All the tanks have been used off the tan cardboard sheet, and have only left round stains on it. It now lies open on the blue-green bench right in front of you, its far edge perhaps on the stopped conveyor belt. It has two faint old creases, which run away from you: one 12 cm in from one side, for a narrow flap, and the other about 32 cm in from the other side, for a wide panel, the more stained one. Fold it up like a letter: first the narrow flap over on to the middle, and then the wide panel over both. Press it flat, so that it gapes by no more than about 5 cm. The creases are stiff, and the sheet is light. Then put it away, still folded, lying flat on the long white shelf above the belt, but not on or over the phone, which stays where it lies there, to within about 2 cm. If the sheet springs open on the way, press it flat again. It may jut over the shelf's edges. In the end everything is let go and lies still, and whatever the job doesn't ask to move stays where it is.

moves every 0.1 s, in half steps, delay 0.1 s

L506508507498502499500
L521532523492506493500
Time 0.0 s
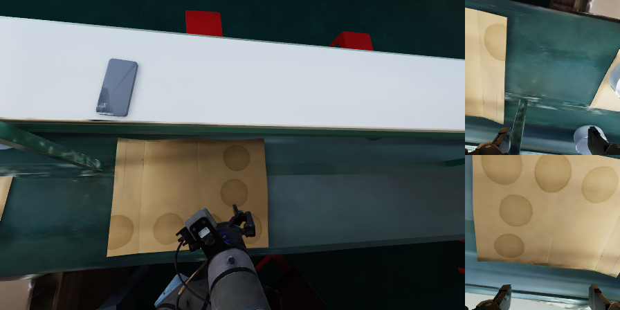C574 R507630240491587548402500481088 L364634210491588546402500479088

L545570549482514485500
L573616577471524474500
L598660597460530463500
L616700611452536452500
L595666588462528460500
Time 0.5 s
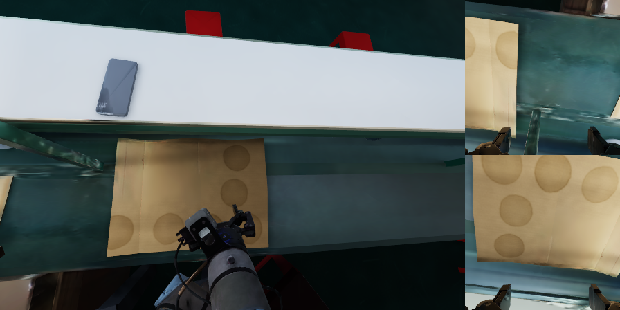C574 R507630240491587548402500481088 L374648220506594534401510489088

L602686586459530450500
L606704581460528442500
L614728578458528430500
L590682560466522442500
L587686552469518437500
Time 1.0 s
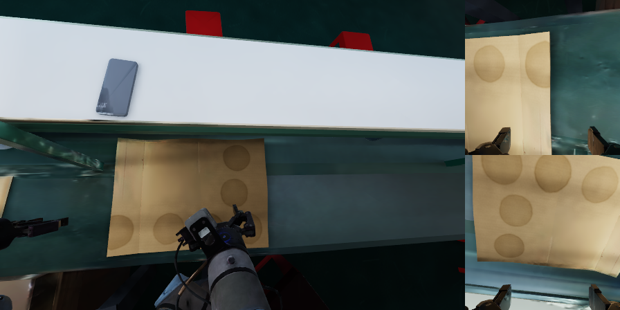C574 R507630240491587548402500481088 L390679233537593510407537499088

L580682543471512435500
L576682537473508432500
L568672530476504433500
L556646521480502441500
L540610513487500455500
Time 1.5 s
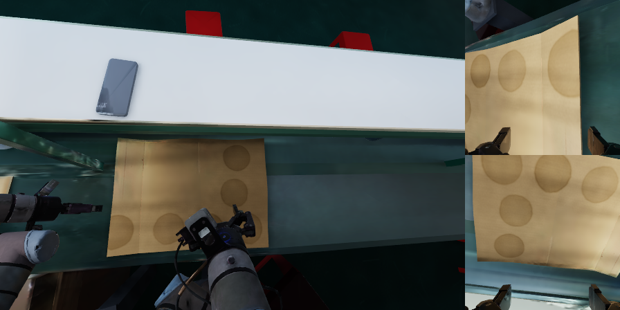C574 R507630240491587548402500481088 L402705239565576495424565497088

L525572507492500469500
L513542505496498483500
L506522502497500490500
L502512501
L500506500
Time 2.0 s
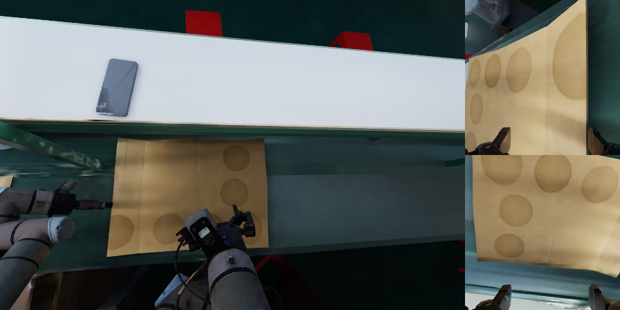C574 R507630240491587548402500481088 L405713240574567492433574494088

hold
hold
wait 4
R499510508499500502500
R495538530493498508500
R485584561485496518500
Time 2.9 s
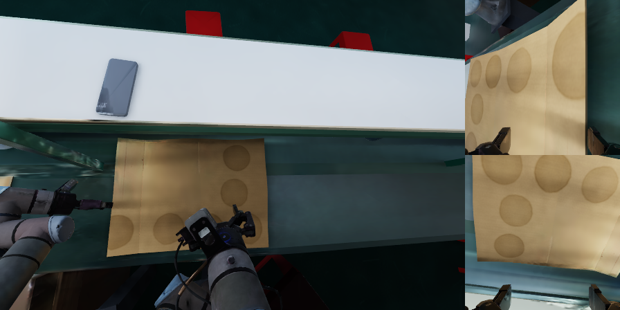C574 R507631240490587548402499481088 L405714240575566492434575494088

R470640591474494529500
R446700614462492539500
R452672593466494532500
R424714593459494536500
R397752579452494537500
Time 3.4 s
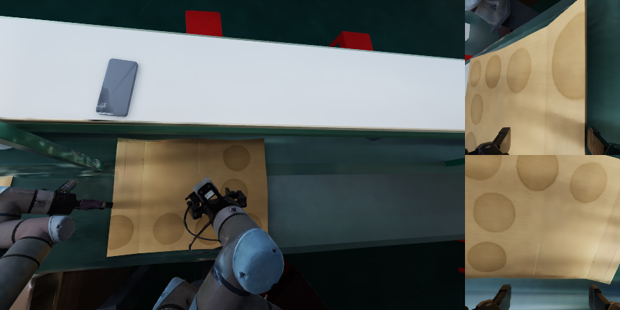C574 R501653254475591534404481480088 L405714240575566492434574494088

R411708558461494530500
R384744541452494531500
R410682523464496521500
R387714504457496522500
R372732483453496523500
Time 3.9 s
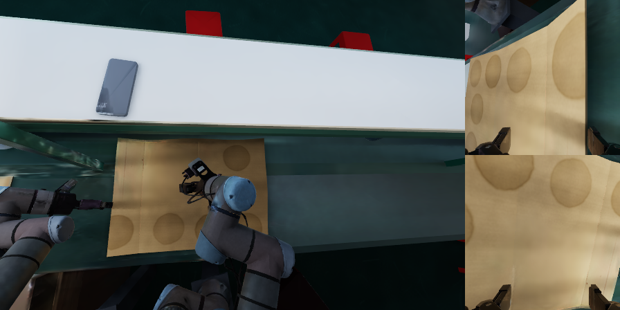C574 R487686262460591513409463483088 L405714240575566492433574494088

R395690479461496517500
R388694464459496517500
R399672455463496514500
R416642455469496509500
R441600465476498506500
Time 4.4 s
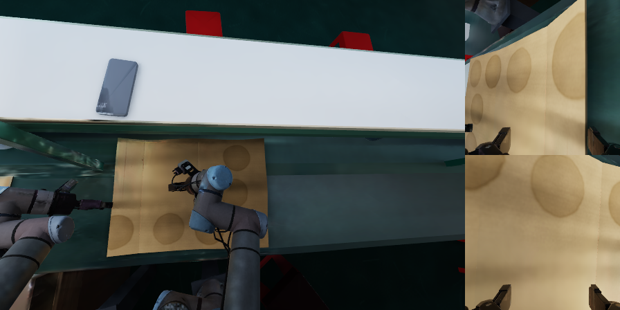C574 R470715258452588493413452491088 L405714240575566492434574494088

R462562477486498503500
R480532486493500502500
R490516494
R495508496
R496504499
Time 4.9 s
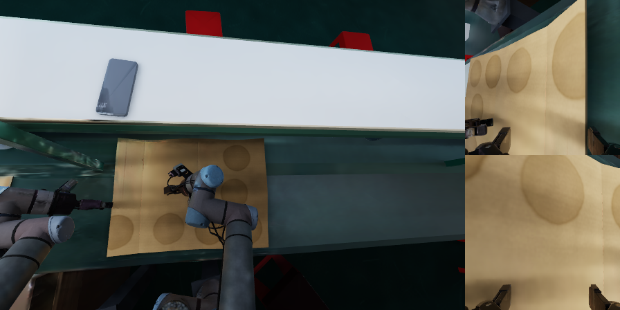C574 R466722255451586487414450493088 L405714240575566492434574494088

hold
hold
hold
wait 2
R502500501500500500478 L498502499500500500491
R502502501500500500478 L498504499500500500491
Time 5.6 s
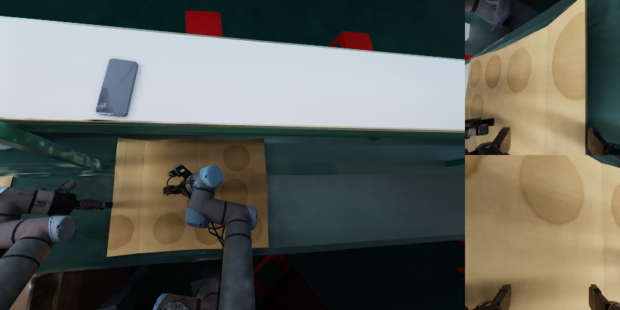C574 R466723255451586487414450493088 L405714240575566492434574494088

R502504501500500500478 L496504500500500500491
R502506501 L496506500
R502508501500500500484 L494508500
R500508500 L494508500
R500508500 L494506500
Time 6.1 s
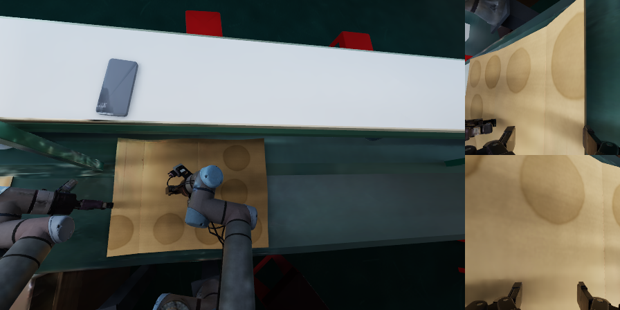C574 R466724255451586487414450493066 L405714240575566492434575494079

R500508500500500500478 L493506502500498500491
R500508500500500500478 L491506501500500500491
R500508500500500500478 L491508501500500500491
R500508500 L492508499
R500508500500500500485 L492508499
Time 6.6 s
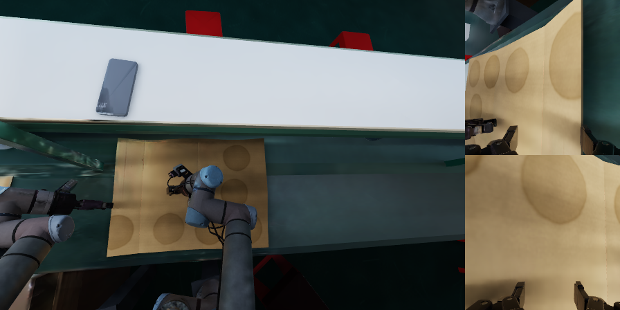C574 R466725255451586487414450493044 L404715240575566492434575494070

R500508500 L493506502
R501508498 L493506502
R501508498500500500478 L493506502499500502491
R501508498500500500478 L493506502499500502491
R502508501500500500478 L491508501500500500491
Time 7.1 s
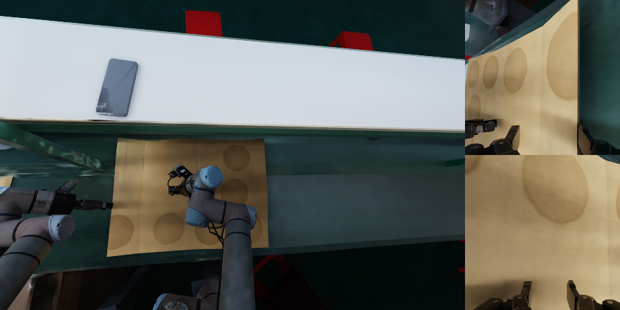C574 R466726255451586487414450493044 L403716240575566492434575494070

R502508501 L491508501
R502508501500500500484 L491508501
R502508501 L493506502
R500508500 L493506502
R500508500500500500478 L493506502500498500492
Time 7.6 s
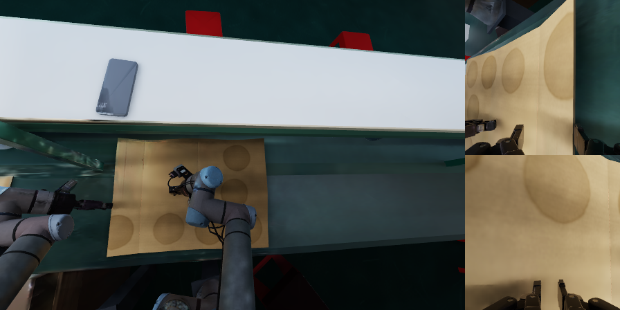C574 R466727255451586487414450493022 L402717240575566492434575495061

R500508500500500500478 L493506502500498500492
R500510500500500500478 L493506502500498500492
R500510500 L493506502
R500510500500500500485 L494506500
R500508500 L494508500
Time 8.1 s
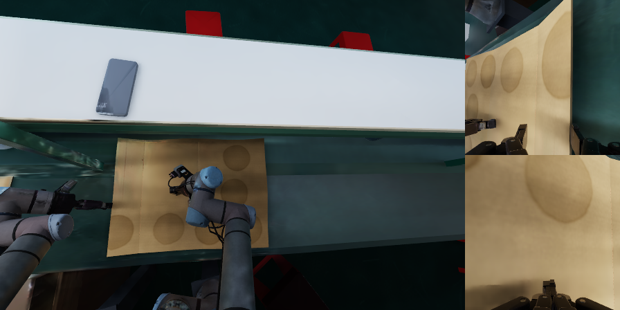C574 R466728255451586487414450493000 L401718240575566492434575494053

R500508500 L494506500
R500506500 L494508500500500500491
R500506500 L492508499500500500491
R500504500 L492508499500500500491
R500504500 L491508501
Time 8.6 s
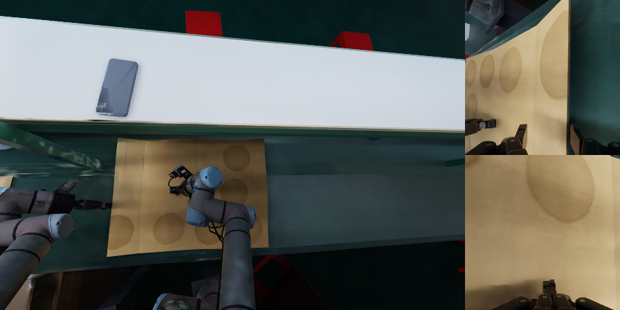C574 R466729255451586487414450493000 L401719240575566492434575494048

L491508501
R500504500 L491506501
L493506502
R501504498 L493504502
R501506498 L496504500
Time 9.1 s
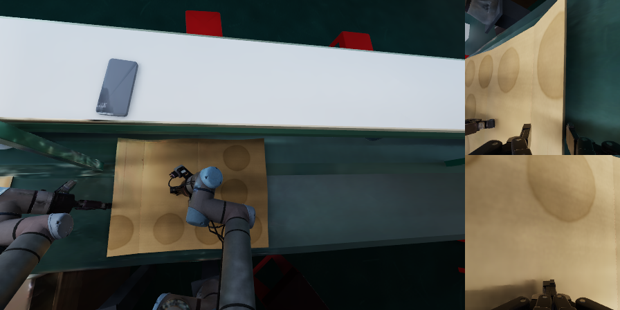C574 R466730255451586487414450493000 L400720240575566492434575494044

R501506498 L496502500
R500506500
R502506501
R502506501
R502506501
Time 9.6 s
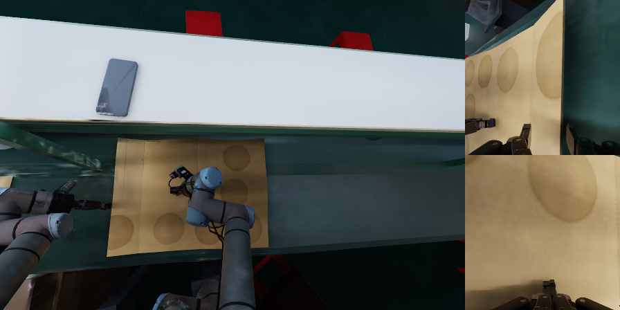C574 R466731255451586487414450493000 L399720240575566492434575494044

R502506501
R502506501
R500506500
R500506500
R500500500
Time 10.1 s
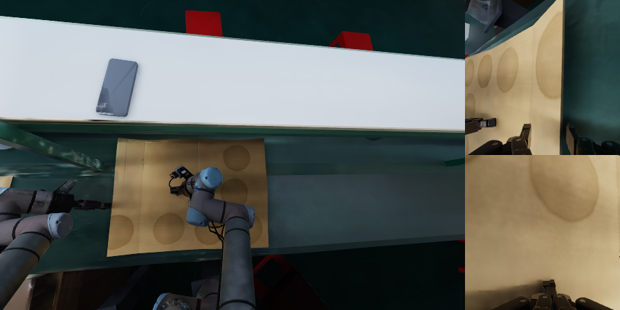C574 R466731255451586488414450493000 L399720240575566492434575494044

hold
R501498498
R501496498
R501494498
R501492496
R501494496
R503496499
R503500499
R502502501
R502504501
R502504501
hold
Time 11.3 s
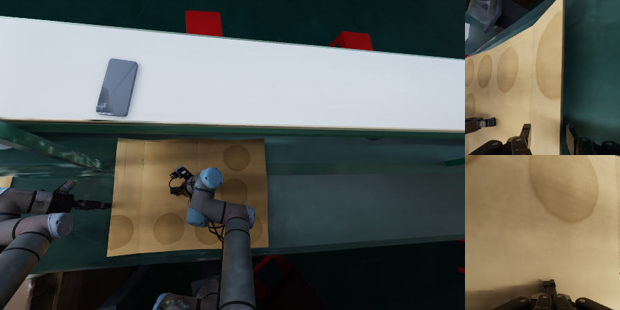C574 R466731254451586487414450493000 L399720240575566492434575494044

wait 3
L504512501
L508522501
L508524501
L511532500
L513536501
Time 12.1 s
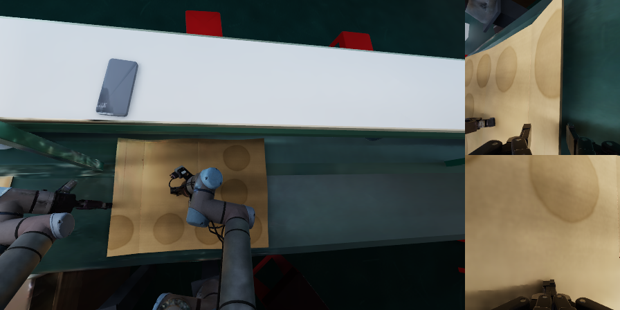C574 R466731254451586487414450493000 L400722240575566492434575494044

L513532501
L521526502
L529518503
L538514502
L544510504
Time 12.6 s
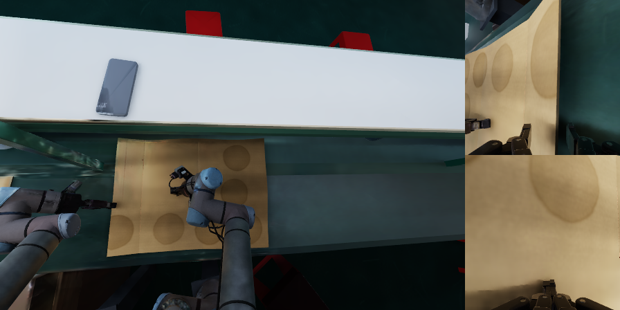C574 R466731254451586487414450493000 L403726241575566492434575494044

L544482502
L544452504501498503500
L548430503502496505500
L554412505503494508500
L564412505507492509500
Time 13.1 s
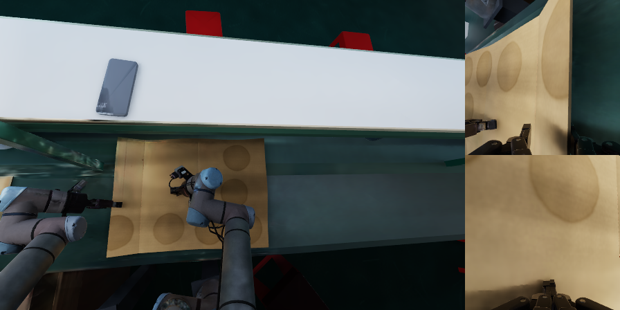C574 R466731254451586487414450493000 L410721241574567493433574494044

L574414507506492511500
L571432506506492511500
L566450506505494508500
L558464505506496507500
L554474505504496506500
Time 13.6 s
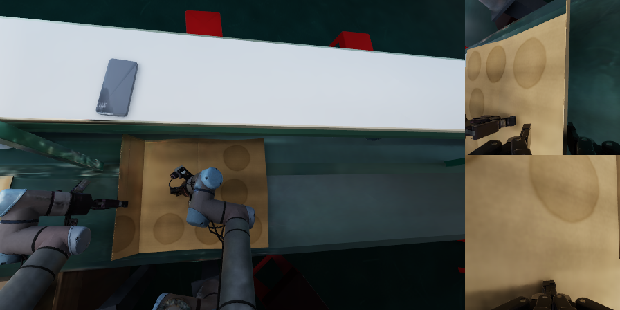C574 R466731254451586487414450493000 L420710242571571498429570493044

L549480506505496504500
L549482506503496503500
L544484504503498503500
L544490504
L545496504
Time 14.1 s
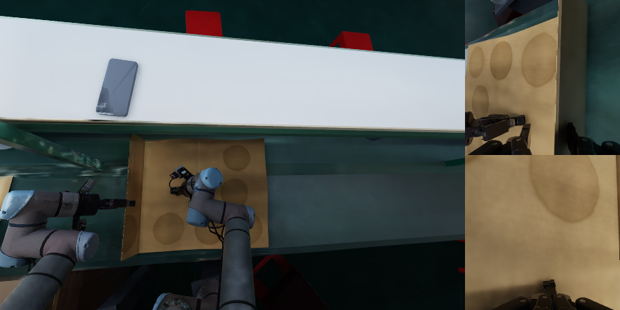C574 R466731255451586488414450493000 L427708243569572500428569493044

L547500505
L547504505
L549506506
L550508504
L545508504
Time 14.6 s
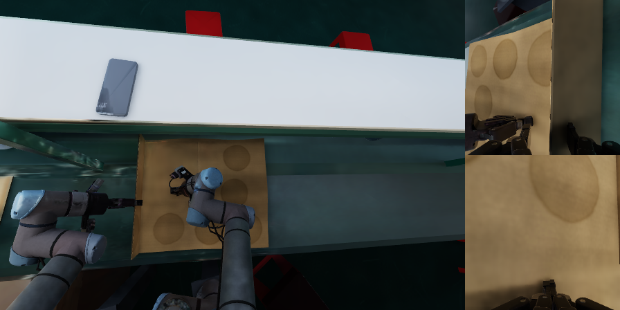C574 R466731255451586488414450493000 L434708243569572500428569494044

L544514504
L542518503
L542524503
L540528502
L540530502
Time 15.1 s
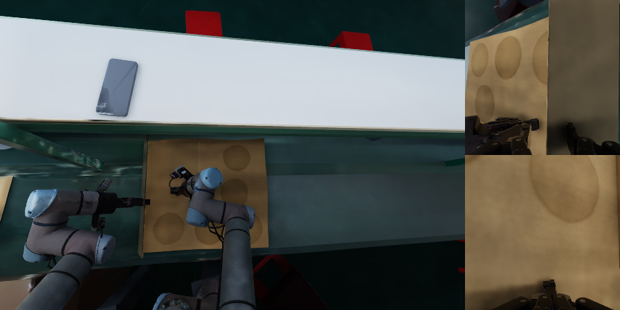C574 R466731255451586488414450493000 L441710244569572500428569494044

L538530502
L538528502
L532530501
L527530502
L521530502
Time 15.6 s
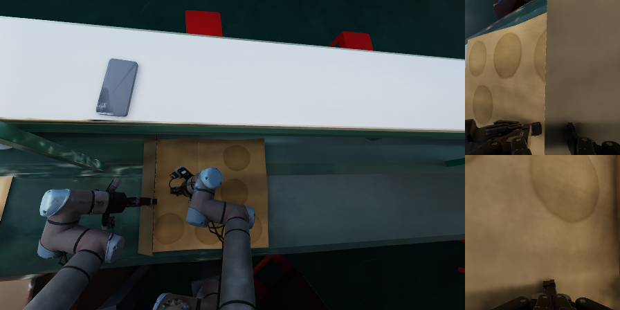C574 R466731255451586488414450493000 L446714244569572500428569494044

L517528500
L515528501
L513526501
L511524500
L509522499
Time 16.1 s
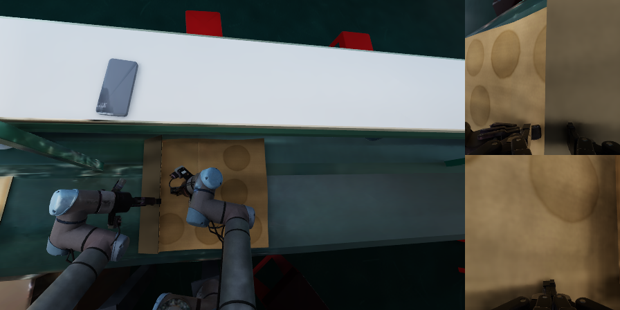C574 R466731255451586488414450493000 L449717245569572500428569494044

L506520500
L506520500
L506518500
L504516500
L504514500
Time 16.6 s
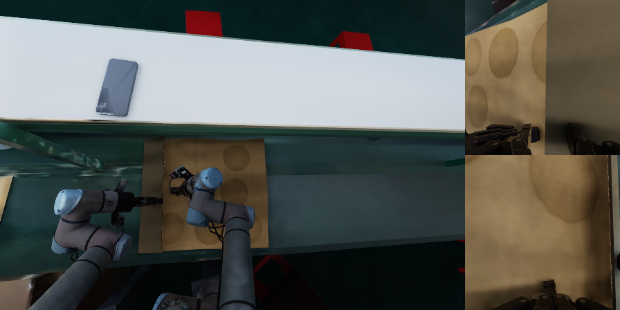C574 R466731255451586488414450493000 L450720245569572500428569494044

L504514500
L504512500
L504512500
L504512500
L504512500
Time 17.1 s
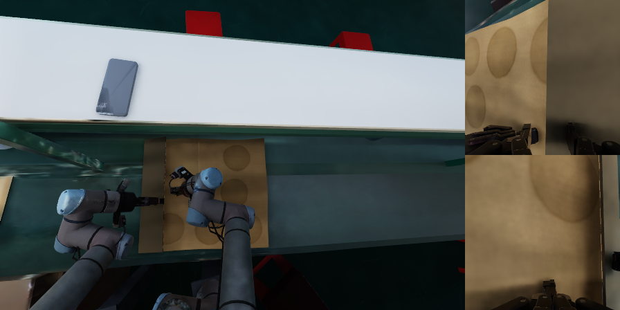C574 R466731255451586488414450493000 L451721245569572500428569494044

L503510499
L503510499
L503510499
L504510500
L504510500
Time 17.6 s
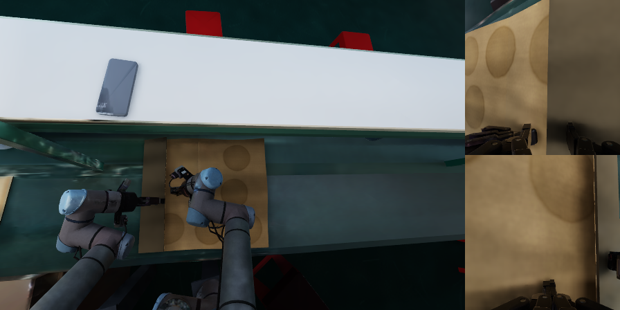C574 R466731255451586488414450493000 L451722245569572500428569494044

L504510500
L503508499
L502508501
L500506500
L500504500
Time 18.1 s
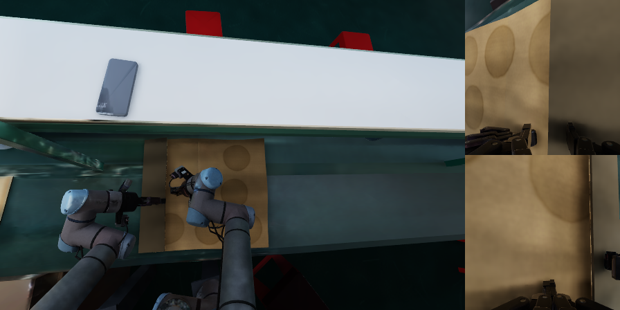C574 R466731255451586488414450493000 L452723245569572500428569494044

hold
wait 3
R517478500498500510519
R534454500498500521519
R558428501497500531538
R573406504498500540538
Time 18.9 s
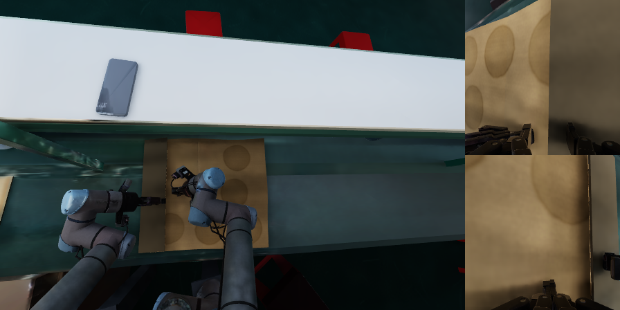C574 R468729254447583487416445494006 L452723245569572500428569494044

R592394505497500542540
R605388506498500544537
R617384506499500542540
R626384505499500542535
R633386506498500540540
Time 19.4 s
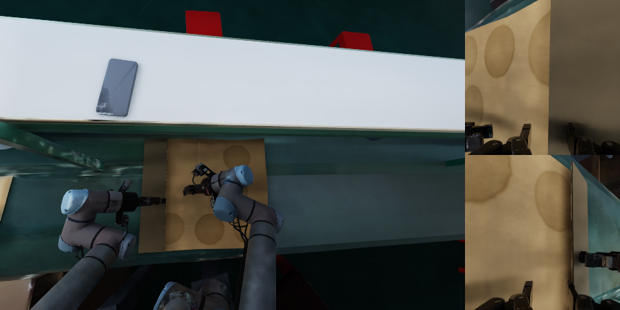C574 R483714255430570485430428495050 L452723245569572500428569494044

R637388505498500538537
R606416504497500529528
R572440502499500519519
R542464501500500511511
R522482500
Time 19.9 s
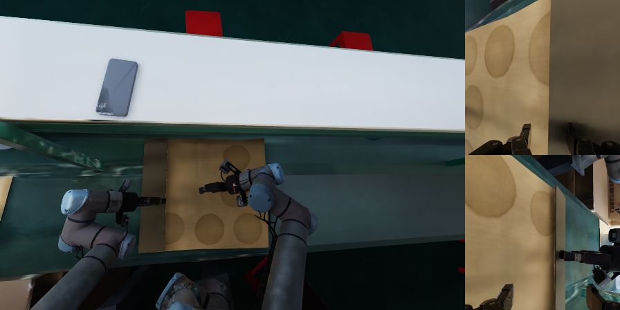C574 R499701256420558484442419495088 L452723245569572500428569494044

R511490500
R504494500
hold
hold
hold
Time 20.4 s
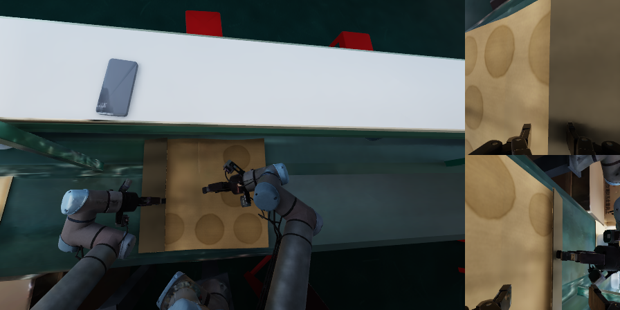C574 R500699256419557484443418495087 L452723245569572500428569494044

hold
R529504509
R608516526499500497500
R719532538
R704532533
R785548523
R720540511
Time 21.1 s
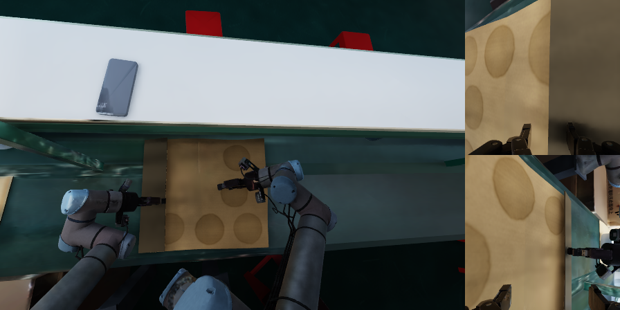C574 R522702260420558484442419495087 L452723245569572500428569494044

R775554491
R711542486
R734552469
R702546464
R653536469
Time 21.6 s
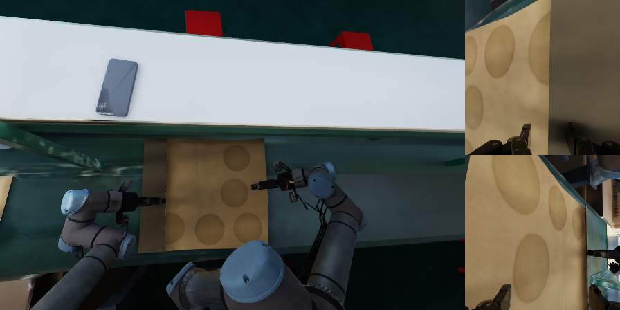C574 R558709259420558484442419495087 L452723245569572500428569494044

R599526476
R555516485
R526510493
R512506496
R505504498
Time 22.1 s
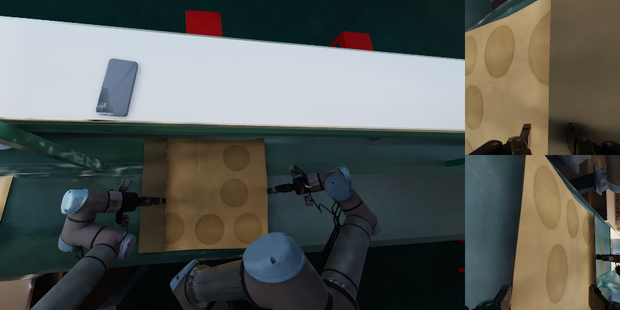C574 R570712256420558484442419495087 L452723245569572500428569494044

hold
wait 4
R493510502
R487522499
R483532500501502503500
R483536500
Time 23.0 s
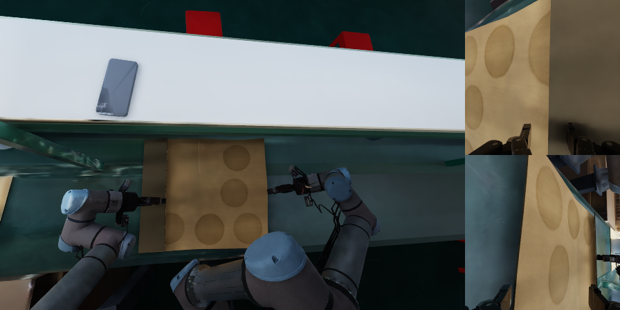C574 R570714255420557484442418495087 L452723245569572500428569494044

R481540499
R481542499
R478544500
R480540501
R473532498
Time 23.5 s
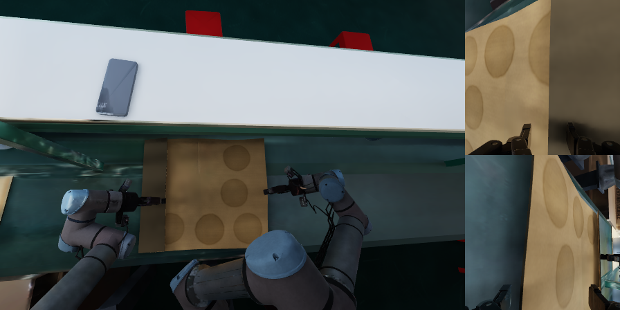C574 R567720255419557485443418495087 L452723245569572500428569494044

R467522498
R458516497
R454510497
R458504499
R464460499
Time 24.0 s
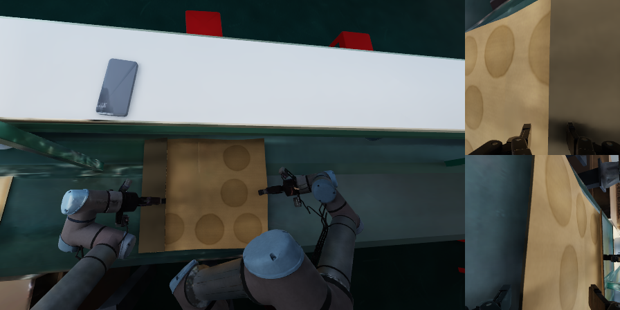C574 R562723255419556485444418496087 L452723245569572500428569494044

R468418499499500497500
R462376498499498491500
R455348496498496484500
R436334495498494478500
R446370495499496480500
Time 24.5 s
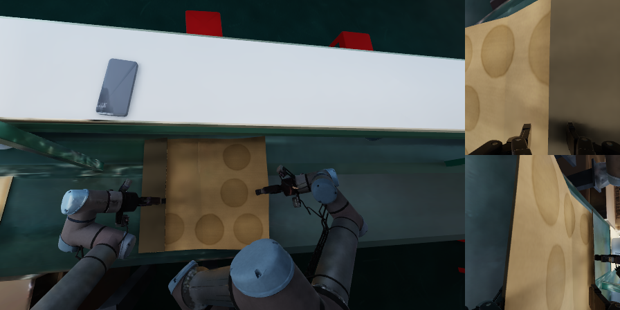C574 R556708255421559484440420496088 L452723245569572500428569494044

R434370494498496478500
R419374493497496480500
R403366491498496478500
R384362490498496482500
R407394490499498487500
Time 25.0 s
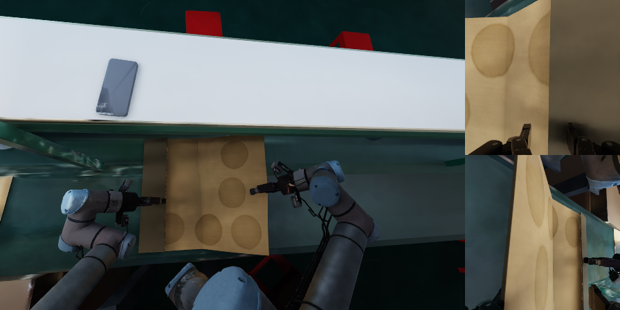C574 R544688254429568481432427495088 L452723245569572500428569494044

R399394489498498493500
R387400489
R369394489
R382412489
R401432490
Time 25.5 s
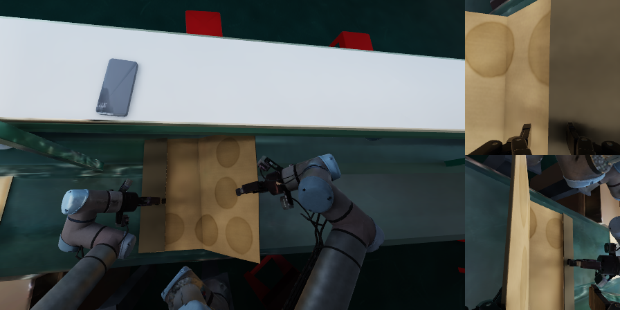C574 R528673252431570480430429495088 L452723245569572500428569494044

R422452492
R438464494
R446472495
R450474496
R450476496
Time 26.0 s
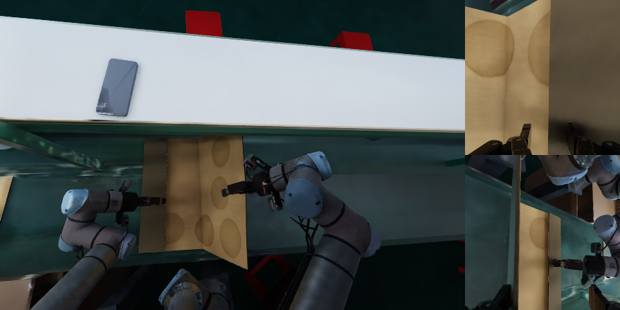C574 R517666251431570480430429495088 L452723245569572500428569494044

R455478496
R453480495
R453482495
R450484496
R450484496
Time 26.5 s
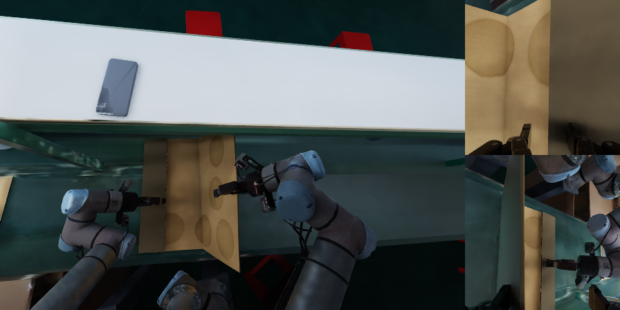C574 R511664251431570480430429495088 L452723245569572500428569494044

R450484496
R450484496
R450486496
R453486495
R453488495
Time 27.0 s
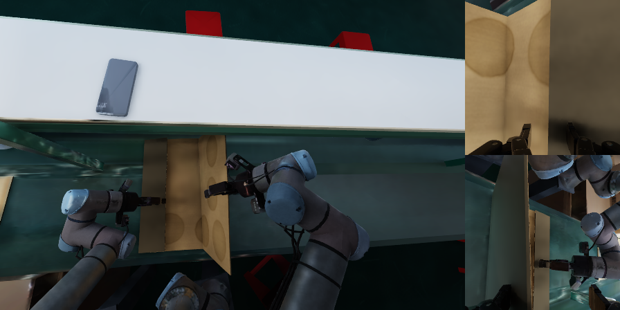C574 R503662250431570480430429495088 L452723245569572500428569494044

R452490497
R450492496
R450492496
R448494495
R448494495
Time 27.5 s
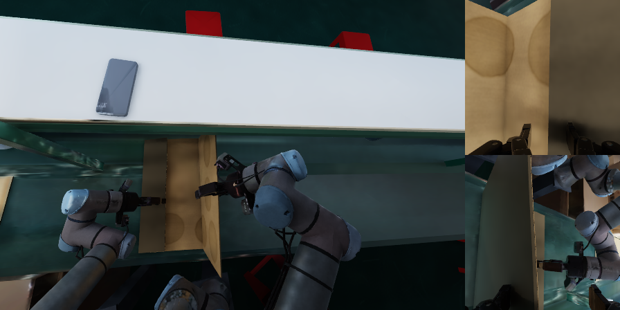C574 R496660250431570480430429495088 L452723245569572500428569494044

R448494495
R452494497
R452496497
R452498497
R450500496
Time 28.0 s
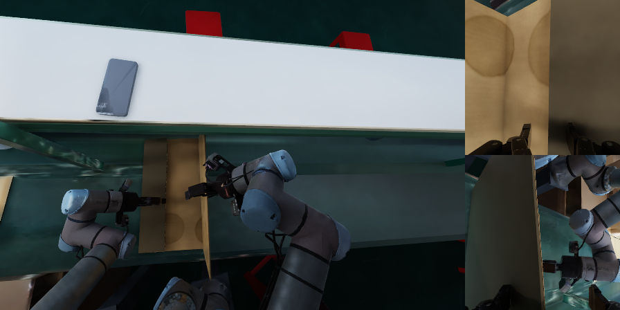C574 R489660249431570480430429495088 L452723245569572500428569494044

R450502496
R448502495
R448502495
R448502495
R450502496
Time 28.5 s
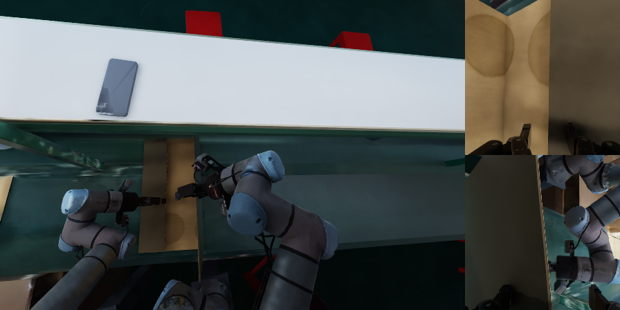C574 R482660249431570480430429495088 L452723245569572500428569494044

R455504496
R458504497
R463506497
R465506497
R469506497
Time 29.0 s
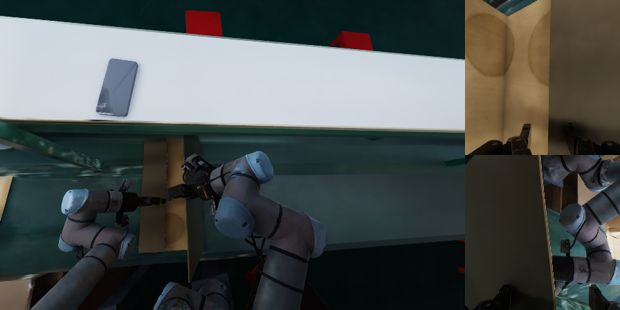C574 R475661248431570480430429495088 L452723245569572500428569494044

R471506497
R474506496
R475504497
R477504498
R481504499
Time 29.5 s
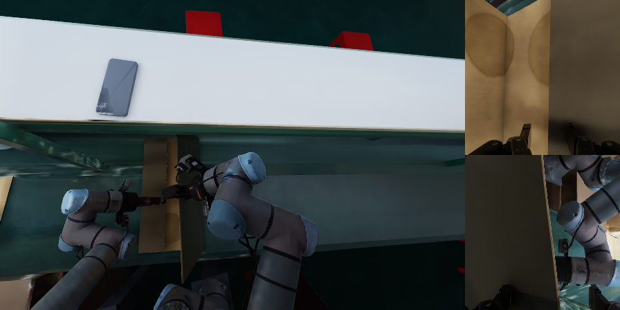C574 R471662248431570480430429495088 L452723245569572500428569494044

R484502498
R485502499
R485502499
R485502499
R488502498
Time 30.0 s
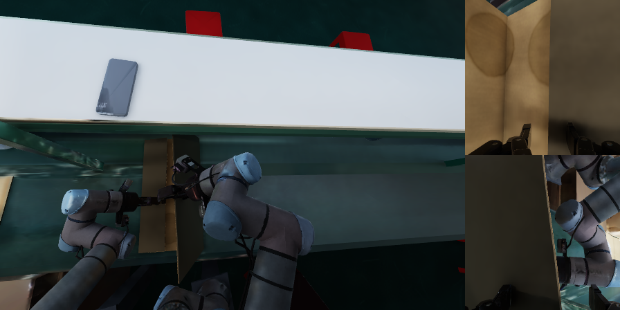C574 R469663248431570480430429495088 L452723245569572500428569494044

R488502498
R490500498
R490500498
R490500498
R490500498
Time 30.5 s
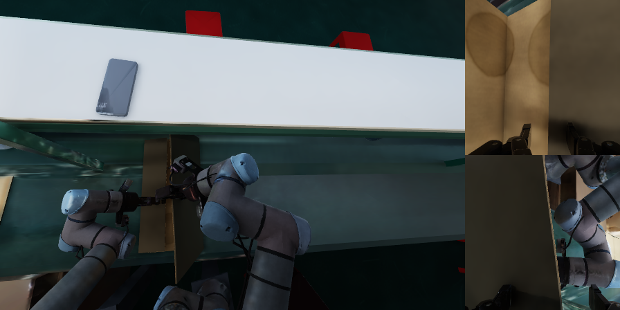C574 R468663247431570480430429495088 L452723245569572500428569494044

R490500498
R492500499
R492500499
R492500499
R492500499
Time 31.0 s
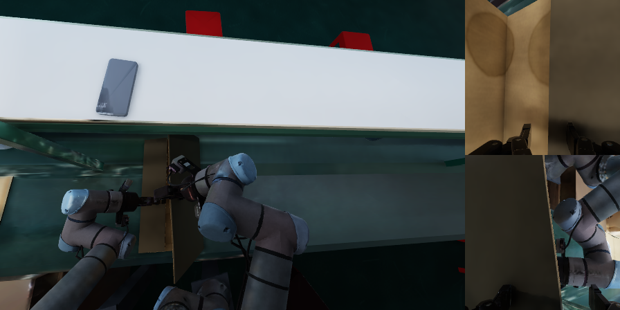C574 R467663247431570480430429495088 L452723245569572500428569494044

R492500499
R494500500
R496500500
hold
hold
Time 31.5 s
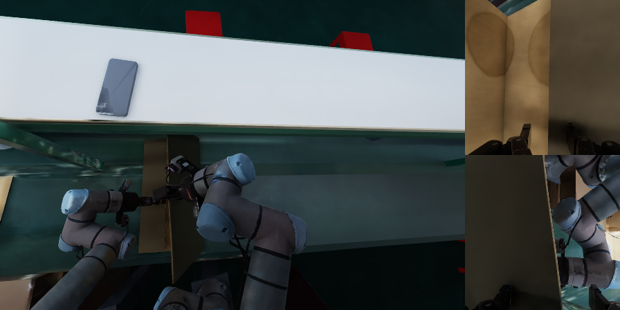C574 R466663247431570480430429495088 L452723245569572500428569494044

hold
R488504498 L489500500500500500490
R477508498 L479498498500500500490
R469514497 L470494499500500500490
R463518497 L461492500
R458520497 L460488500
R456520496 L457486501
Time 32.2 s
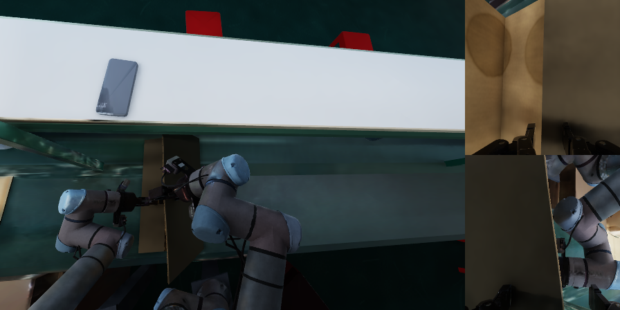C574 R462665247431570480430429495088 L448723245569573500428569493034

R455520496 L457486501
R456520496 L460486500
R459522495 L459488501502498501485
R459524495 L459488501502498501485
R461526496 L459488501502498501485
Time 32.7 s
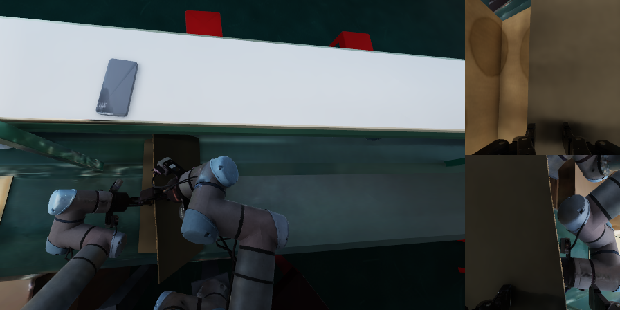C574 R455668247431570480430429495088 L442722245569573500427568493034

R461528496 L457488501
R460528498 L457488501501500503493
R460530498 L457488501
R460530498 L456488503
R460528498 L458488503
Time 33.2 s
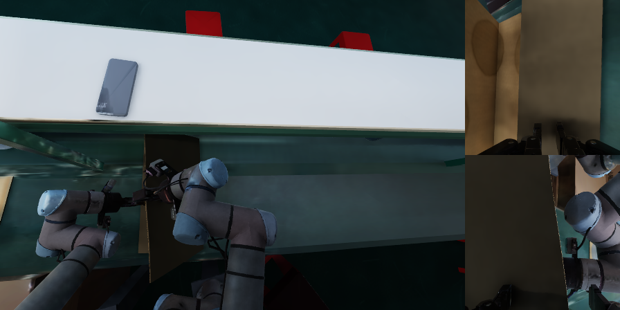C574 R449672246431570480430429495088 L436721244568573500427568493019

R463530497 L457488505503498503485
R465532497 L457488505503498503485
R465534497 L457488505504496506485
R465536497 L455488504504496506490
R465538497 L455490504506496507494
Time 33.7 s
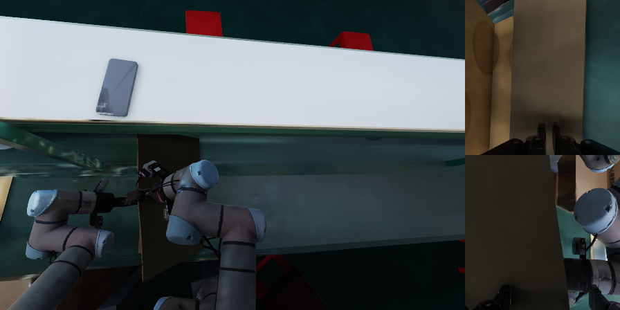C574 R443676246431570480430429495088 L430720245566575502425566493004

R465538497 L455490504506496507500
R467538498 L456490503506496507500
R467536496 L458490503504496506500
R471538497 L458490503504498506490
R474540496 L456492503504498506496
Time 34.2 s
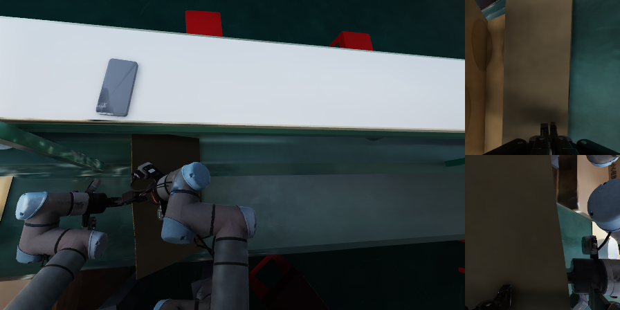C574 R438682245431570480430429495088 L424719245564577505423564493004

R475542497 L455492504503498508496
R475544497 L455490504505496508496
R477546498 L455490506505496508500
R477546498 L455490506506496507500
R477546498 L455490504504496506500
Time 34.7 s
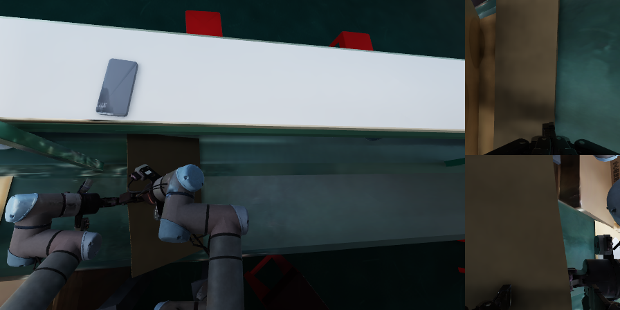C574 R434688245431570480430429495088 L418718246561579507421561493000

R477544498 L457490505504498506500
R479546498 L457490505504498506500
R481546499 L457490505504498506500
R484548498 L457490507504496506500
R485548499 L457490507504496506500
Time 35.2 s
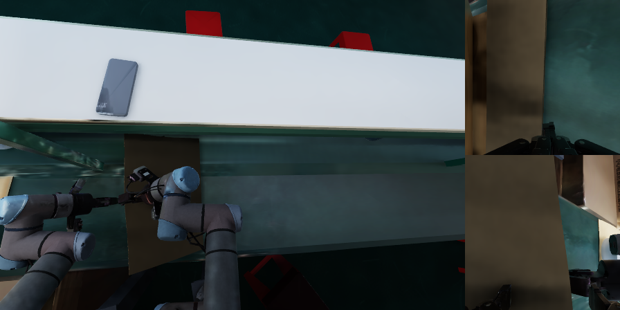C574 R431694245431570480430429495088 L412717246558581509419559493000

R485550499 L457490507504496506500
R487550499 L455490506506496507500
R487550499 L455490506506498507500
R487548499 L457490507506498507500
R490548498 L468492505504498506500
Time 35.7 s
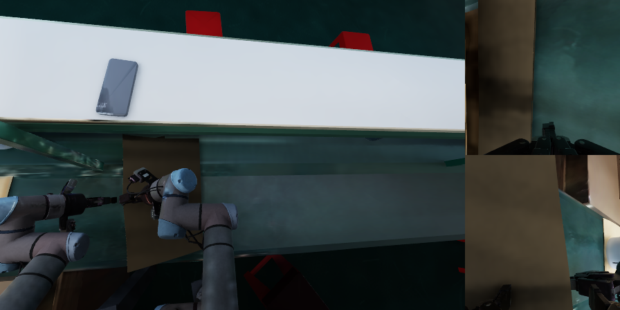C574 R429701244431570480430429495088 L405716247555583512417556493000

R492548499 L477494504
R494548500 L486494503
R494546498 L492494503
R496544499 L495494502
R496540499 L497496503
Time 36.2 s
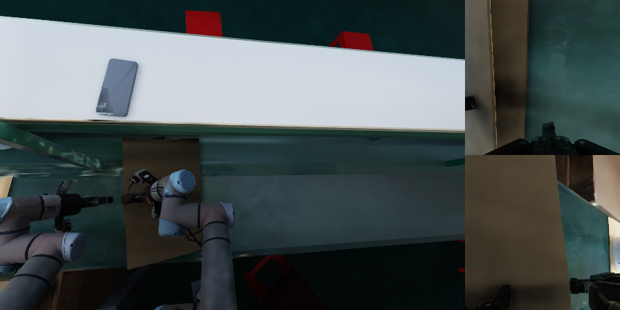C574 R428708244431570480430429495088 L403716247554584513417555493000

R498538499 L497496501
R498536499
R498532499
R500530500
R501526498
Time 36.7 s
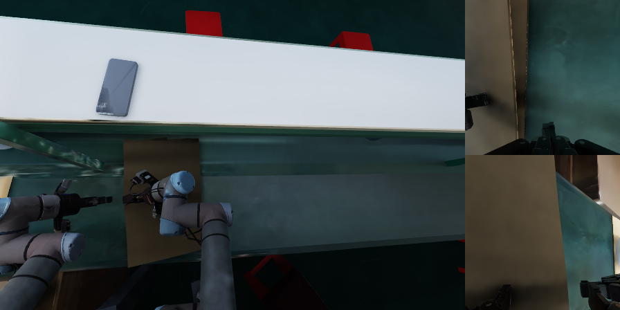C574 R427713244431570480430429495087 L402716247553584513416555493000

R501524498
R501522498
R501518498
R501516498
R500514500
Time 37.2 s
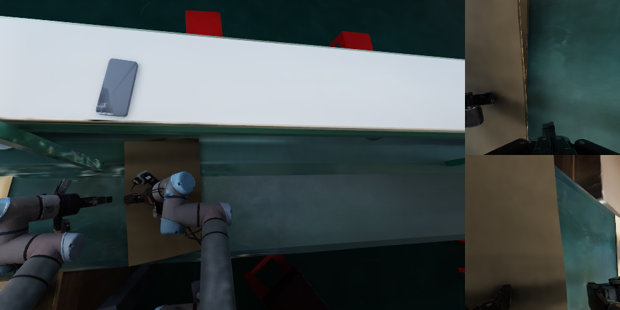C574 R427715244431570480430429495087 L402716247553583513416555493000

R500514500
R500514500
R500514500
R500514500
R500512500
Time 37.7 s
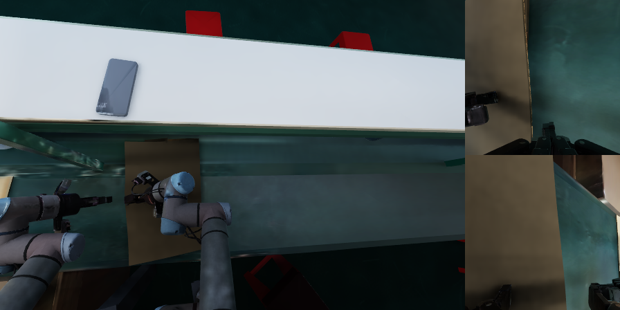C574 R427717244431570480430429495087 L402716247553583513417555493000

R500512500
R501512498
R501512498
R501512498
R501512498
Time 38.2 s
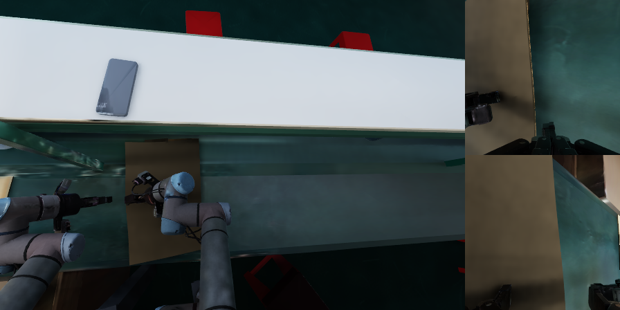C574 R426718244431570480430429495087 L402716247553583513417555493000

R500512500
R500512500
R500510500
R501508498
R501506498
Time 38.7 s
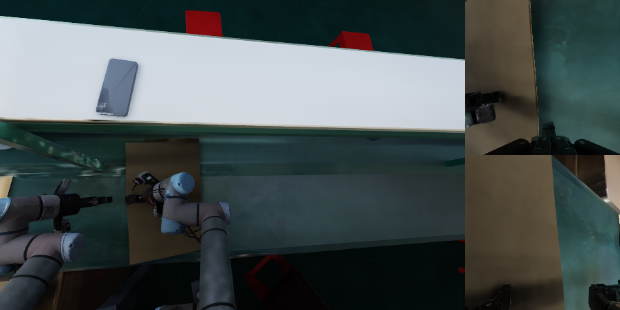C574 R426719244431570480430429495087 L402716247553583513417555493000

R501504498
R501504498
R501504498
R501504498
R501504498
R501504498
R509494499
R516484498
R522474498
R528466500
R530462501
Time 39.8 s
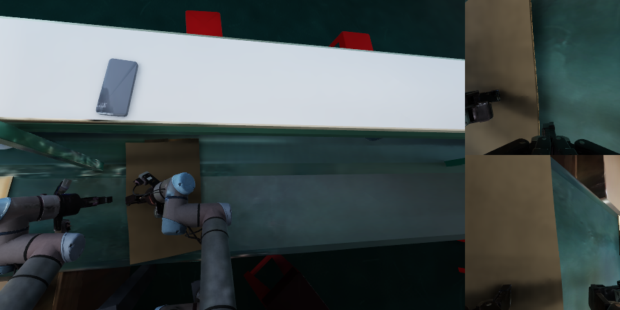C574 R428718244431570480430429495087 L402716247553583513417555493000

R532462501
R532460501
R532462501
R532464499502500501500
R535466498501502503500
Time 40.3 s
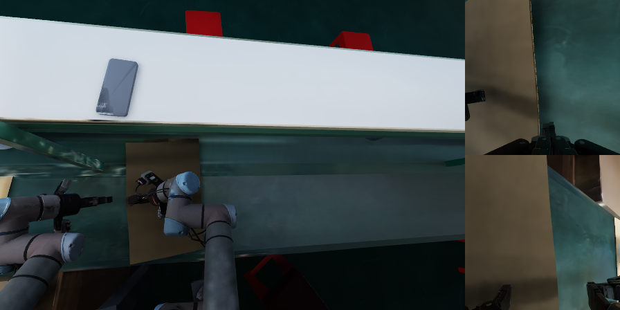C574 R432712244431570480430429495087 L402716247553583513417555493000

R537466497
R538466495502502505500
R539468493502502507500
R539468493502502507500
R539468493502502507500
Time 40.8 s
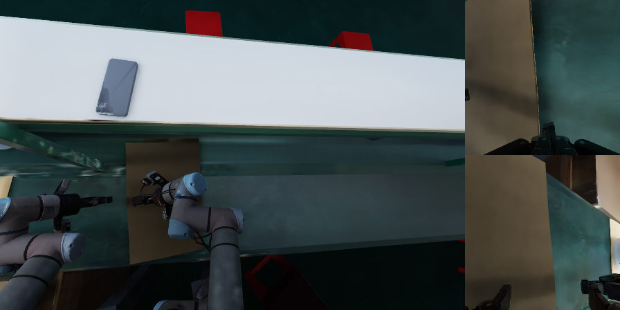C574 R437707243429568481431427495087 L402716247553583513417555493000

R538470495502502507500
R539472493500502506500
R541474494500502506500
R541476492500502506500
R544476491502504507500
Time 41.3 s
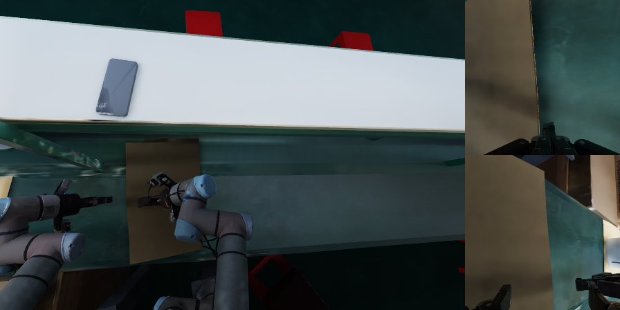C574 R443703242427566482434425495087 L402716247553583513417555493000

R544476491502504507500
R544476491502504507500
R544476491502502507500
R542478490502502507500
R544480491502502507500 L510498502
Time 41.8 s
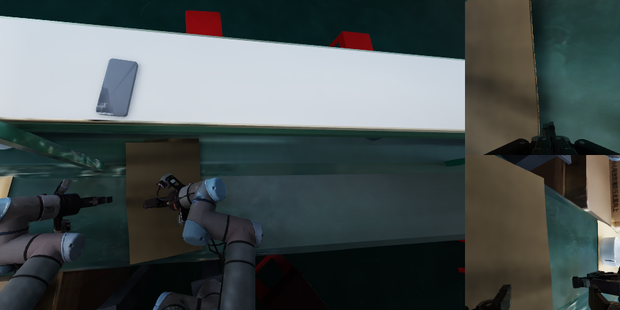C574 R449699241424563484437423496087 L402716247553583513417555493000

R545482489500502506500 L520498503
R547484488500502506500 L533496504
R547486488500502506500 L539496504
R547486488502502507500 L542496503
R547486488502502507500 L544496502
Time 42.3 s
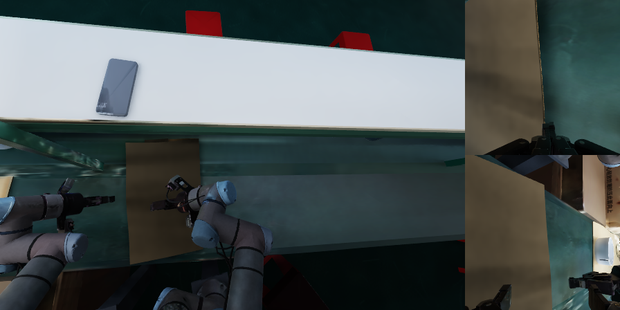C574 R456696239422561485439421496087 L406715248553583513417555493000

R547486488502504507500 L544496502
R545486487502502507500 L542496501
R545488487500504506500 L538506502
R546492486500502506500 L534514500
R548492486500502506500 L532520501
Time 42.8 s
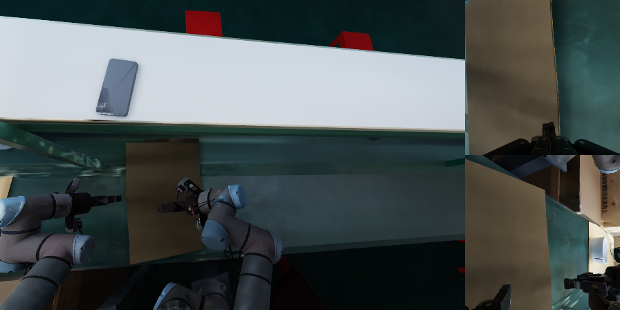C574 R463694238419558487442419496087 L412715249553583513417555493000

R548494486502502507500 L530528501
R548494486502502507500 L530530501
R548494486502502507500 L528532500498498499500
R548494486502504507500 L528532500
R548496486502502507500 L526532499
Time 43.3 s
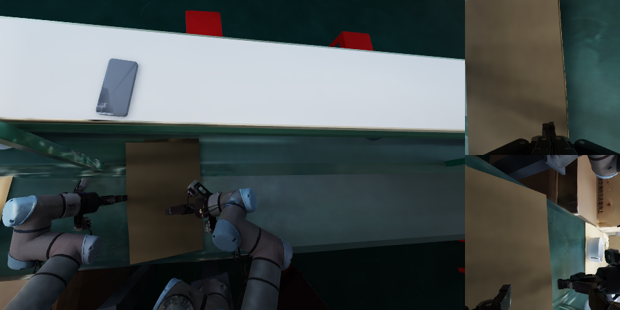C574 R470694236417555488445417497087 L417719249554583513417555493000

R548498486502504507500 L520526499
R546500486502502507500 L513522499
R547502484502502507500 L507516498
R547502484502502507500 L503514499
R549504484501502509500 L501512498
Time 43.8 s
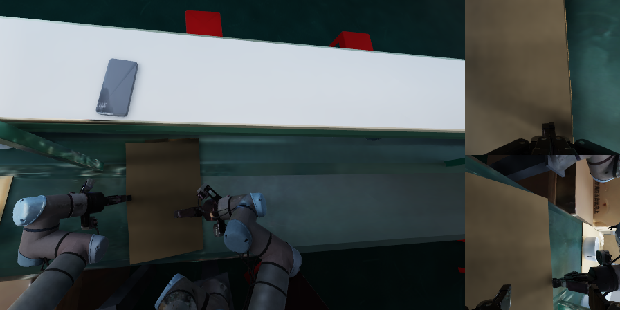C574 R477693234415552490448415496087 L419722249554583513417555492000

R549504484501504509500 L499512497
R549504484501504509500 L499510497
R546504486499504508500 L499510497
R546508486501502509500 L497510497
R544510485501502509500 L496510499
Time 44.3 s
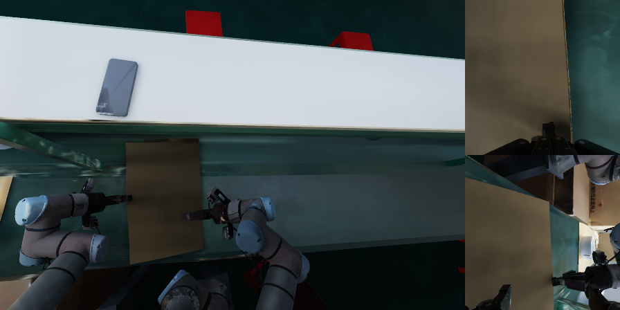C574 R484694232413549492451413497087 L419723249554583513417555492000

R544514485501502509500 L496510499
R544516485501504509500 L494510498
R544516485501504509500 L494510498
R544518485500504511500 L494510498
R544518485500504511500 L494510498
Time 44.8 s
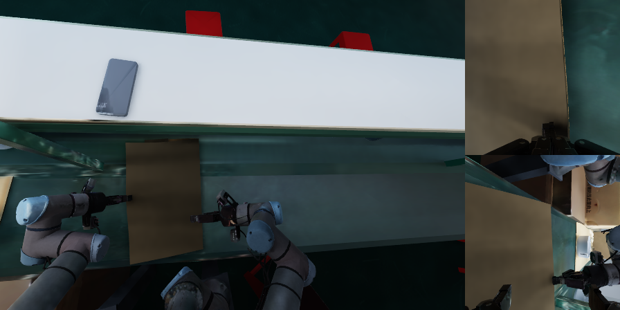C574 R490696230411545494455411497087 L419724249554583513417555492000

R542516484501504509500 L494508498
R532512489502502507500 L494508498
R528516489502502507500 L494508498
R521520491 L495508496
R518522492 L497508497
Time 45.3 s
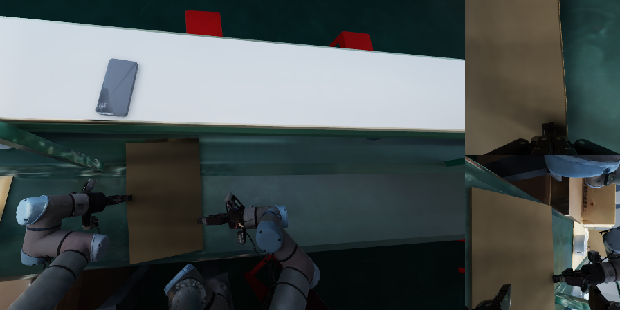C574 R495698228409541496459409497087 L418725249554583513417555492000

R517524494500502504500 L497508497
R517524494 L497508497
R515522495 L497508497
R513522494500500504500 L497508497
R512520496 L497508497
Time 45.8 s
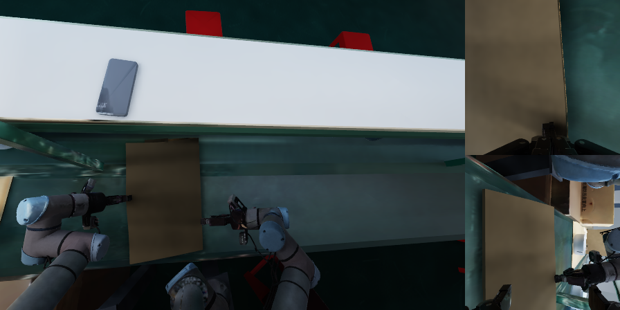C574 R498702227408540496460408497087 L418725249554583514417555492000

R510518495 L497508497
R510516495 L497508497
R510514497 L497508497
R508512497499502502500 L497508497
R508512497 L497506497
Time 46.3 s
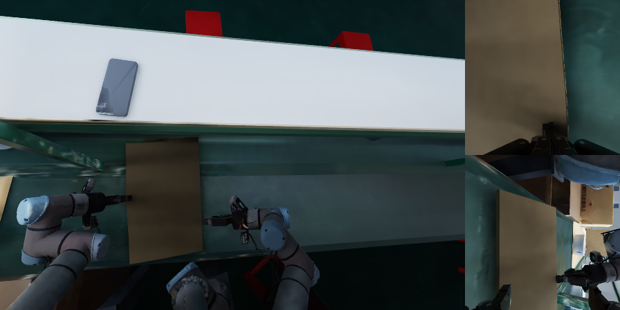C574 R499704227408539496462408497087 L418726249554583514417555492000

R508510497 L497506497
R508510497 L497506497
R507508498501500503500 L497506497
R505508498 L499506497
R505508498 L499506497
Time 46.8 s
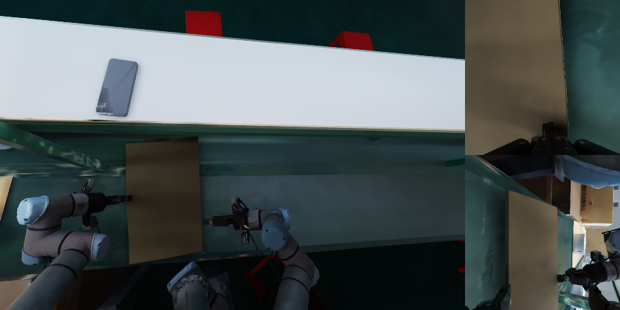C574 R500705226408538497462407497087 L418726249554583514417555492000

R505508498 L499506497
R505508498 L499506497
R505508498 L499506497
R505508498 L497506497
R505508498 L497506497
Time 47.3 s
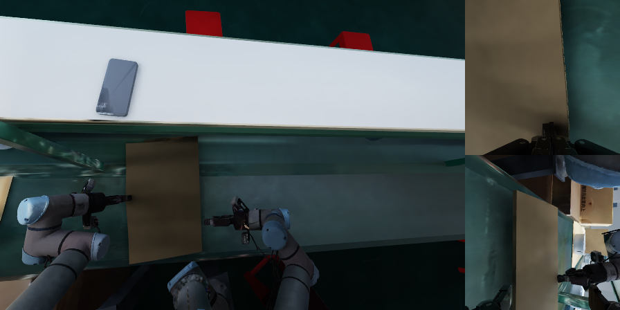C574 R500707226407538497463407497087 L418726249554583514417555492000

R505508498499500502500 L497504497
R505506498 L498504495
R505504498 L500504496
R503502497 L500504496
L499504497
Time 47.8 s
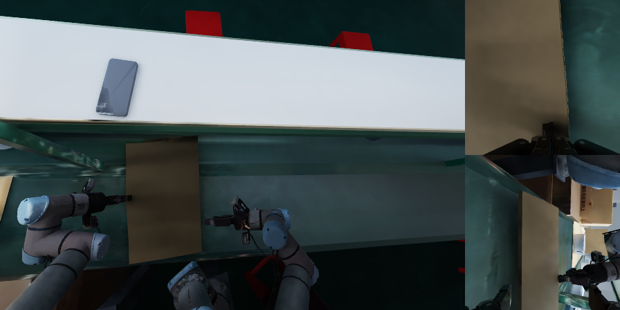C574 R501707226407537497463407497087 L417726249554583514417555492000

L499504497
L499504497
L499504497
L499504497
L499504497
L497506497
L497508497
L497510497
L497510497
L497510497
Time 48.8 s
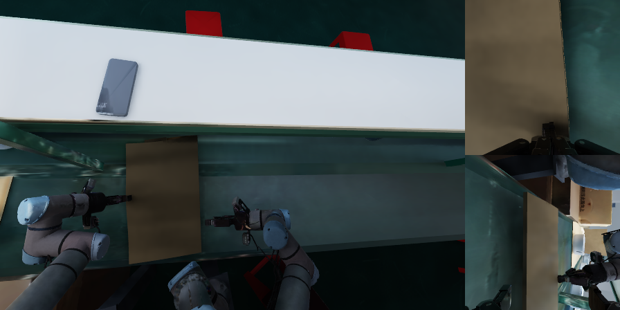C574 R501707226407537497463407497087 L417727249554583514417555492000

L495510496
L495510496
L495510496
L497508497
L497506497
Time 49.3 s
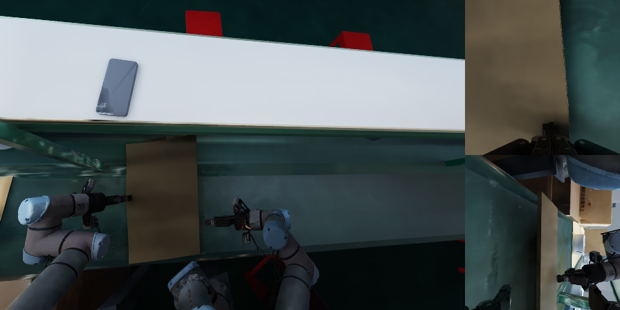C574 R501707226407537497463407497087 L417728249554583514417555492000

L497506497
L499504497
L499504497
L499504497
L499504497
L499504497
R489504500500500500486 L499504497
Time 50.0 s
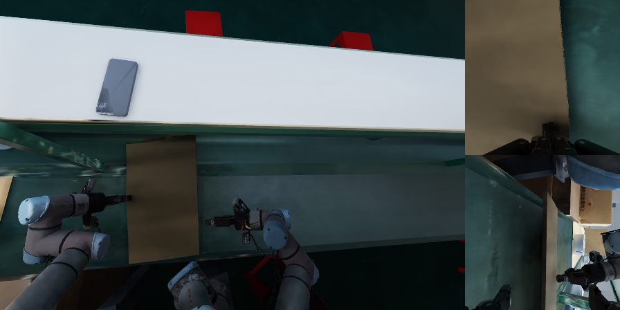C574 R501707226407537497463407497087 L417728249554583513417555492000

R477508500500502500486 L499504497
R466512500500502500486 L499504497
R458514497 L499504497
R458514497500500500491 L499504497
R458514497 L499504497
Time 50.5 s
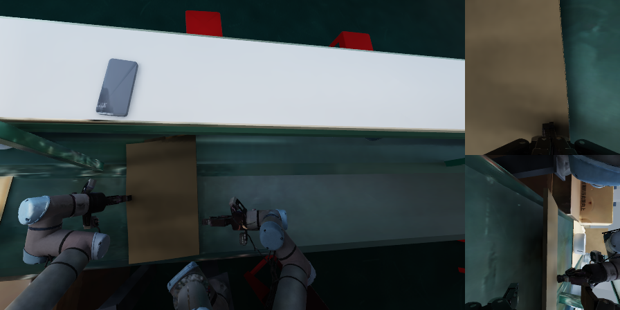C574 R497709226407537498463407497074 L417728249554583513417555492000

R462512498 L499504497
R467512498499500502486 L499504497
R468510499499500502486 L499504497
R471510497499500502486 L499504497
R473510498 L499504497
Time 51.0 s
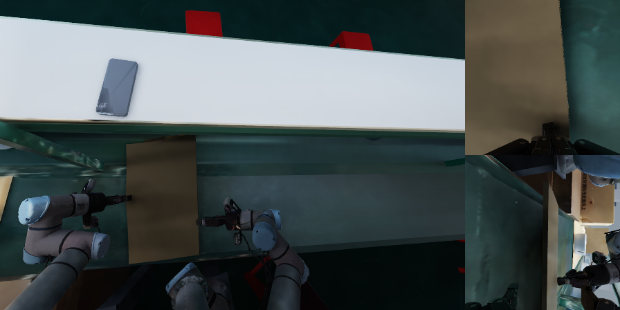C574 R492711226407537498463407497069 L417728249554583513417555492000

R475508497500500500491 L499504497
R477508498 L499504497
R479506498 L499504497
R481506499 L499504497
R484506498 L499504497
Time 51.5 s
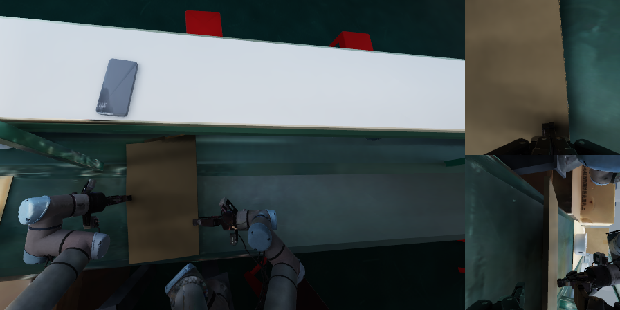C574 R489712225407537498463407497060 L417728249554583513417555492000

R485506499 L499504497
R487504499 L499504497
R487504499 L499504497
R490504498 L499504497
R490504498 L499504497
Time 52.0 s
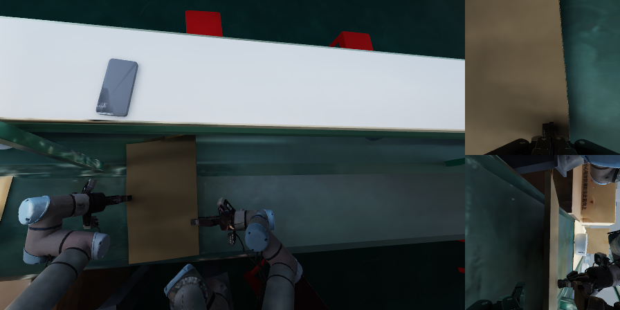C574 R487712225407537498463407497060 L417728249554583513417555492000

R490502498 L499502497
R490502498 L499502497
R490502498 L499502497
R490502498 L499502497
R490504498 L499504497
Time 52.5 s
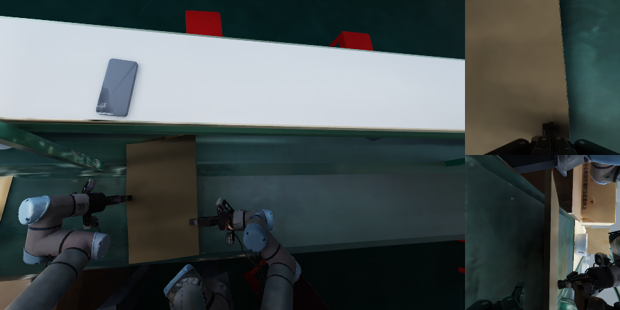C574 R486713225407537498463407497060 L417728249554583513417555492000

R490504498 L499504497
R490504498 L499504497
R492502499 L499502497
R492502499 L499502497
R494502500500502500460 L499502497
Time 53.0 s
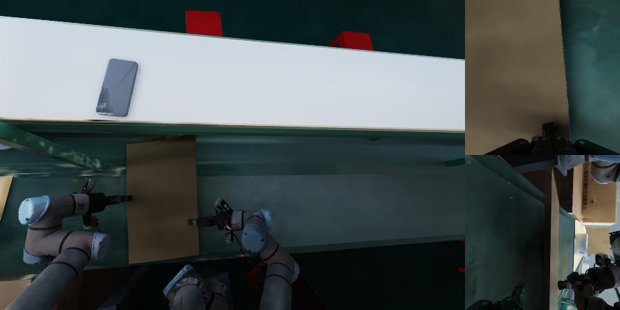C574 R485713225407537498463407497060 L417728249554583513417555492000

R496500499500502500460 L499502497
R498500499500500500460 L499504497
L499504497
R500500500500500500460 L499504497
R500500500499500502464 L499502497
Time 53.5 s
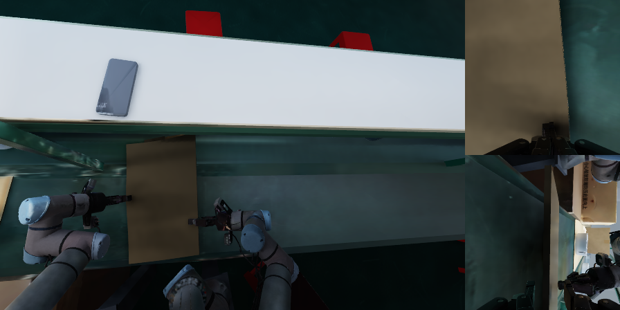C574 R484713225407537498463407497021 L417728249554583513417555492000

R500500500500500500479 L499502497
R500500500500500500481 L499502497
R500500500500500500483 L499502497
R500500500500500500492 L499502497
R500500500500500500492 L499502497
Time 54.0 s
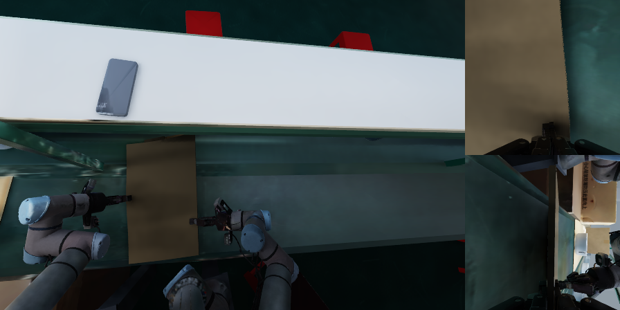C574 R484713225407537498463407497009 L417728249554583513417555492000

R500500500500500500492
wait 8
L471470480498502506514
L442438461498502510513
L417406443496504516525
L400384432495506518525
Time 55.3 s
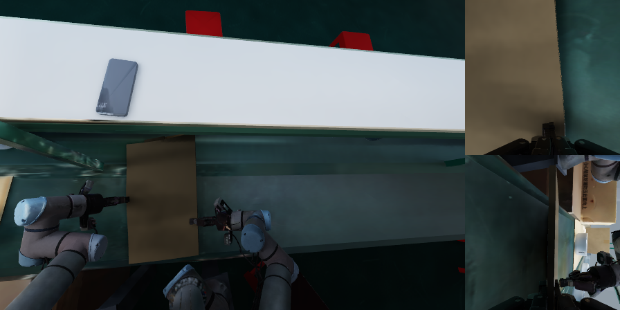C574 R484713225407537498463407497009 L413724246552585512415553492008

L390372424495506519529
L414400439496504516524
L412396439496504516517
L410392438496506516525
L400382432495506518518
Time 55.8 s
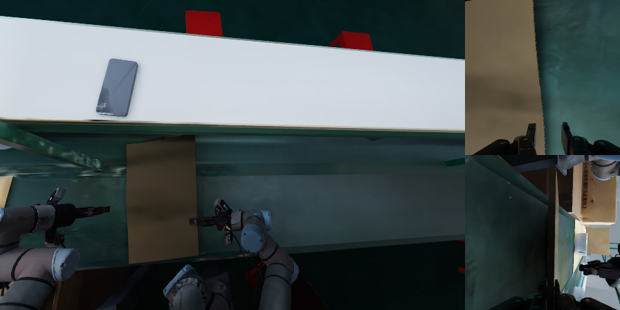C574 R484713225407537498463407497009 L398708236544589508411545493037

L391372426495506519525
L415398442496504516525
L412396439496504516517
L410392438496506516525
L400382432495506518518
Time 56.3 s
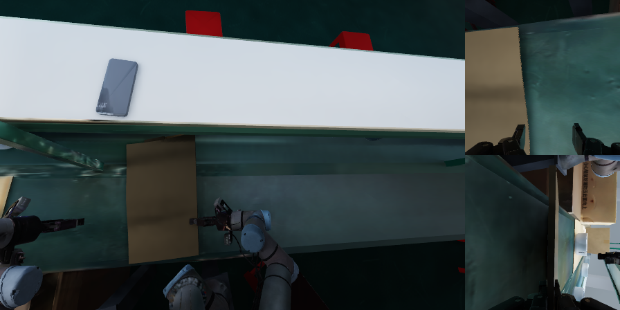C574 R484713225407537498463407497009 L384692226536593504407537494062

L392372424495506519525
L415398442496504516525
L412396439496504516518
L437424457498504512512
L456446470499502508505
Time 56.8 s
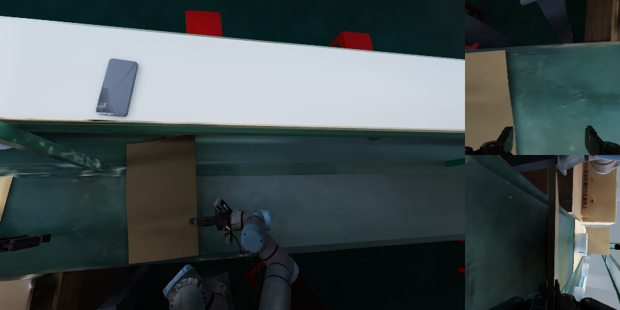C574 R484713225407537498463407497009 L370677216528596501404528495087

L474466484
L488480493
L494488498
L498492499
L499494502
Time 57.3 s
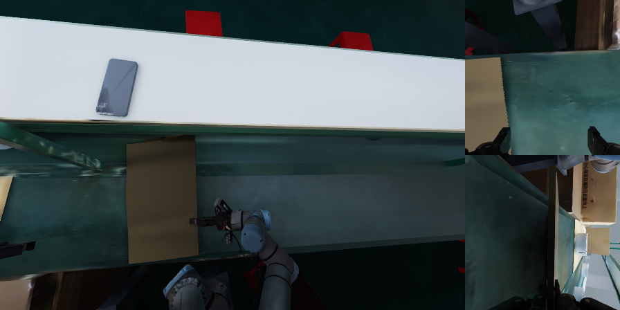C574 R484713225407537498463407497009 L367673214526596500404526496087

hold
hold
hold
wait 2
R493490491508496512492
R486478482519492524492
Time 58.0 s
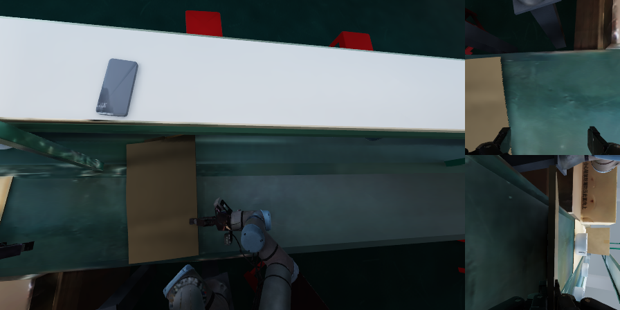C574 R484713225407536498464407497009 L367672214526597501404526496087

R480468473528488534492
R478462468536486541492
R481462467542486542492
R483464466546488543493
R489470468548488542493
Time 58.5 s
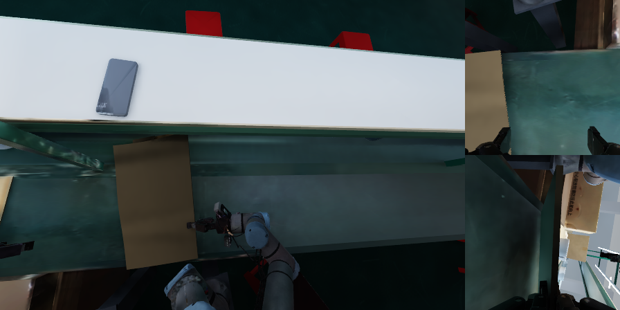C574 R481709221402519496482404479008 L367672214526596501404526496087

R491474467551488541493
R498480467552488537493
R502486467553488535493
R508490469554488533493
R513492471554488531493
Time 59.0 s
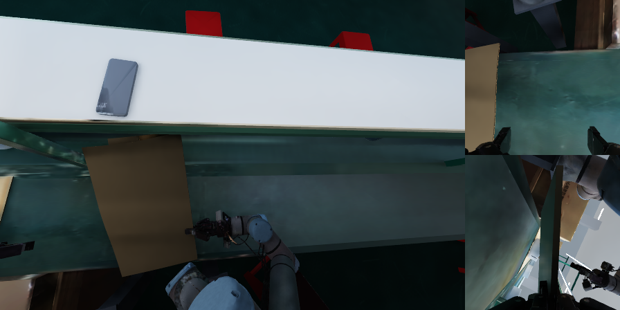C574 R480706216400501492503411454008 L367672214526596501404526496087

R531474486554490531493
R549456501552490531493
R561422525541496528493
R568392545529500526493
R567368560515506523493
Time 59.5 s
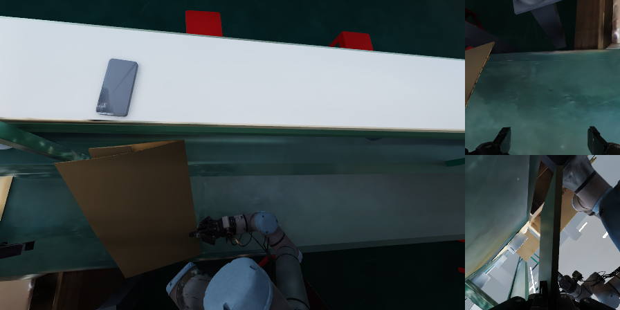C574 R486699216402489486518428433008 L367672214526596501404526496087

R562350568505510521493
R554338572495514518493
R539374555495512513493
R535370554491512512493
R531364553489514511493
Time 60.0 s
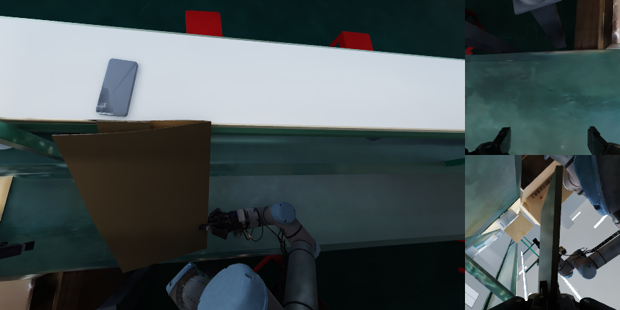C574 R495679225403479491521430432008 L367672214526596501404526496087

R532348555487514512493
R530334556484516513493
R528326556482518514493
R520364542485514511493
R517362541485514511493
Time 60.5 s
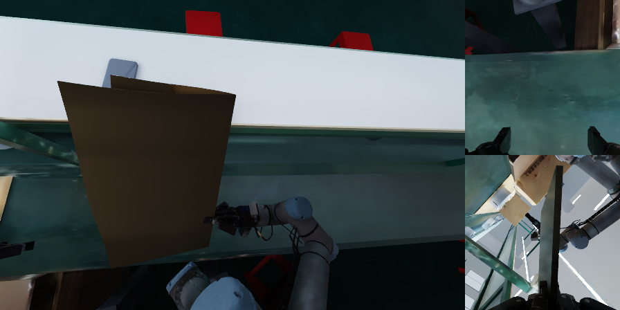C574 R499656233404473501521426436008 L367672214526596501404526496087

R515358538483514511493
R513342539481516512493
R512328541478516513493
R508366531483514511493
R505406521489510506493
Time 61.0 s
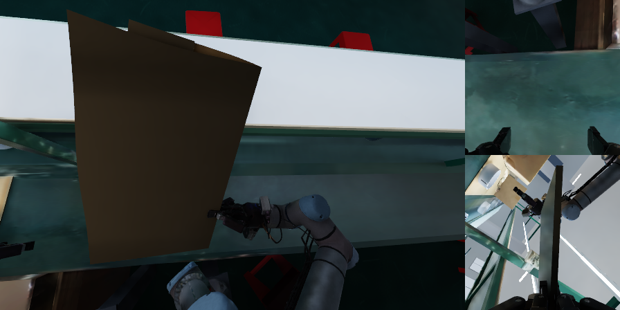C574 R501634239406467511520422441008 L367672214526596501404526496087

R502446511494506504493
R500472504
R499486502
R500492500
R500496500
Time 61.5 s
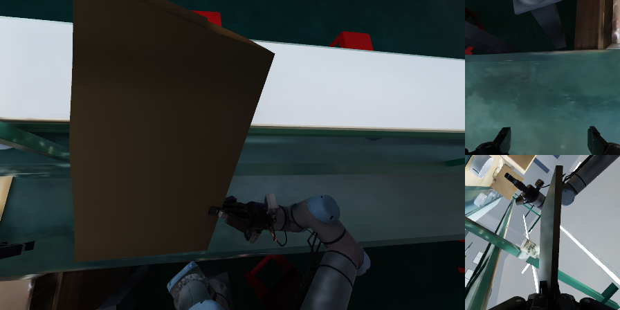C574 R502627241407466514520421443008 L367672214526596501404526496087

hold
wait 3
R505500508496500499493
R523496535489502496493
R550492571476506491493
R583484613460512487493
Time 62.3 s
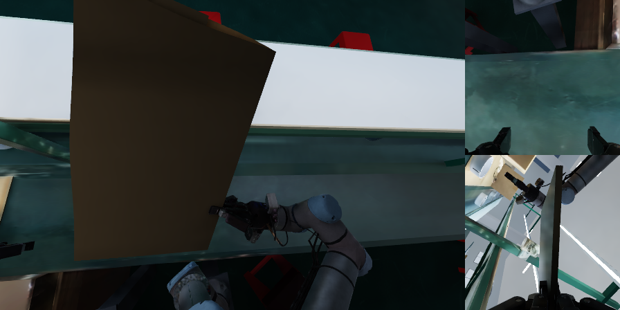C574 R503626243407467515519419444008 L367672214526596501404526496087

R616474651446518484493
R642464678438524483493
R661454694430530486493
R630462652446524490493
R635458650446528495493
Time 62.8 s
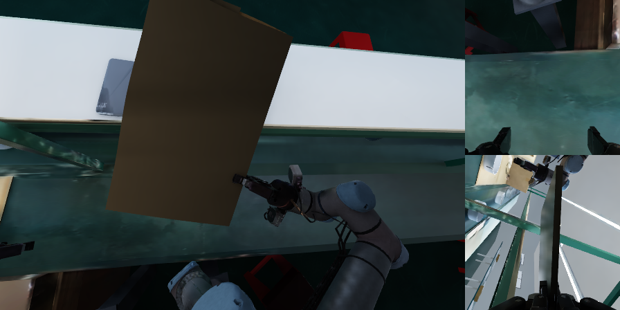C574 R522622267407483533507405469008 L367672214526596501404526496087

R634454643449530498493
R635452639451532500493
R626452625456532503493
R600462596466526504493
R568474564477518504493
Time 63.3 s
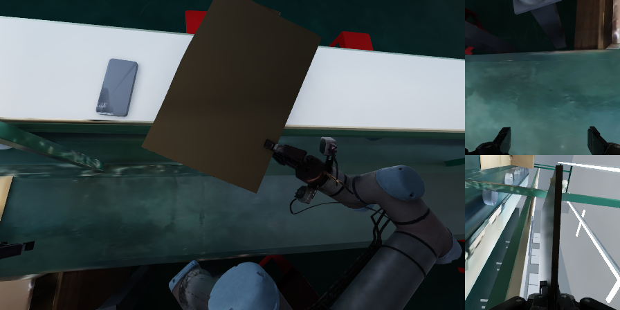C574 R541615287413494550503400492008 L367672214526596501404526496087

R540484537486510503493
R521492519493506502493
R511498511
R505500504
R503502503
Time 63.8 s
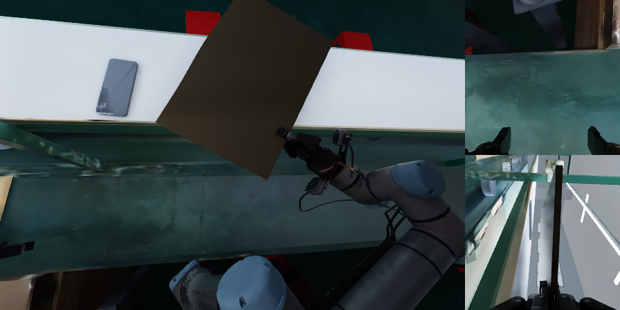C574 R546613291416496554504400498008 L367672214526596501404526496087

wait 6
R500510500
R500518500
R498524499
R498528499
R498528499
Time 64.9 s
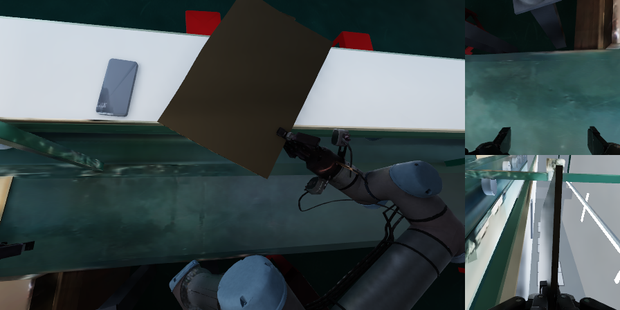C574 R546615291416496554504400498008 L367672214526596501404526496087

R498526499
R498524499
R498520499
R498518499
R498516499
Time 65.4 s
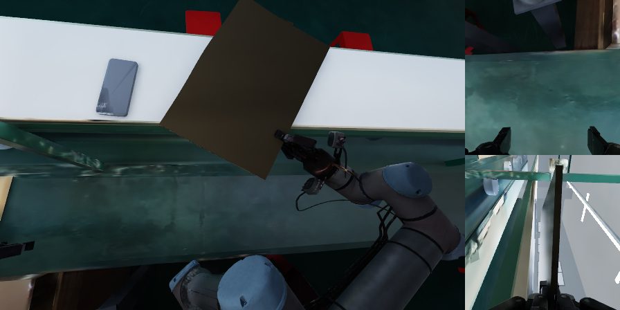C574 R546619291416496554504400498008 L367672214526596501404526496087

R498514499
R498514499
R498512499
R498512499
R498510499
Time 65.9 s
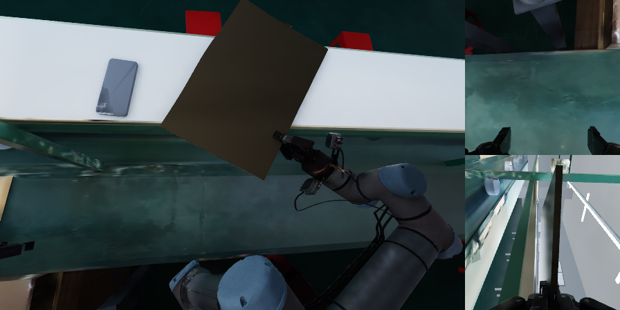C574 R546621291416496554504400498008 L367672214526596501404526496087

R498510499
R498508499
R498508499
R498506499
R498506499
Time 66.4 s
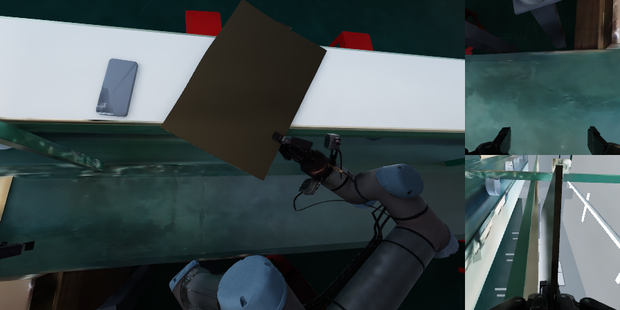C574 R546623291416496554504400498008 L367672214526596501404526496087

R498506499
R498506499
R500508500
R500508500
R500508500
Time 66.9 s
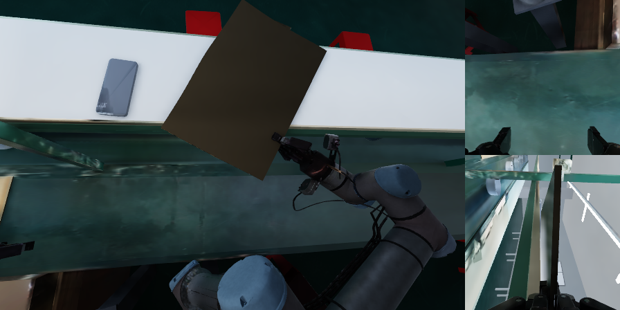C574 R546624291416496554504400498007 L367672214526596501404526496087

R500506500
R498504499
hold
hold
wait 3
R500500500500500500524
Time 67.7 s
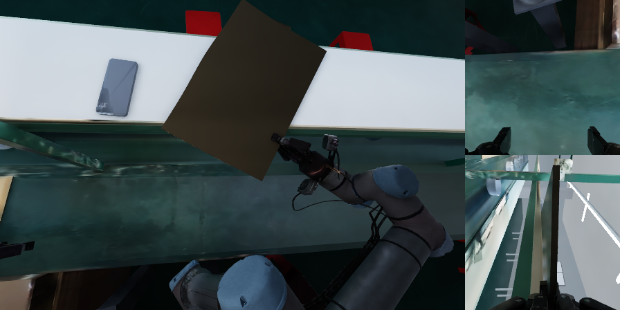C574 R546625291416496554504400498007 L367672214526596501404526496087

R500500500500500500524
R500500500500500500524
R500498500500500500524
R500498500500500500521
hold
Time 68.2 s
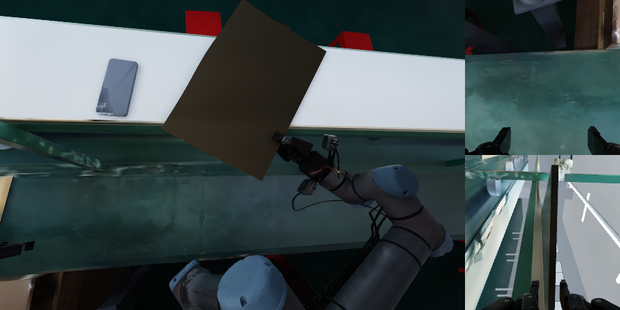C574 R546625291416496554504400498031 L367672214526596501404526496087

hold
hold
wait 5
R511502494500500500540
R520502486500500500540
R531502480500500500540
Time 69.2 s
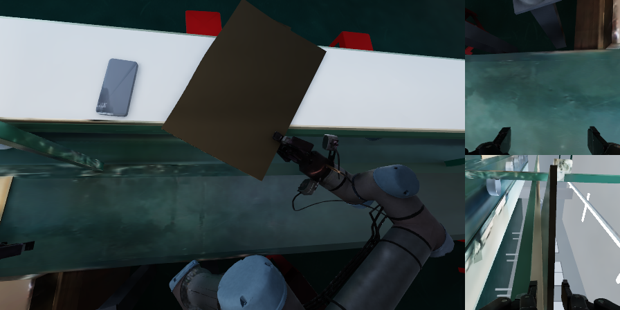C574 R546624291416496554504400498031 L367672214526596501404526496087

R537504476500500500540
R542504475500500500540
R543506476500500500534
R544506474500500500519
R543506476500500500517
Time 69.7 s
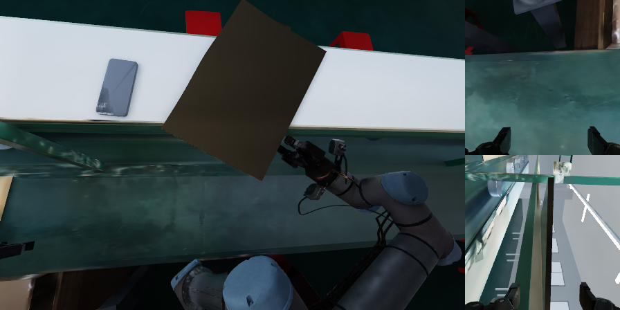C574 R552624287416496554504400498073 L367672214526596501404526496087

R536506479499500502515
R558478465499500502507
R581452450
R573452455
R556462466
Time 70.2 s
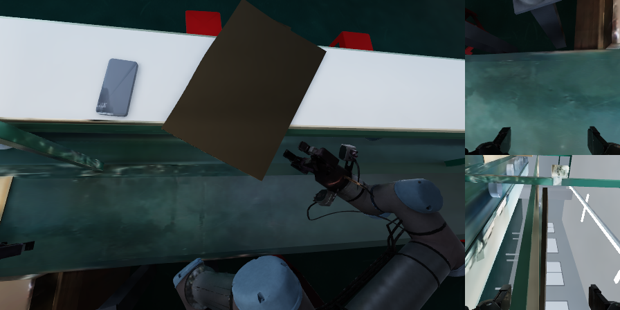C574 R560621282416495554504400497087 L367672214526596501404526496087

R533478481
R519490490
R510498495
R505502498
hold
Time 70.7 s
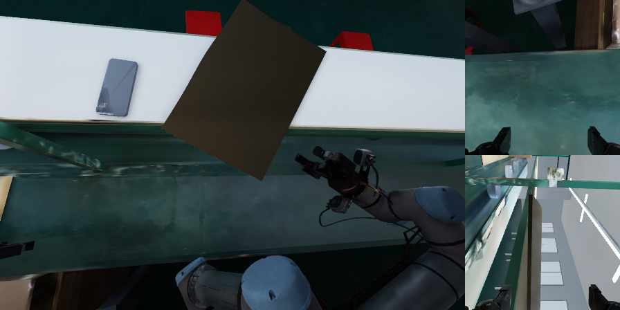C574 R564618279416495554504400498087 L367672214526596501404526496087

R499504502
R497502503
R497502503
R497502503
R497502503
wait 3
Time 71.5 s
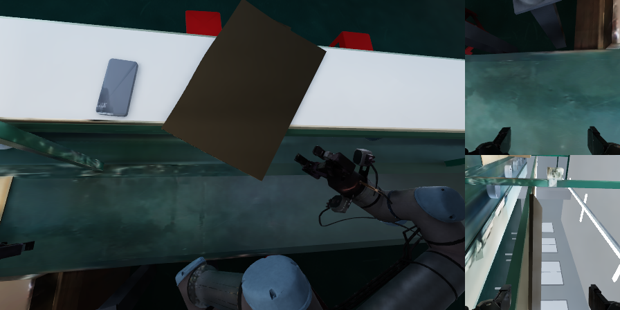C574 R564619280416495554505400498087 L367672214526596501404526496087

hold
hold
hold
hold
hold
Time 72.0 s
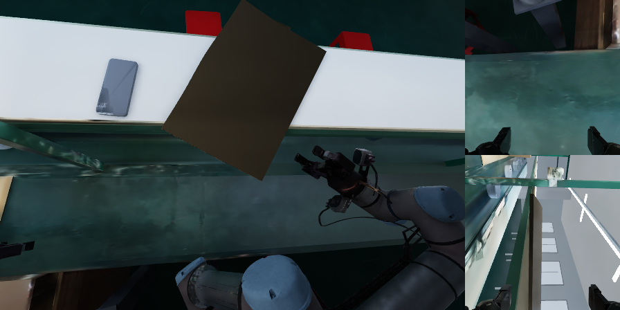C574 R564619280416495554504400498087 L367672214526596501404526496087

hold
hold
hold
hold
hold
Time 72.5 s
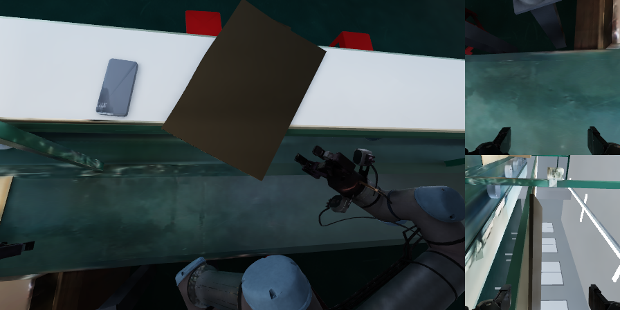C574 R564619280416495554504400498087 L367672214526596501404526496087

done
